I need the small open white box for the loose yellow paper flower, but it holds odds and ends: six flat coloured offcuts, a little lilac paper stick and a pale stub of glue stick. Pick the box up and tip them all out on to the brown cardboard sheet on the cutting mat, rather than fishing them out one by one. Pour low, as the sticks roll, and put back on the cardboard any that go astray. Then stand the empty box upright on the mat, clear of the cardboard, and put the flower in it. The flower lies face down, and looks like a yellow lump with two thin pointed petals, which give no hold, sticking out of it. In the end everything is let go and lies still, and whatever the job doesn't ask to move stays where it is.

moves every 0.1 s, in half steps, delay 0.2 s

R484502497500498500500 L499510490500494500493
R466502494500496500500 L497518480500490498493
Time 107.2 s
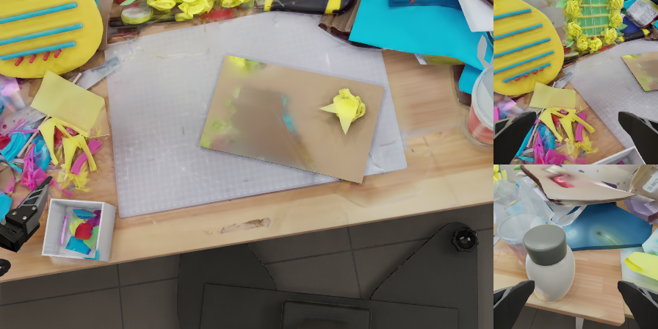C575 R602675283471558577594501534083e569653177 L400675290532559574591503458081e426651179

R430506490502490500490 L494538458500478498477
R405508485502486500490e456478457 L489552441502468498480
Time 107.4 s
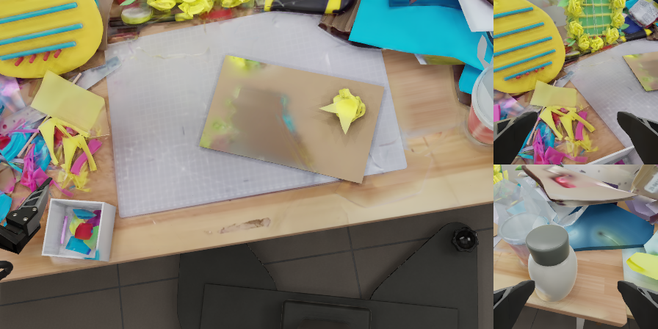C575 R597675282470557576593501536081e566653176 L400677287528559576593503463072e431651177

R387510484502484500486e451470453 L492558431500466496470
R379514481500482498491 L492558433500466496479
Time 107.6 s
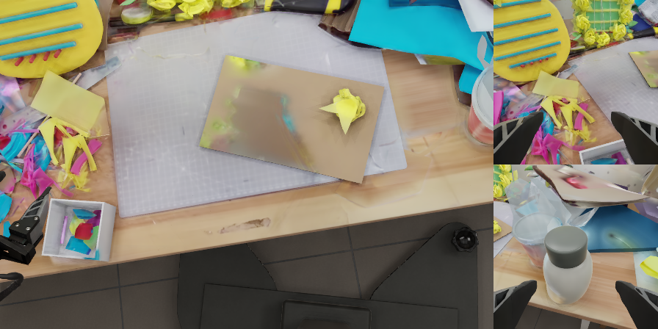C575 R590676282467556576592501539074e563652173 L399682282522558578596502472059e439651175

R378516491500482500492 L493542452500474498482
R380516501500482500500 L496528468500484498491
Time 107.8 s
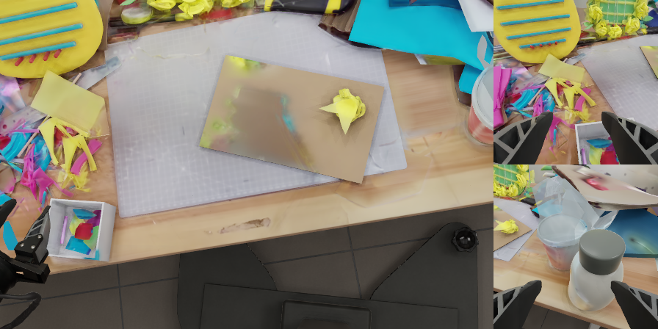C575 R578677280463557574589500545066e558649169 L398688276513557581599501484040e450650173

R381520515498482500500 L499512486500494500495
R380524523498482500500 L500506494e499490490
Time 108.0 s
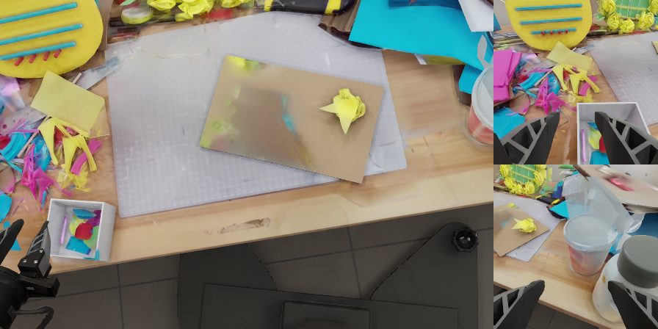C575 R563680280458557570586499551063e553648167 L397691272508557582600500491032e456649172

R384526534498482500500 Le493490490
R387524542496482500500
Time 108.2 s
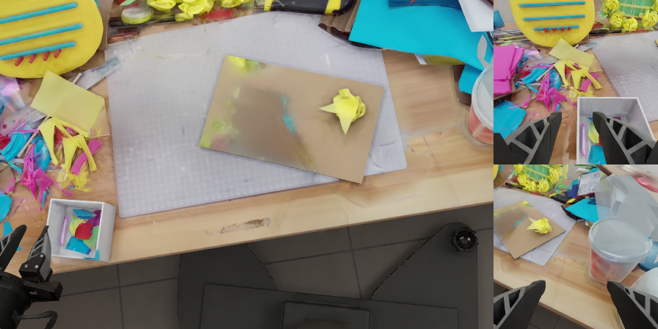C575 R554682282455558568583499555063e553648167 L397691271507557582600500491031e456648171

R399526558494484496500
R408530571492486494500
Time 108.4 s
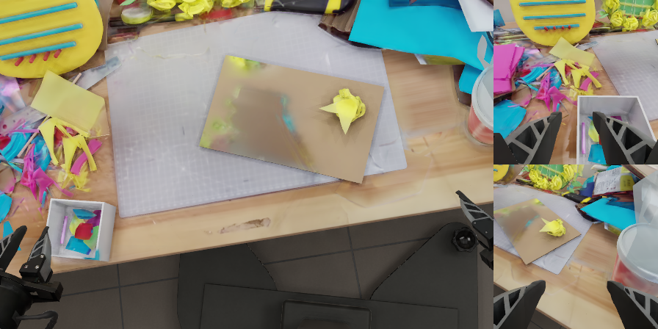C575 R543685286452560564580500560063e554651170 L397692271507558581600500491031e456648171

R411530581492486494500
R415530585492486494500
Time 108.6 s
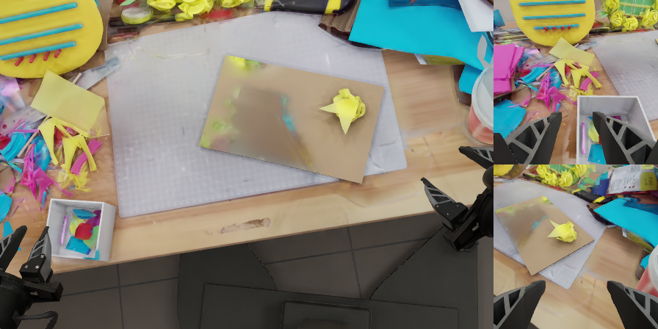C575 R532690295451565559577500564063e559658181 L397691271507558581600500491031e456648171

R419528584492486494500
R423526580492488492500 Le492492492
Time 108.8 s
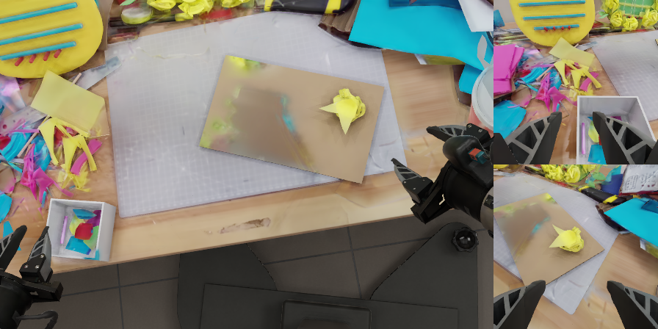C575 R524694303450568554574500568063e561664193 L397691271507558581600500491031e456648171

R445520559494490494500 Le491490489
R462512538498494496500
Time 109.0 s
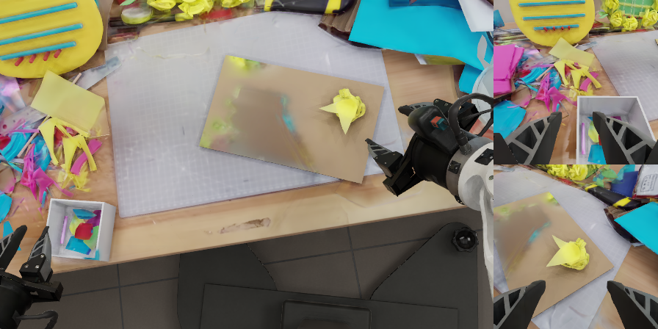C575 R518696309451570551572500570063e561667201 L397691272507557582600500491031e455647170

R485506517e477508523
R492500506e480504507
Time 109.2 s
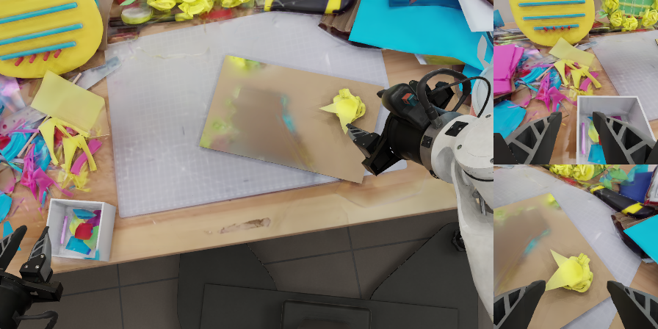C575 R514697314451572549570499571063e560669208 L397691271507558581600500491031e455646170

hold
hold
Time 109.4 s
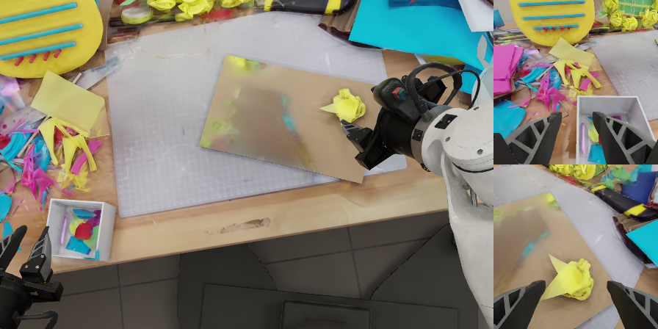C575 R514697314451572549570499572063e558669208 L397691271507558581600500491031e455646169

hold
hold
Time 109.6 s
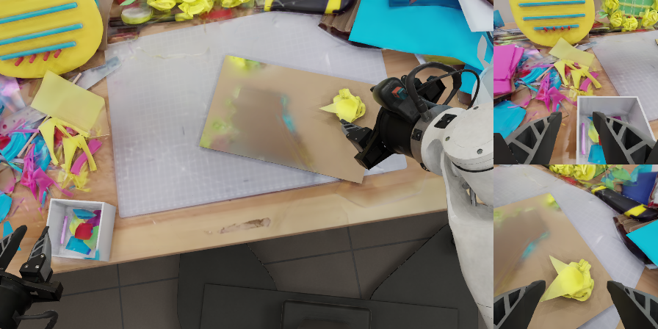C575 R514697314451572549570499572063e558669208 L397691271507558581600500491031e455646169

hold
R496510506 L500516508
R491518510 L501532518
R483532517498498502500 L503546524502500498494
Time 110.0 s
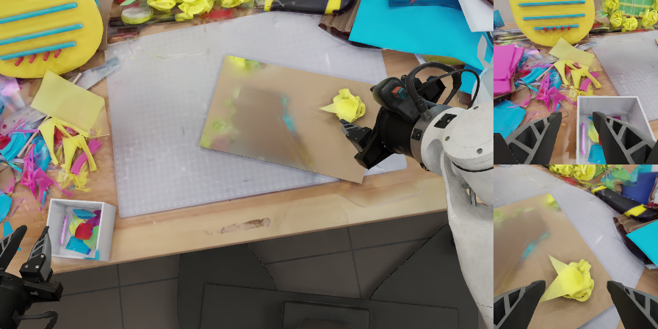C575 R514698315451572549570499571063e558669209 L397692272507558581600501491031e454647170

R477544525 L505552526502502498494
R479538521e461504516 L503540516500500498490
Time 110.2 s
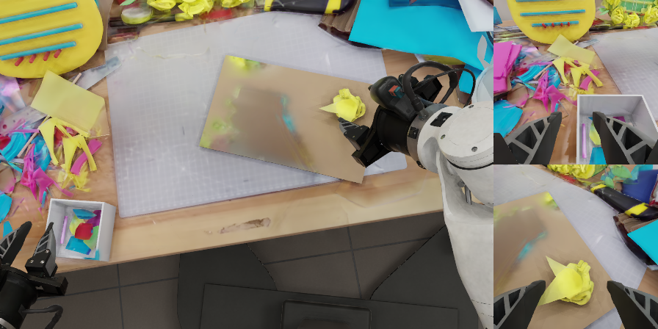C575 R512701316450572549570500572063e556669210 L398697275507557582600501491029e454649171

R483526511e463502508 L502526508500500498492
R492516506498500502494 L500512504500500500477
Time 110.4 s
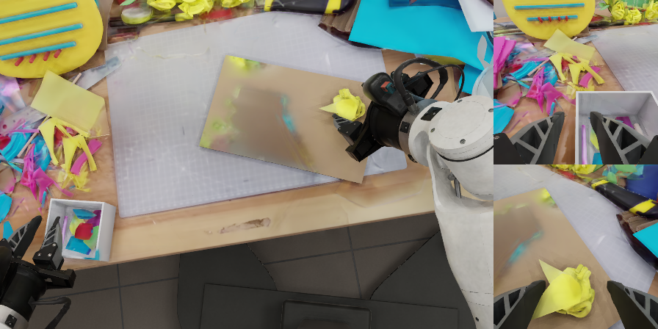C575 R510705319450572548569500572063e553670212 L398701277508557582600500490023e453650173

R500514502498500500494 L498504502498500500481
R500512500500500500493 L498500500500500500493
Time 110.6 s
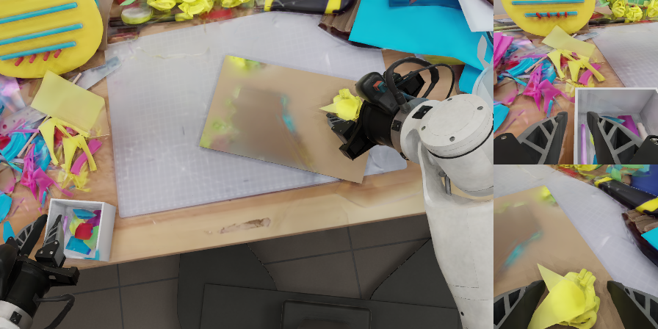C575 R509707319450572548569501572059e551670212 L398703277508557582599500490005e453651173

R500510500500500500495
R500510498500500500491
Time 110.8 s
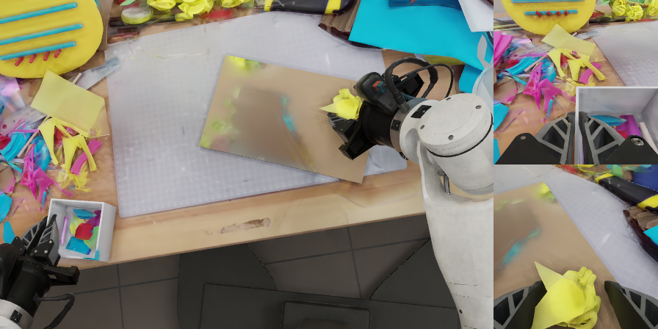C575 R509708320450572548569501572055e550670212 L398703277508557582599500490003e452651173

R500510500500500500493e484500495
R498506498500500500460e482500497 L500486500
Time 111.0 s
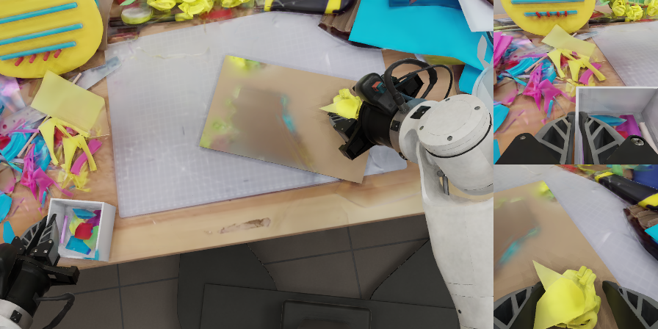C575 R509709320450572548569500572051e550670212 L398703277508557582599500490003e452651173

R498502498498500500460 L500470500
R502502496498500500466 L500460500
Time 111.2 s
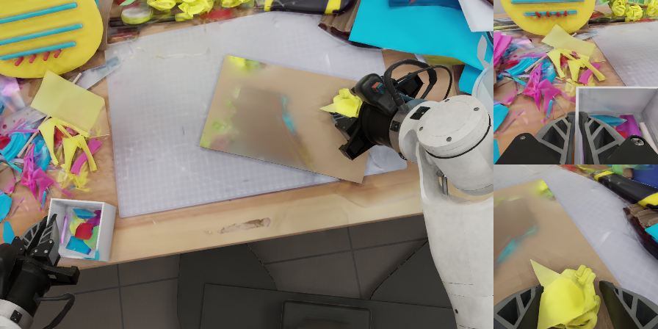C575 R509709320450572548569500572035e548670212 L398701277509557582599500490003e452651173

R502502496500500500465 L498460498
R500502498500500500465 L498476500
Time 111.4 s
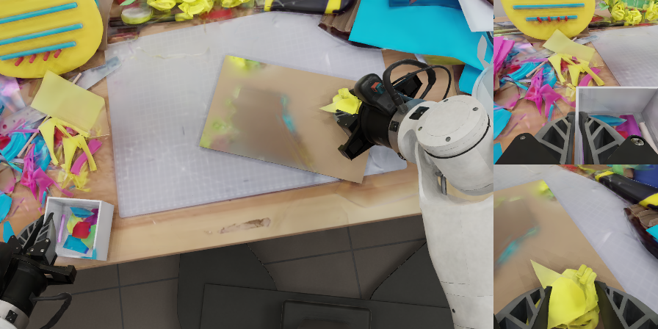C575 R509709320450572548569501572035e548670212 L398698277508557582599500490003e452650173

L500492500
R504490496
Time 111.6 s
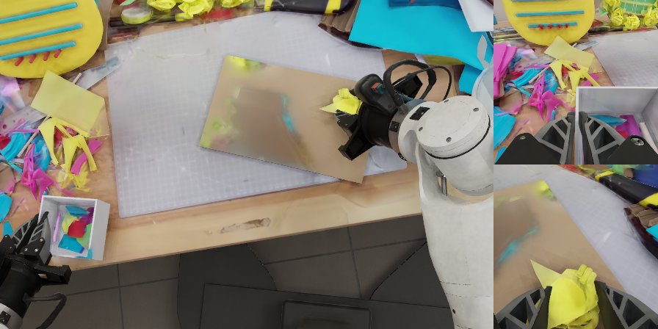C575 R509709320450572548569500572035e548670212 L398695277508557582600500490003e452650172

R508478492
R515454491
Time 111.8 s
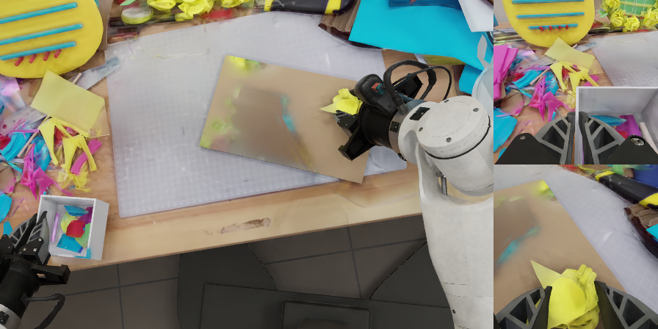C575 R509709319450572548569501572035e548670212 L398695277508557582599500490003e452650172

R521440489e504500496
R518446493e498500498
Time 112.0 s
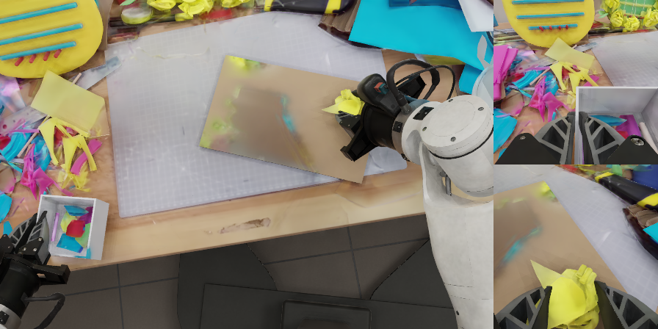C575 R511704318450573547569501572035e550670211 L398695277508557582599500490003e452650172

R510460497
R504480498
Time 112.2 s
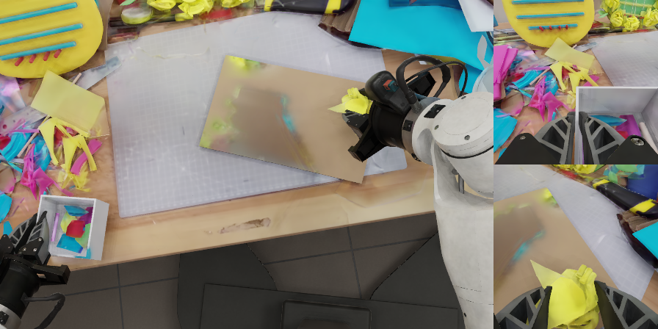C575 R512700317450572547569501572035e550670211 L398695277508557582599500490003e452650172

R502492500
R500496502
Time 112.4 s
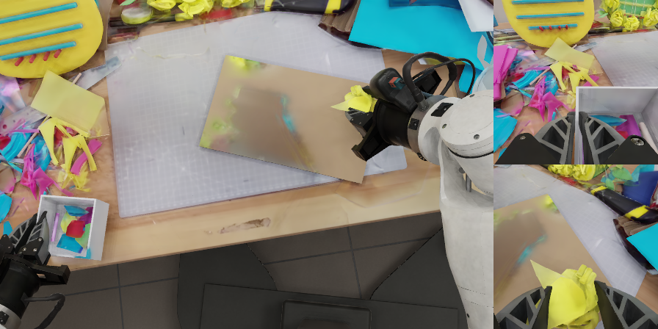C575 R513698317450572548569501572035e550670211 L398695277508557582599500490003e452649172

hold
hold
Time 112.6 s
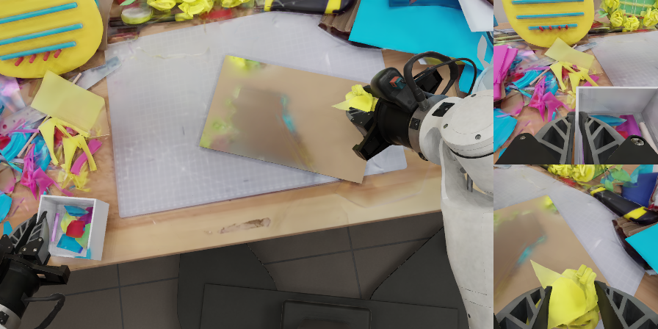C575 R513698317450572548570501572035e550670211 L398695277508557582599500490003e452649172

L511492513502506506499
L523486525503512514499
L549472555511524527499
L568462574514534537499
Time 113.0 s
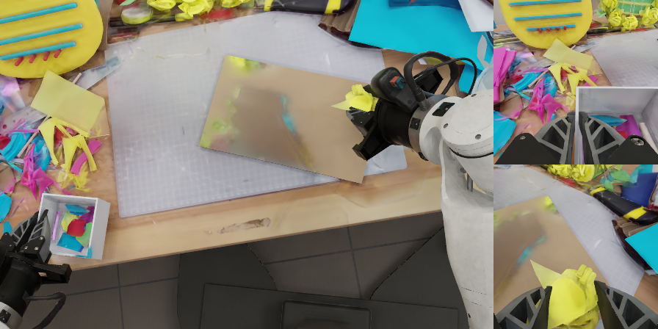C575 R513697317450572548569501572035e550670211 L400694279509557582599505486003e452649172

L587462585516536541499
L595464585516534539499
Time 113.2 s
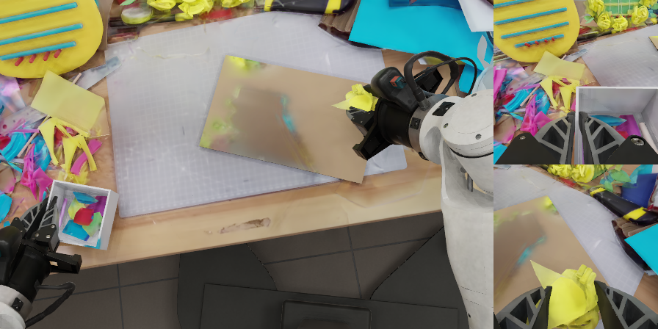C575 R513697317450572548569501572035e550670211 L407691286511554583595519475003e452650172

L603468584518534537499
L603470584518534537499
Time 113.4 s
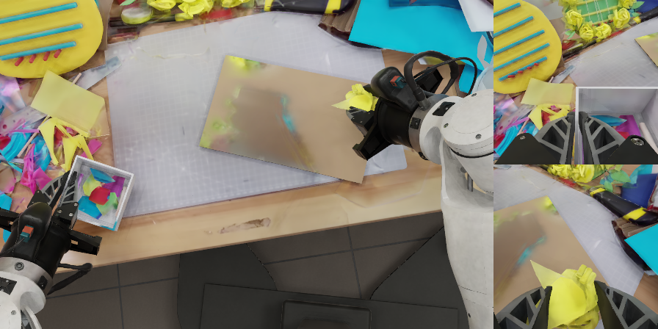C575 R513697317450572548569501572035e550670211 L416688295513552584587534465003e451651173

L608476578518532535499
L608476576520530537499
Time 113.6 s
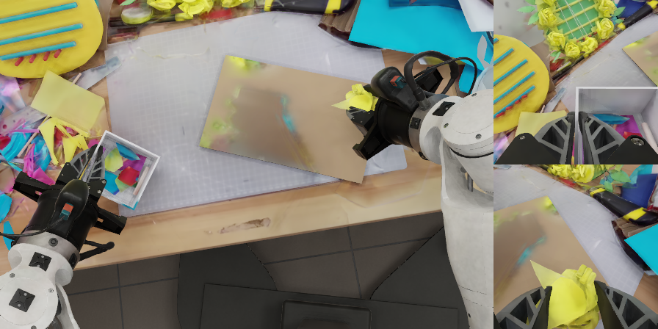C575 R513697317450572548569501572035e550670211 L426685303516549585576549458003e449653175

L610478570520530537499
L612478566520532537499
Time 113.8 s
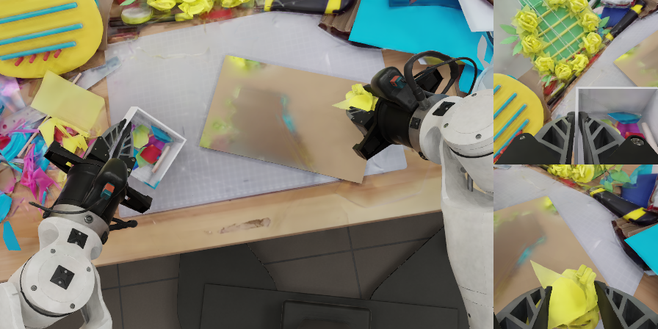C575 R513697317450572548569501572035e550670211 L437683311518546587564562454003e447655178

L609488556522532541499
L607490552524532543499
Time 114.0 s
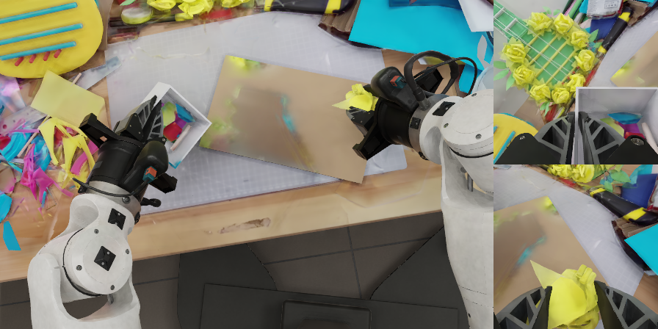C575 R513697317450572548569501572035e550670211 L451680320522542588544577453003e444659183

L602502538524532543499
L594506529525532548499
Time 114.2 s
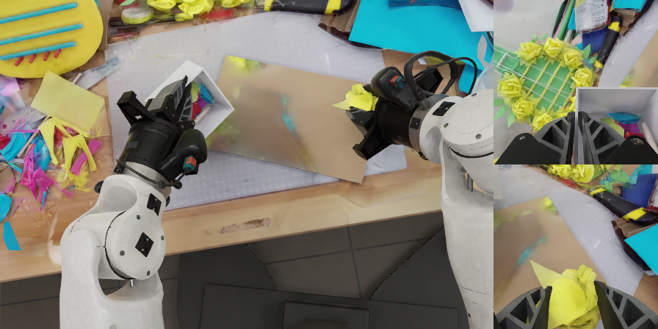C575 R513697317450572548569501572035e550670211 L462680325525538589525587456003e441661188

L579516512525532548499
L568514504527532546499
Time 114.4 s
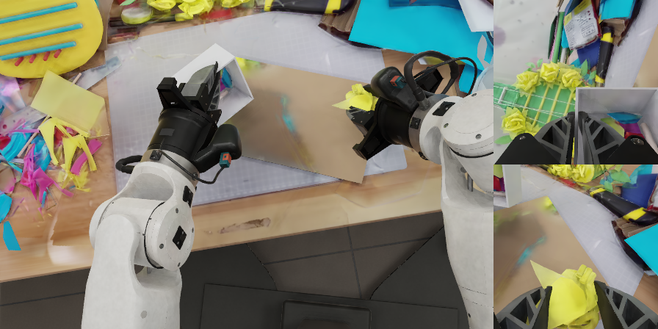C575 R513697317450572548569501572035e550670211 L469680327528535589509592461003e438662190

L550518493526526544499
L543516488524522539499
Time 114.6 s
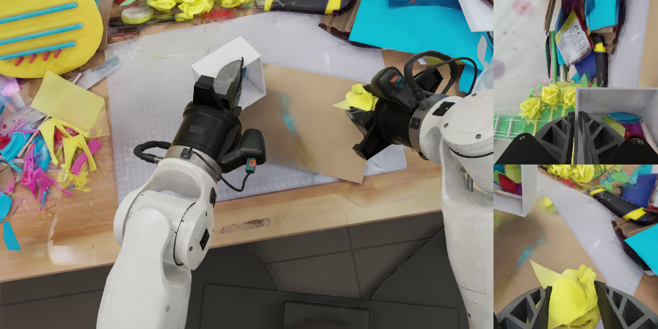C575 R513697317450572548569501572035e550670211 L476681327532531589488595471003e434662192

L535514484522518535499
L531510484522516533499
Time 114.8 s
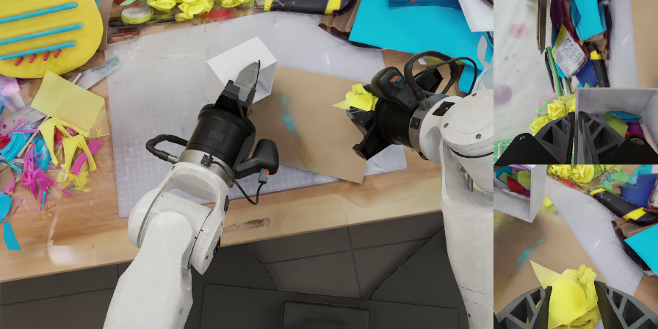C575 R513697317450572548569501572035e550670211 L480683326535528589472594482003e431662194

L527508483520514533499
L527508485520510531499
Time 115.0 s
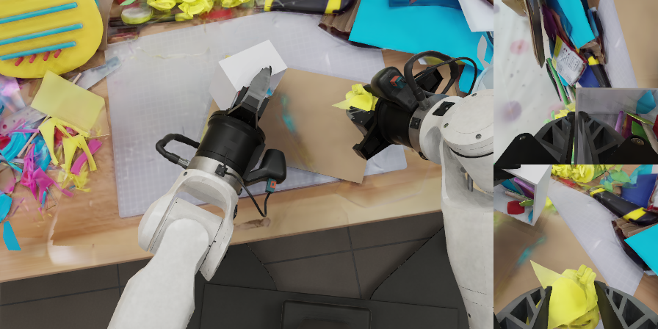C575 R513697317450572548569501572035e550670211 L483683324537524590459591492003e428661194

L525506489520508529499
L523508491518508529499
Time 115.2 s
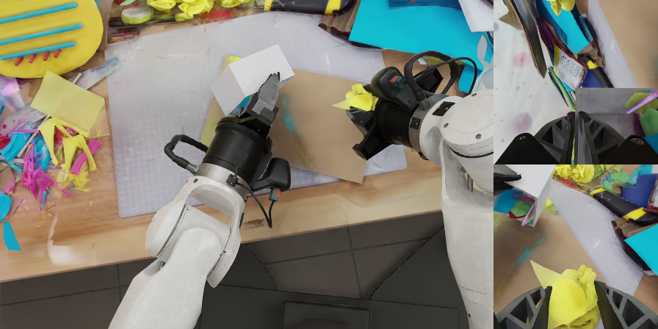C575 R513697317450572548569501572035e550670211 L487684322538521590446584502003e426661195

L518508495518508529499
L518508495518508529499
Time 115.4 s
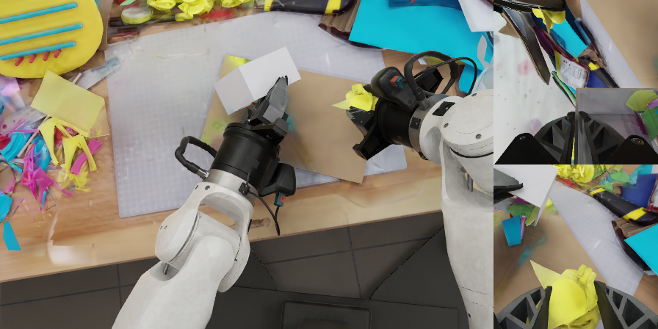C575 R513697317450572548569501572035e550670211 L489685322538519591437577510003e424661196

L516508499518506529499
L514508503518506529499
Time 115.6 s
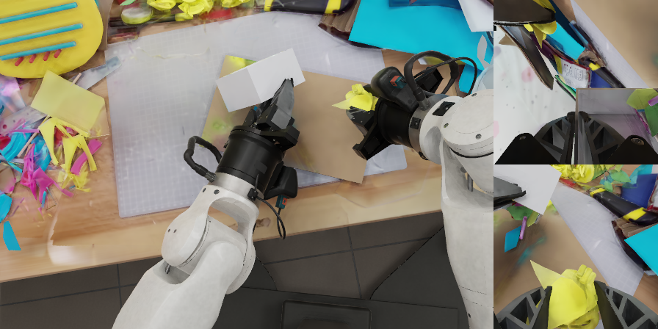C575 R513697317450572548569501572034e550670211 L490685321538517591431571515003e424661197

L510508507518506529499e487504525
L508508508517506527499
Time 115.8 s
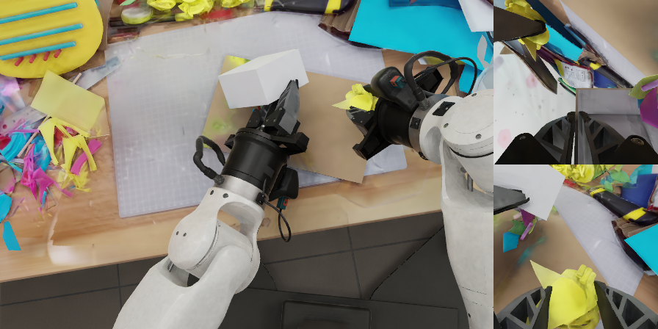C575 R513697317450572548569501572034e550670211 L492686321538515591423560523003e422661199

L508506508513504519499
L506504506509502513499
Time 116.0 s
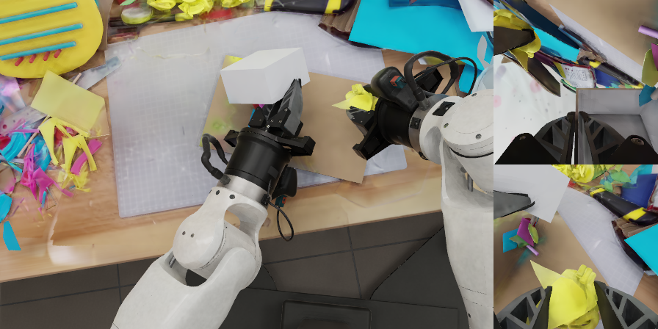C575 R513697317450572548569501572034e550670211 L492686322539513591419553527003e422662201

L502504502504500506499
hold
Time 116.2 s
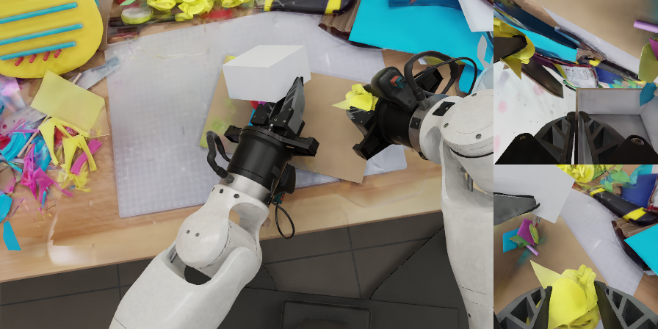C575 R513697317450572548569501572034e550670211 L493687323539512591417548529003e422662202

hold
hold
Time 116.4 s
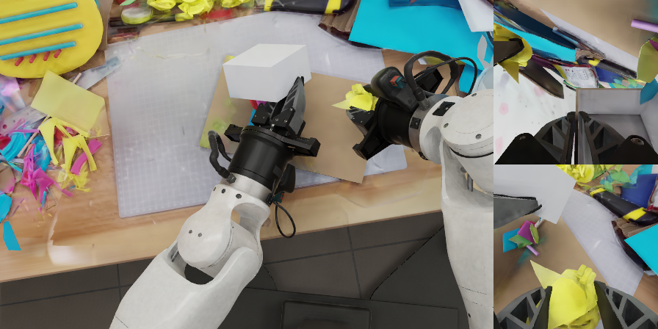C575 R513697317450572548569501572034e550670211 L493687323539512591417547529003e422662202

hold
hold
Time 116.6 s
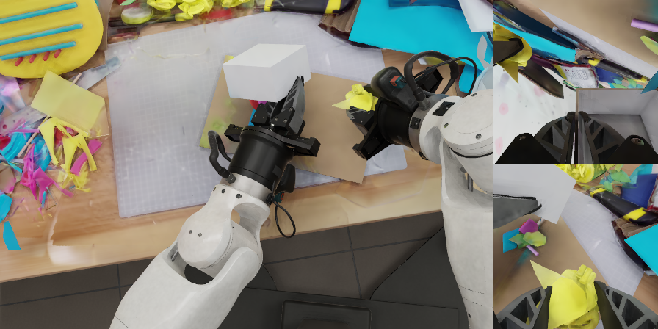C575 R513697317450572548569501572034e550670211 L493687323539512591417547529003e422662202

hold
hold
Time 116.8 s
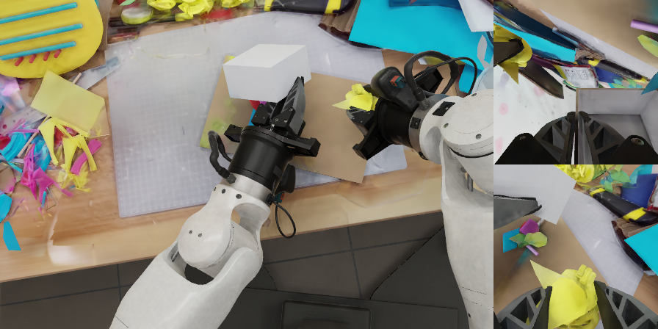C575 R513697317450572548569501572034e550670211 L493687323539512591417547529003e422662202

L498492500
L498484500498500498499
L482474499489496483499
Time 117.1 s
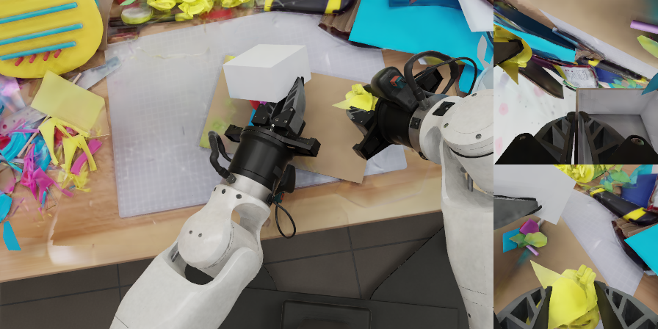C575 R513697317450572548569501572034e550670211 L493686323539512591417548529003e421662202

Re482500497 L466466498480492469499
Re478500497 L450466497470486456499
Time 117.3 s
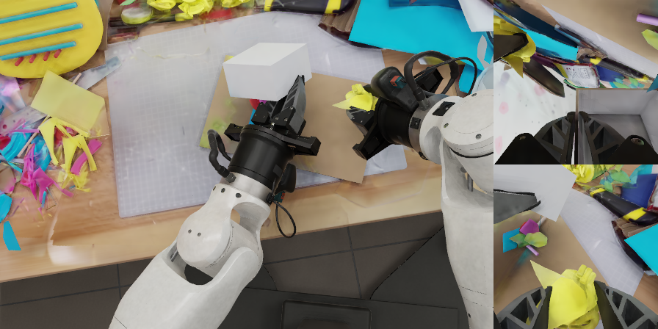C575 R513697317450572548569500572034e549670211 L491683323538514591421556524003e421661200

L440470497465482444499
L434476494465480440499
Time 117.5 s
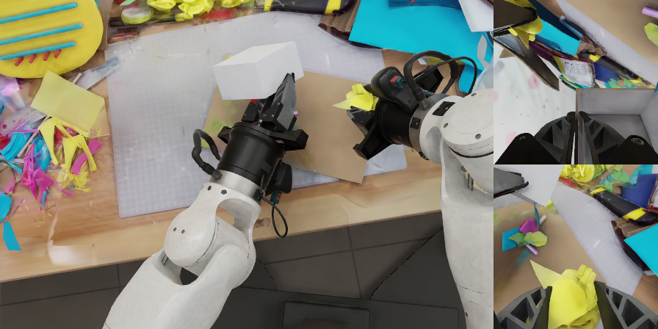C575 R513697317450572548569500572034e548670211 L485680322536519591432572512003e421659196

L430482494465478440499
L428486494467476440499
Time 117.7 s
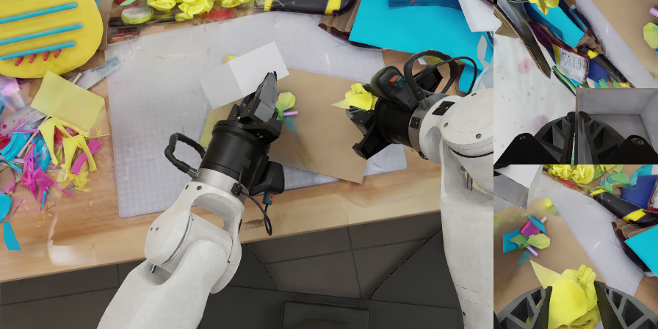C575 R513697317450572548569501572034e548670211 L480679322534522591445584500003e422658193

L428488494467474442499
Re480500497 L426492492467472442499
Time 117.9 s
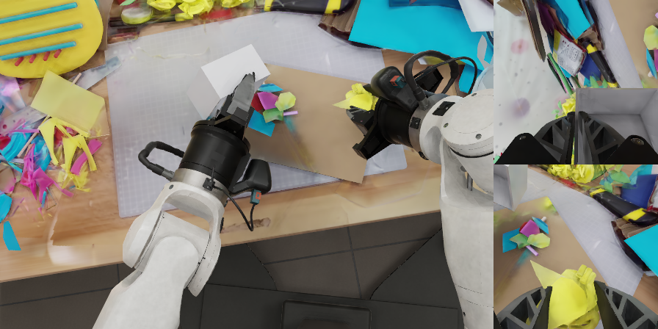C575 R513697317450572548569501572034e548670211 L471678321531528591472594480003e425657188

Re480500497 L426492492469470442499
L427498488471470442499e529494476
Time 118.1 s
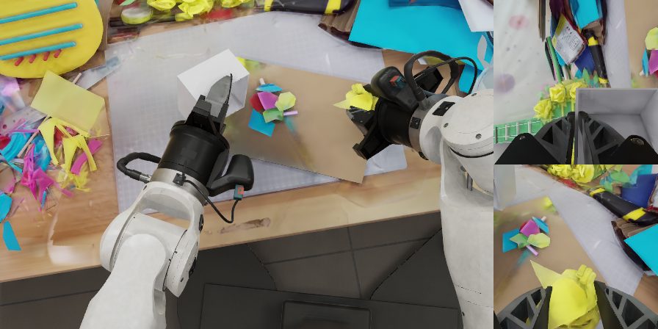C575 R513697317450572548569500572034e547670211 L465678321529532590491595470003e428656185

L427500486473468440499e531494480
L427512482471464442499
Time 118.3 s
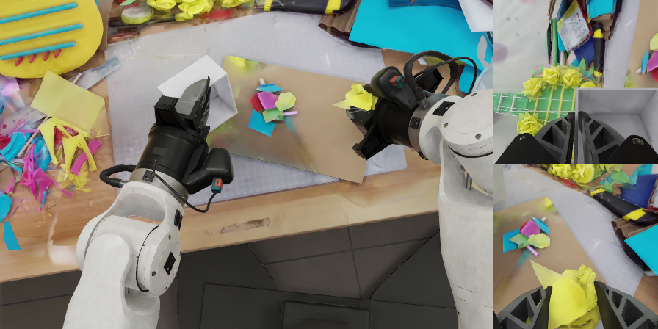C575 R513697317450572548569501572034e546670211 L456678319526537589522588457003e432656182

L429516480471464442499
L431526476473462442499
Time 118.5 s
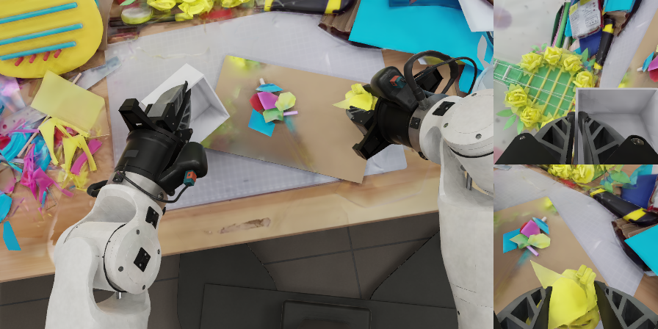C575 R513697317450572548569501572034e546670211 L449680317523542588546575452003e437656181

L429532476475460445499
L435544472475460443499
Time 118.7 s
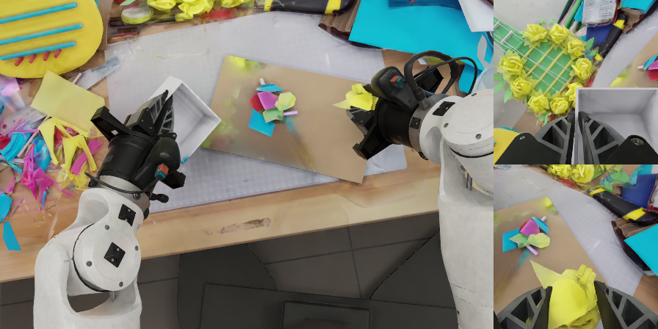C575 R513697317450572548569501572034e546670211 L444682315521545587563562453003e441656180

L438552470475458443499
L444558469477458447499
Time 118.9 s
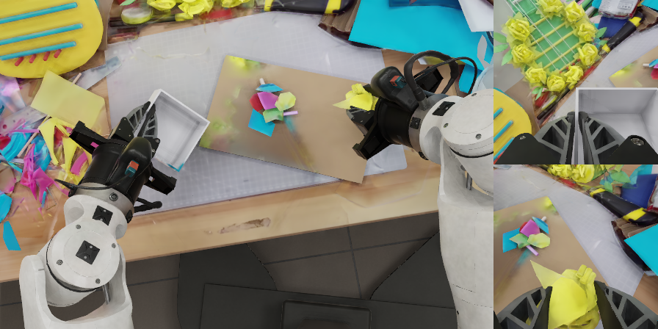C575 R513697317450572548569501572034e545670211 L437686312518549585581542459003e447657181

L448558469479458451499
Re488500499 L463552476486470465499
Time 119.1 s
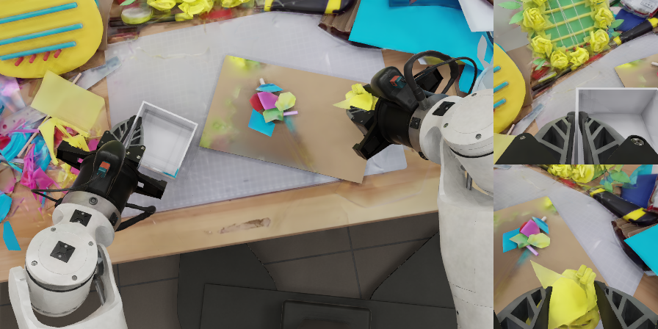C575 R513697317450572548569501572034e545670211 L431692309516553583593520470003e452658182

Re488500499 L475542485491482479499
R482498495500490498490 L486526493497492490499
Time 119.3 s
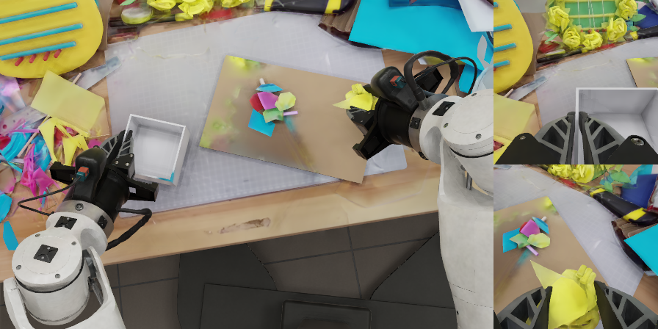C575 R513697317450572548569500572034e545670211 L427698306514556582598505480003e456658183

R464496492500480496490 L494514500
R429490486501460490490 L498504500500500500521
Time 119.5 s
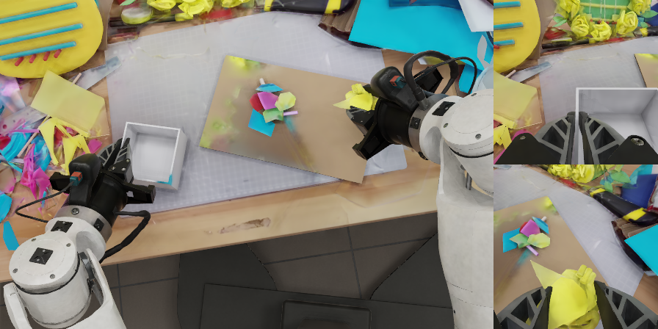C575 R512697316449572547568500574034e545670212 L426701305513557581599500484003e457659184

R399488480501444484490 L498502500500500500521e486498493
R383484479503434482490 L498500500500500500514e486496493
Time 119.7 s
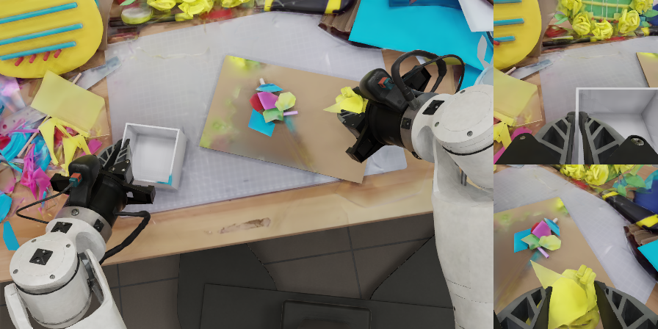C575 R505696315445574539558499582034e547670216 L426702305513557581599500484007e457659184

R379482477503432484490e535486618
R379484479503436482490e521476625 L498488494
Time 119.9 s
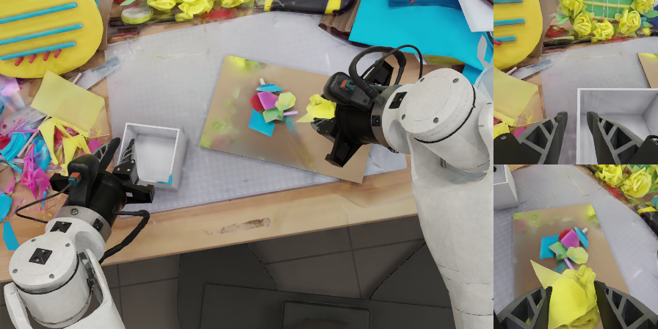C575 R489694311441577523531496595034e552670228 L426702305513557581599500484021e456659184

R383488479503438480490 L499476490
R377492479505450482490 L483452481
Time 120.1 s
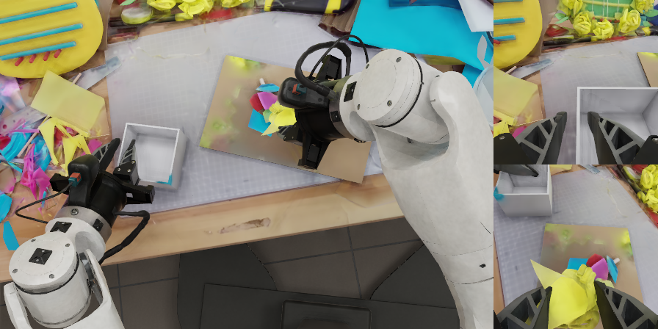C575 R477693308442581510508494599034e552667240 L426701305514557581599500484021e456658183

R377496481507462484490e447460587 L471436474
R377502475507466484490e441456579 L437436472
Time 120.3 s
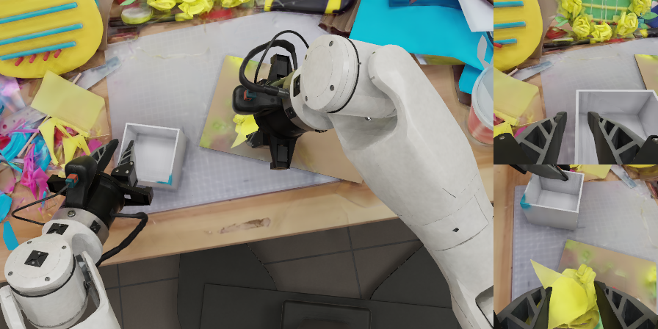C575 R468693307445584504495492600034e549664247 L425697303514557581599499484021e455658182

R383506481509472482490 L409444473
R383504477507474484490 L391452472
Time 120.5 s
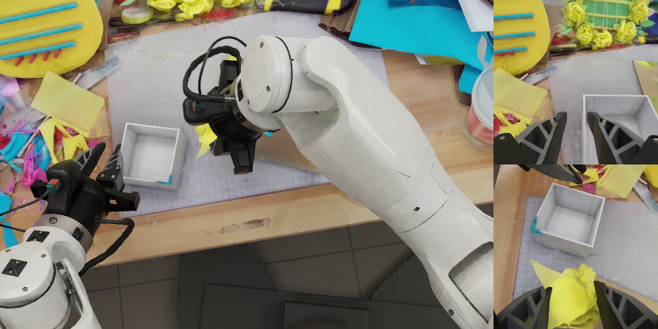C575 R452693303451587498480491598034e540659256 L417689300514557581599499483021e450657181

R387504478507474484490e409438547 L387458474
R419504487507482488490e438444541 L415470481
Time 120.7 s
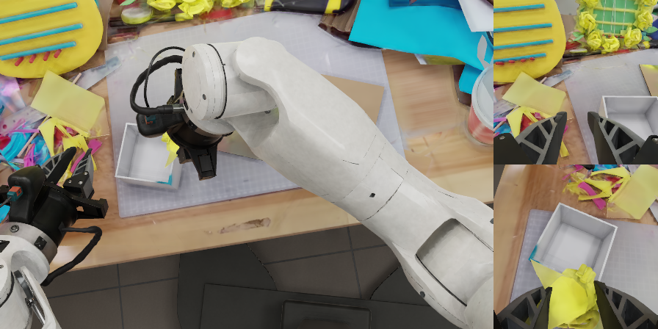C575 R443694301454589496473490596034e533655259 L409685297514557581599500483021e445657181

R452504495507488490490 L443482489
R480502499502494494490 L474492497
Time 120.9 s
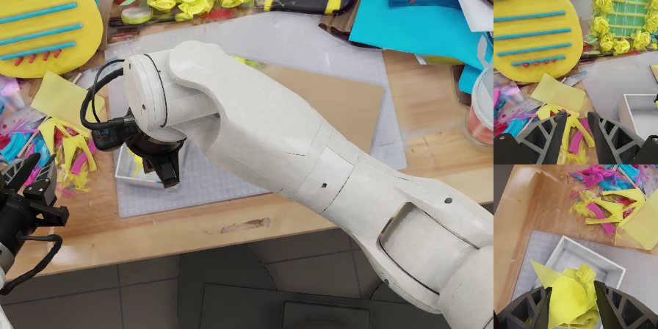C575 R433694299458590495466490593034e526650263 L400682295513557581599500483021e440657181

R490498499 L488496499
hold
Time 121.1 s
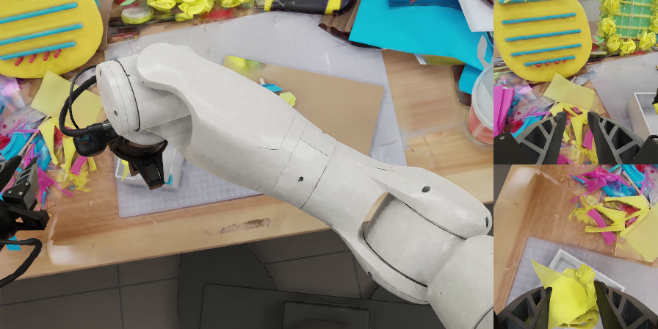C575 R431694299460591494464490593034e524648264 L397681294513557581599500484021e438657182

R498496500
R498494500
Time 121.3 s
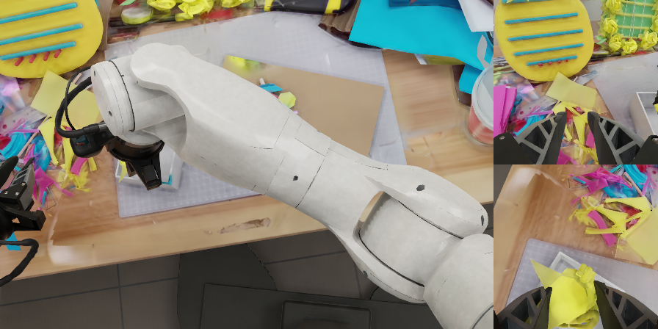C575 R431695299460592494464490593034e523647264 L397681294513557581599500484021e437657182

R496494500
R498496502
hold
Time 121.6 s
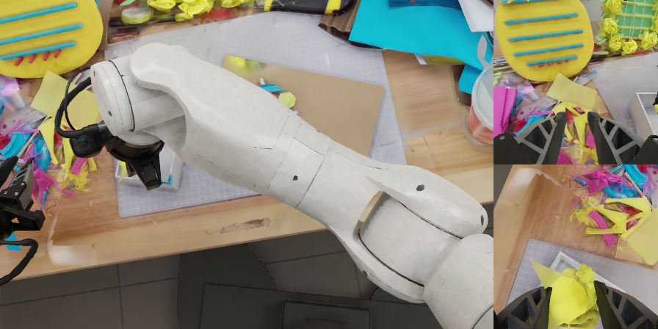C575 R431694299460592494463490592034e523647264 L396681294513557581599500484021e437657182

hold
hold
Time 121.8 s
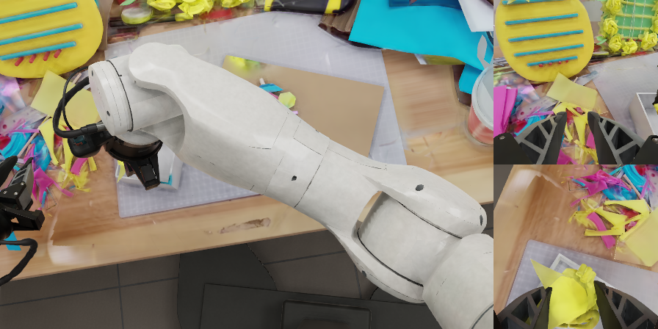C575 R431694299460592494463490592034e523647264 L396681294513557581599500484021e437657182

R500516500
R502532502
R502548500
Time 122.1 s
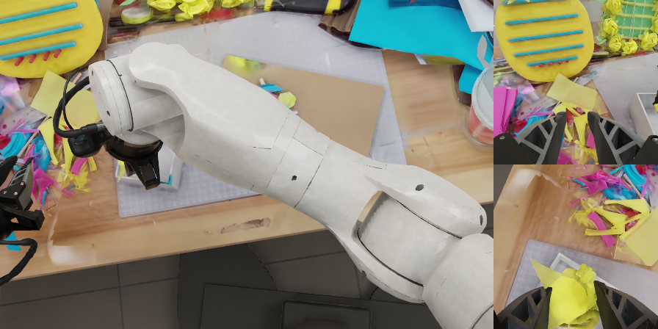C575 R431695300460592495463489592034e523648264 L396681295513557581599500484021e437657182

R502554498e510504503
R502542496e512498509
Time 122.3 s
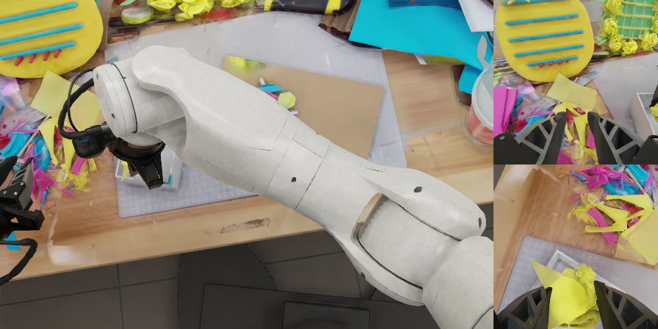C575 R431700300460592495463489592034e523648264 L396681295513557581599500484021e437657182

R508530504
R502512502500500500514
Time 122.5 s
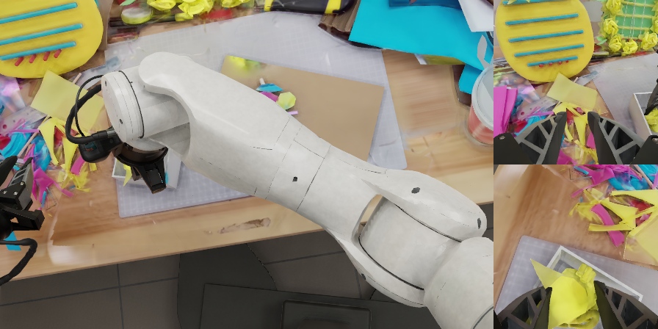C575 R431705300460591494463490592034e523648264 L396681295513557581599500484021e437657182

R500504498500500500508
R500500498500500500505
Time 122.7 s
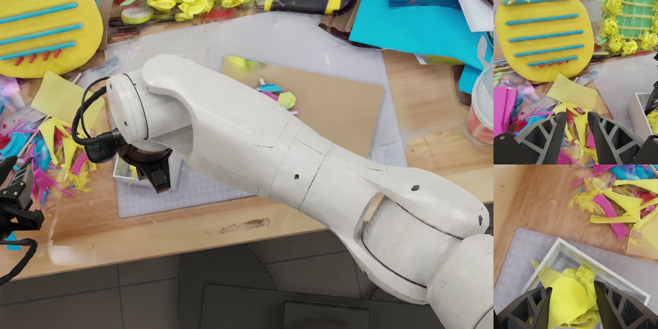C575 R431706300460592494463489592035e524648264 L396681295513557581599500484021e437657182

Re506496508
Re506496508
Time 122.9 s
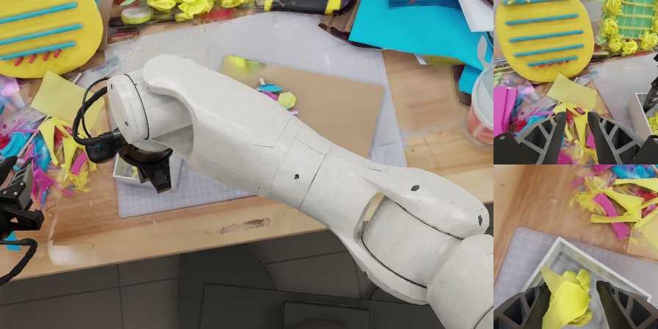C575 R431706300460592494463489592042e524648264 L396681295513557581599500484021e437657182

hold
hold
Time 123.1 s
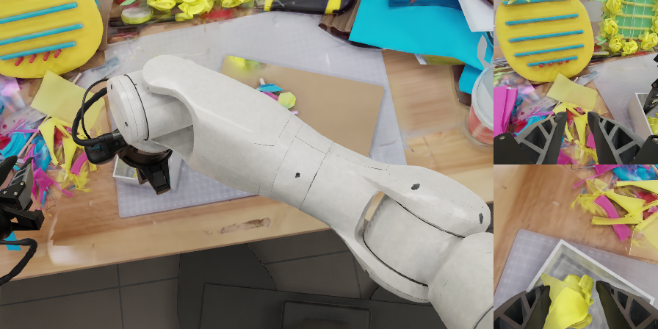C575 R431706300460592494463490592041e524648265 L396681295513557581599500484021e437657182

hold
hold
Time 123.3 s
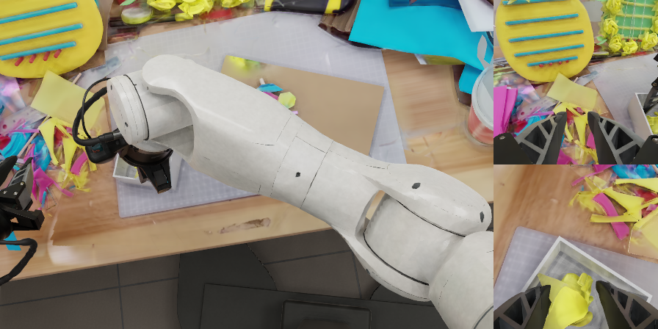C575 R431706300460592495463489592041e524648265 L396681295513557581599500484021e437657182

hold
hold
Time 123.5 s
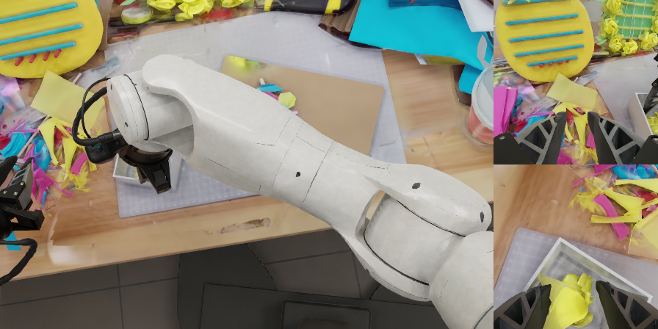C575 R431706300460592494463490592041e524648265 L396681295513557581599500484021e437657182

R502488500
R504476500
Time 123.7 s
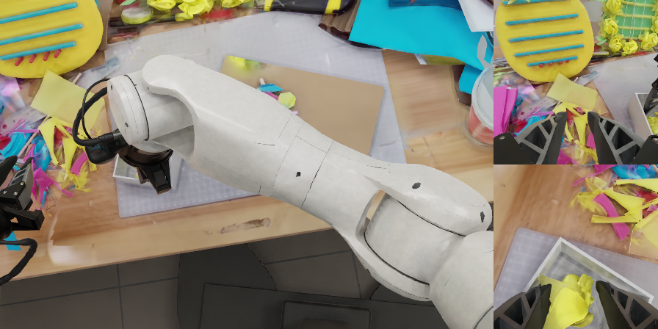C575 R431705300460592494463490592041e525648265 L396681295513557581599500484021e437657182

R508450502500500500509
R514432503500500500509
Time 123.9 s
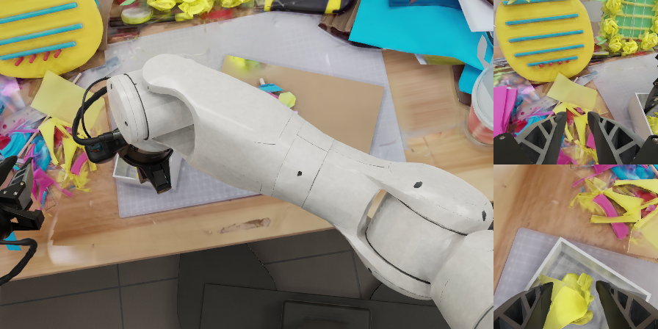C575 R432703300460592494463490592041e525647266 L396681295513557581599500484021e437657182

R516416505502500502510e530470540
R518412507502500502506e533462546
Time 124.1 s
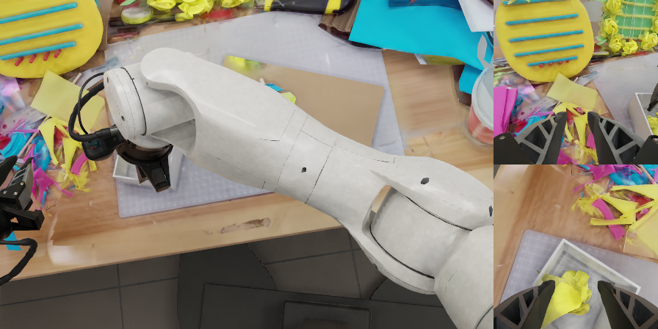C575 R433695299460592494464491593050e528645269 L396681295513557581599500484021e437657182

R518432509504498500505
R512452505
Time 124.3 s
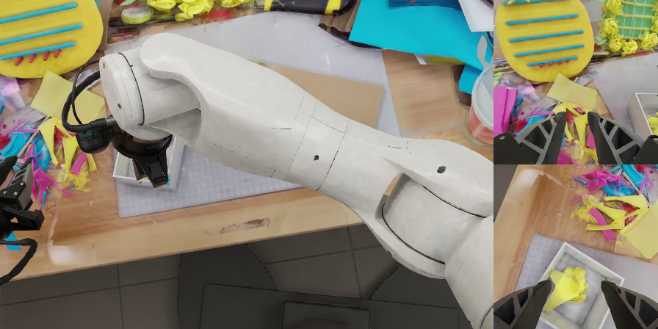C575 R435686300460591494464490593054e531642273 L396681295513557581599500484021e437657182

R506476500
R500490502e503488510
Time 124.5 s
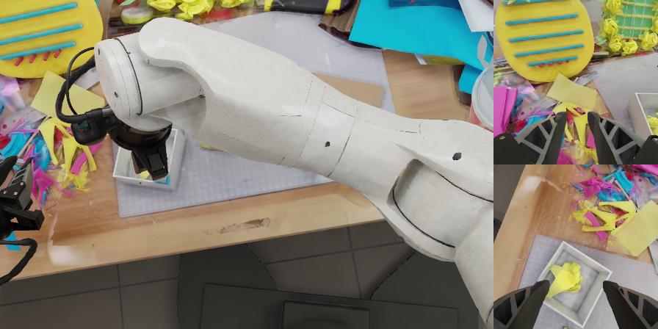C575 R436683300460591495463489592056e532640275 L396681295513557581599500484021e437657182

Re504492506
R502502502
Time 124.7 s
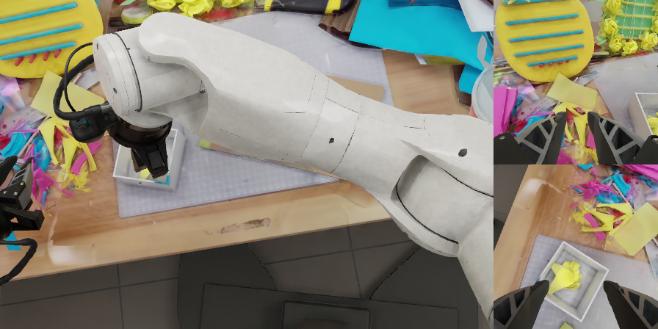C575 R436682300459591494463489592056e532640275 L396681295513557581599500484021e437657182

hold
hold
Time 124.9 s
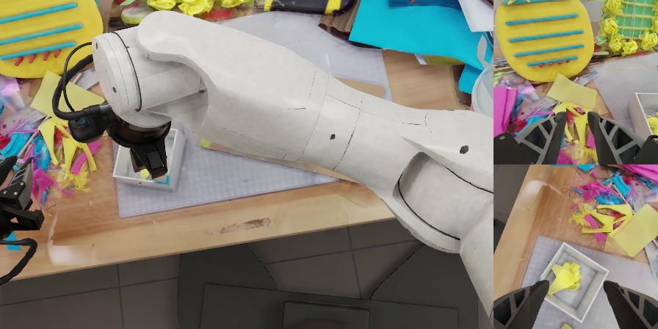C575 R436682300459591495463489592056e533639276 L396681295513557581599500484021e437657182

hold
hold
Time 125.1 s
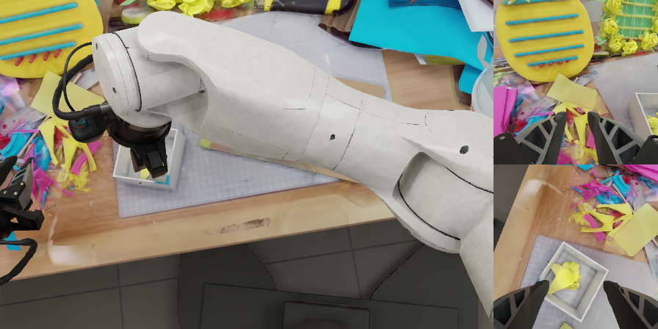C575 R436682300460591495463489592056e533639276 L396681295513557581599500484021e437657182

hold
hold
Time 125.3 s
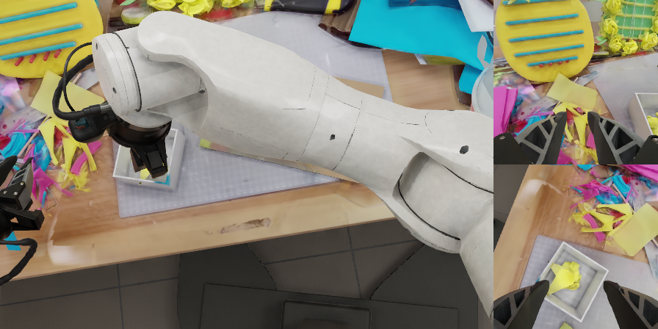C575 R436682300460591495463489592056e533639276 L396681295513557581599500484021e437657182

hold
hold
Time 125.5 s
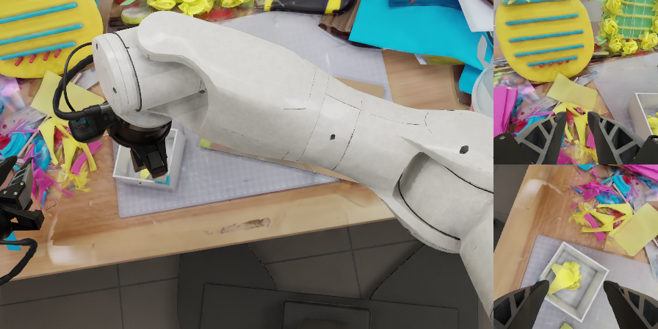C575 R436682300460591495463489592056e533639276 L396681295513557581599500484021e437657182

hold
hold
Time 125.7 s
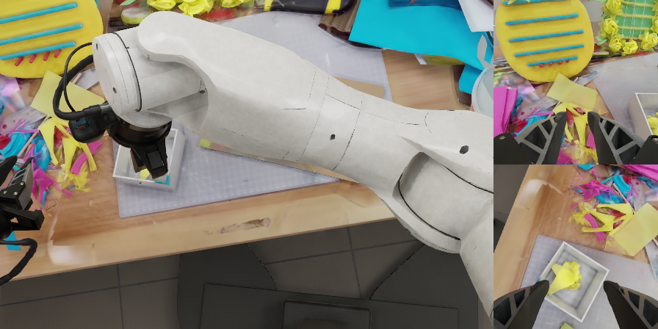C575 R436682300460591495463489592056e533639276 L396681295513557581599500484021e437657182

hold
hold
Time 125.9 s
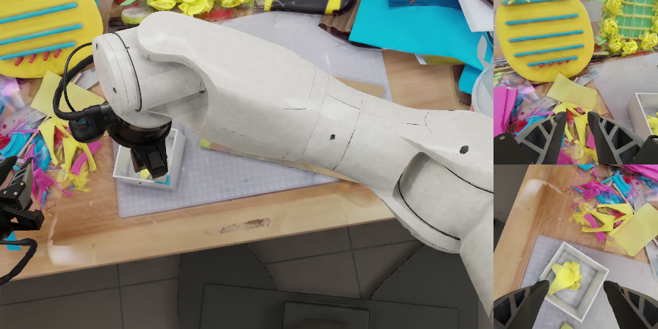C575 R436682300460591495463489592056e533639276 L396681295513557581599500484021e437657182

hold
hold
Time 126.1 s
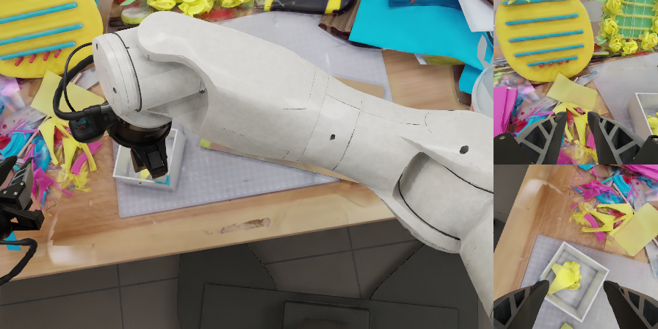C575 R436682300460591495463489592056e533639276 L396681295513557581599500484021e437657182

done
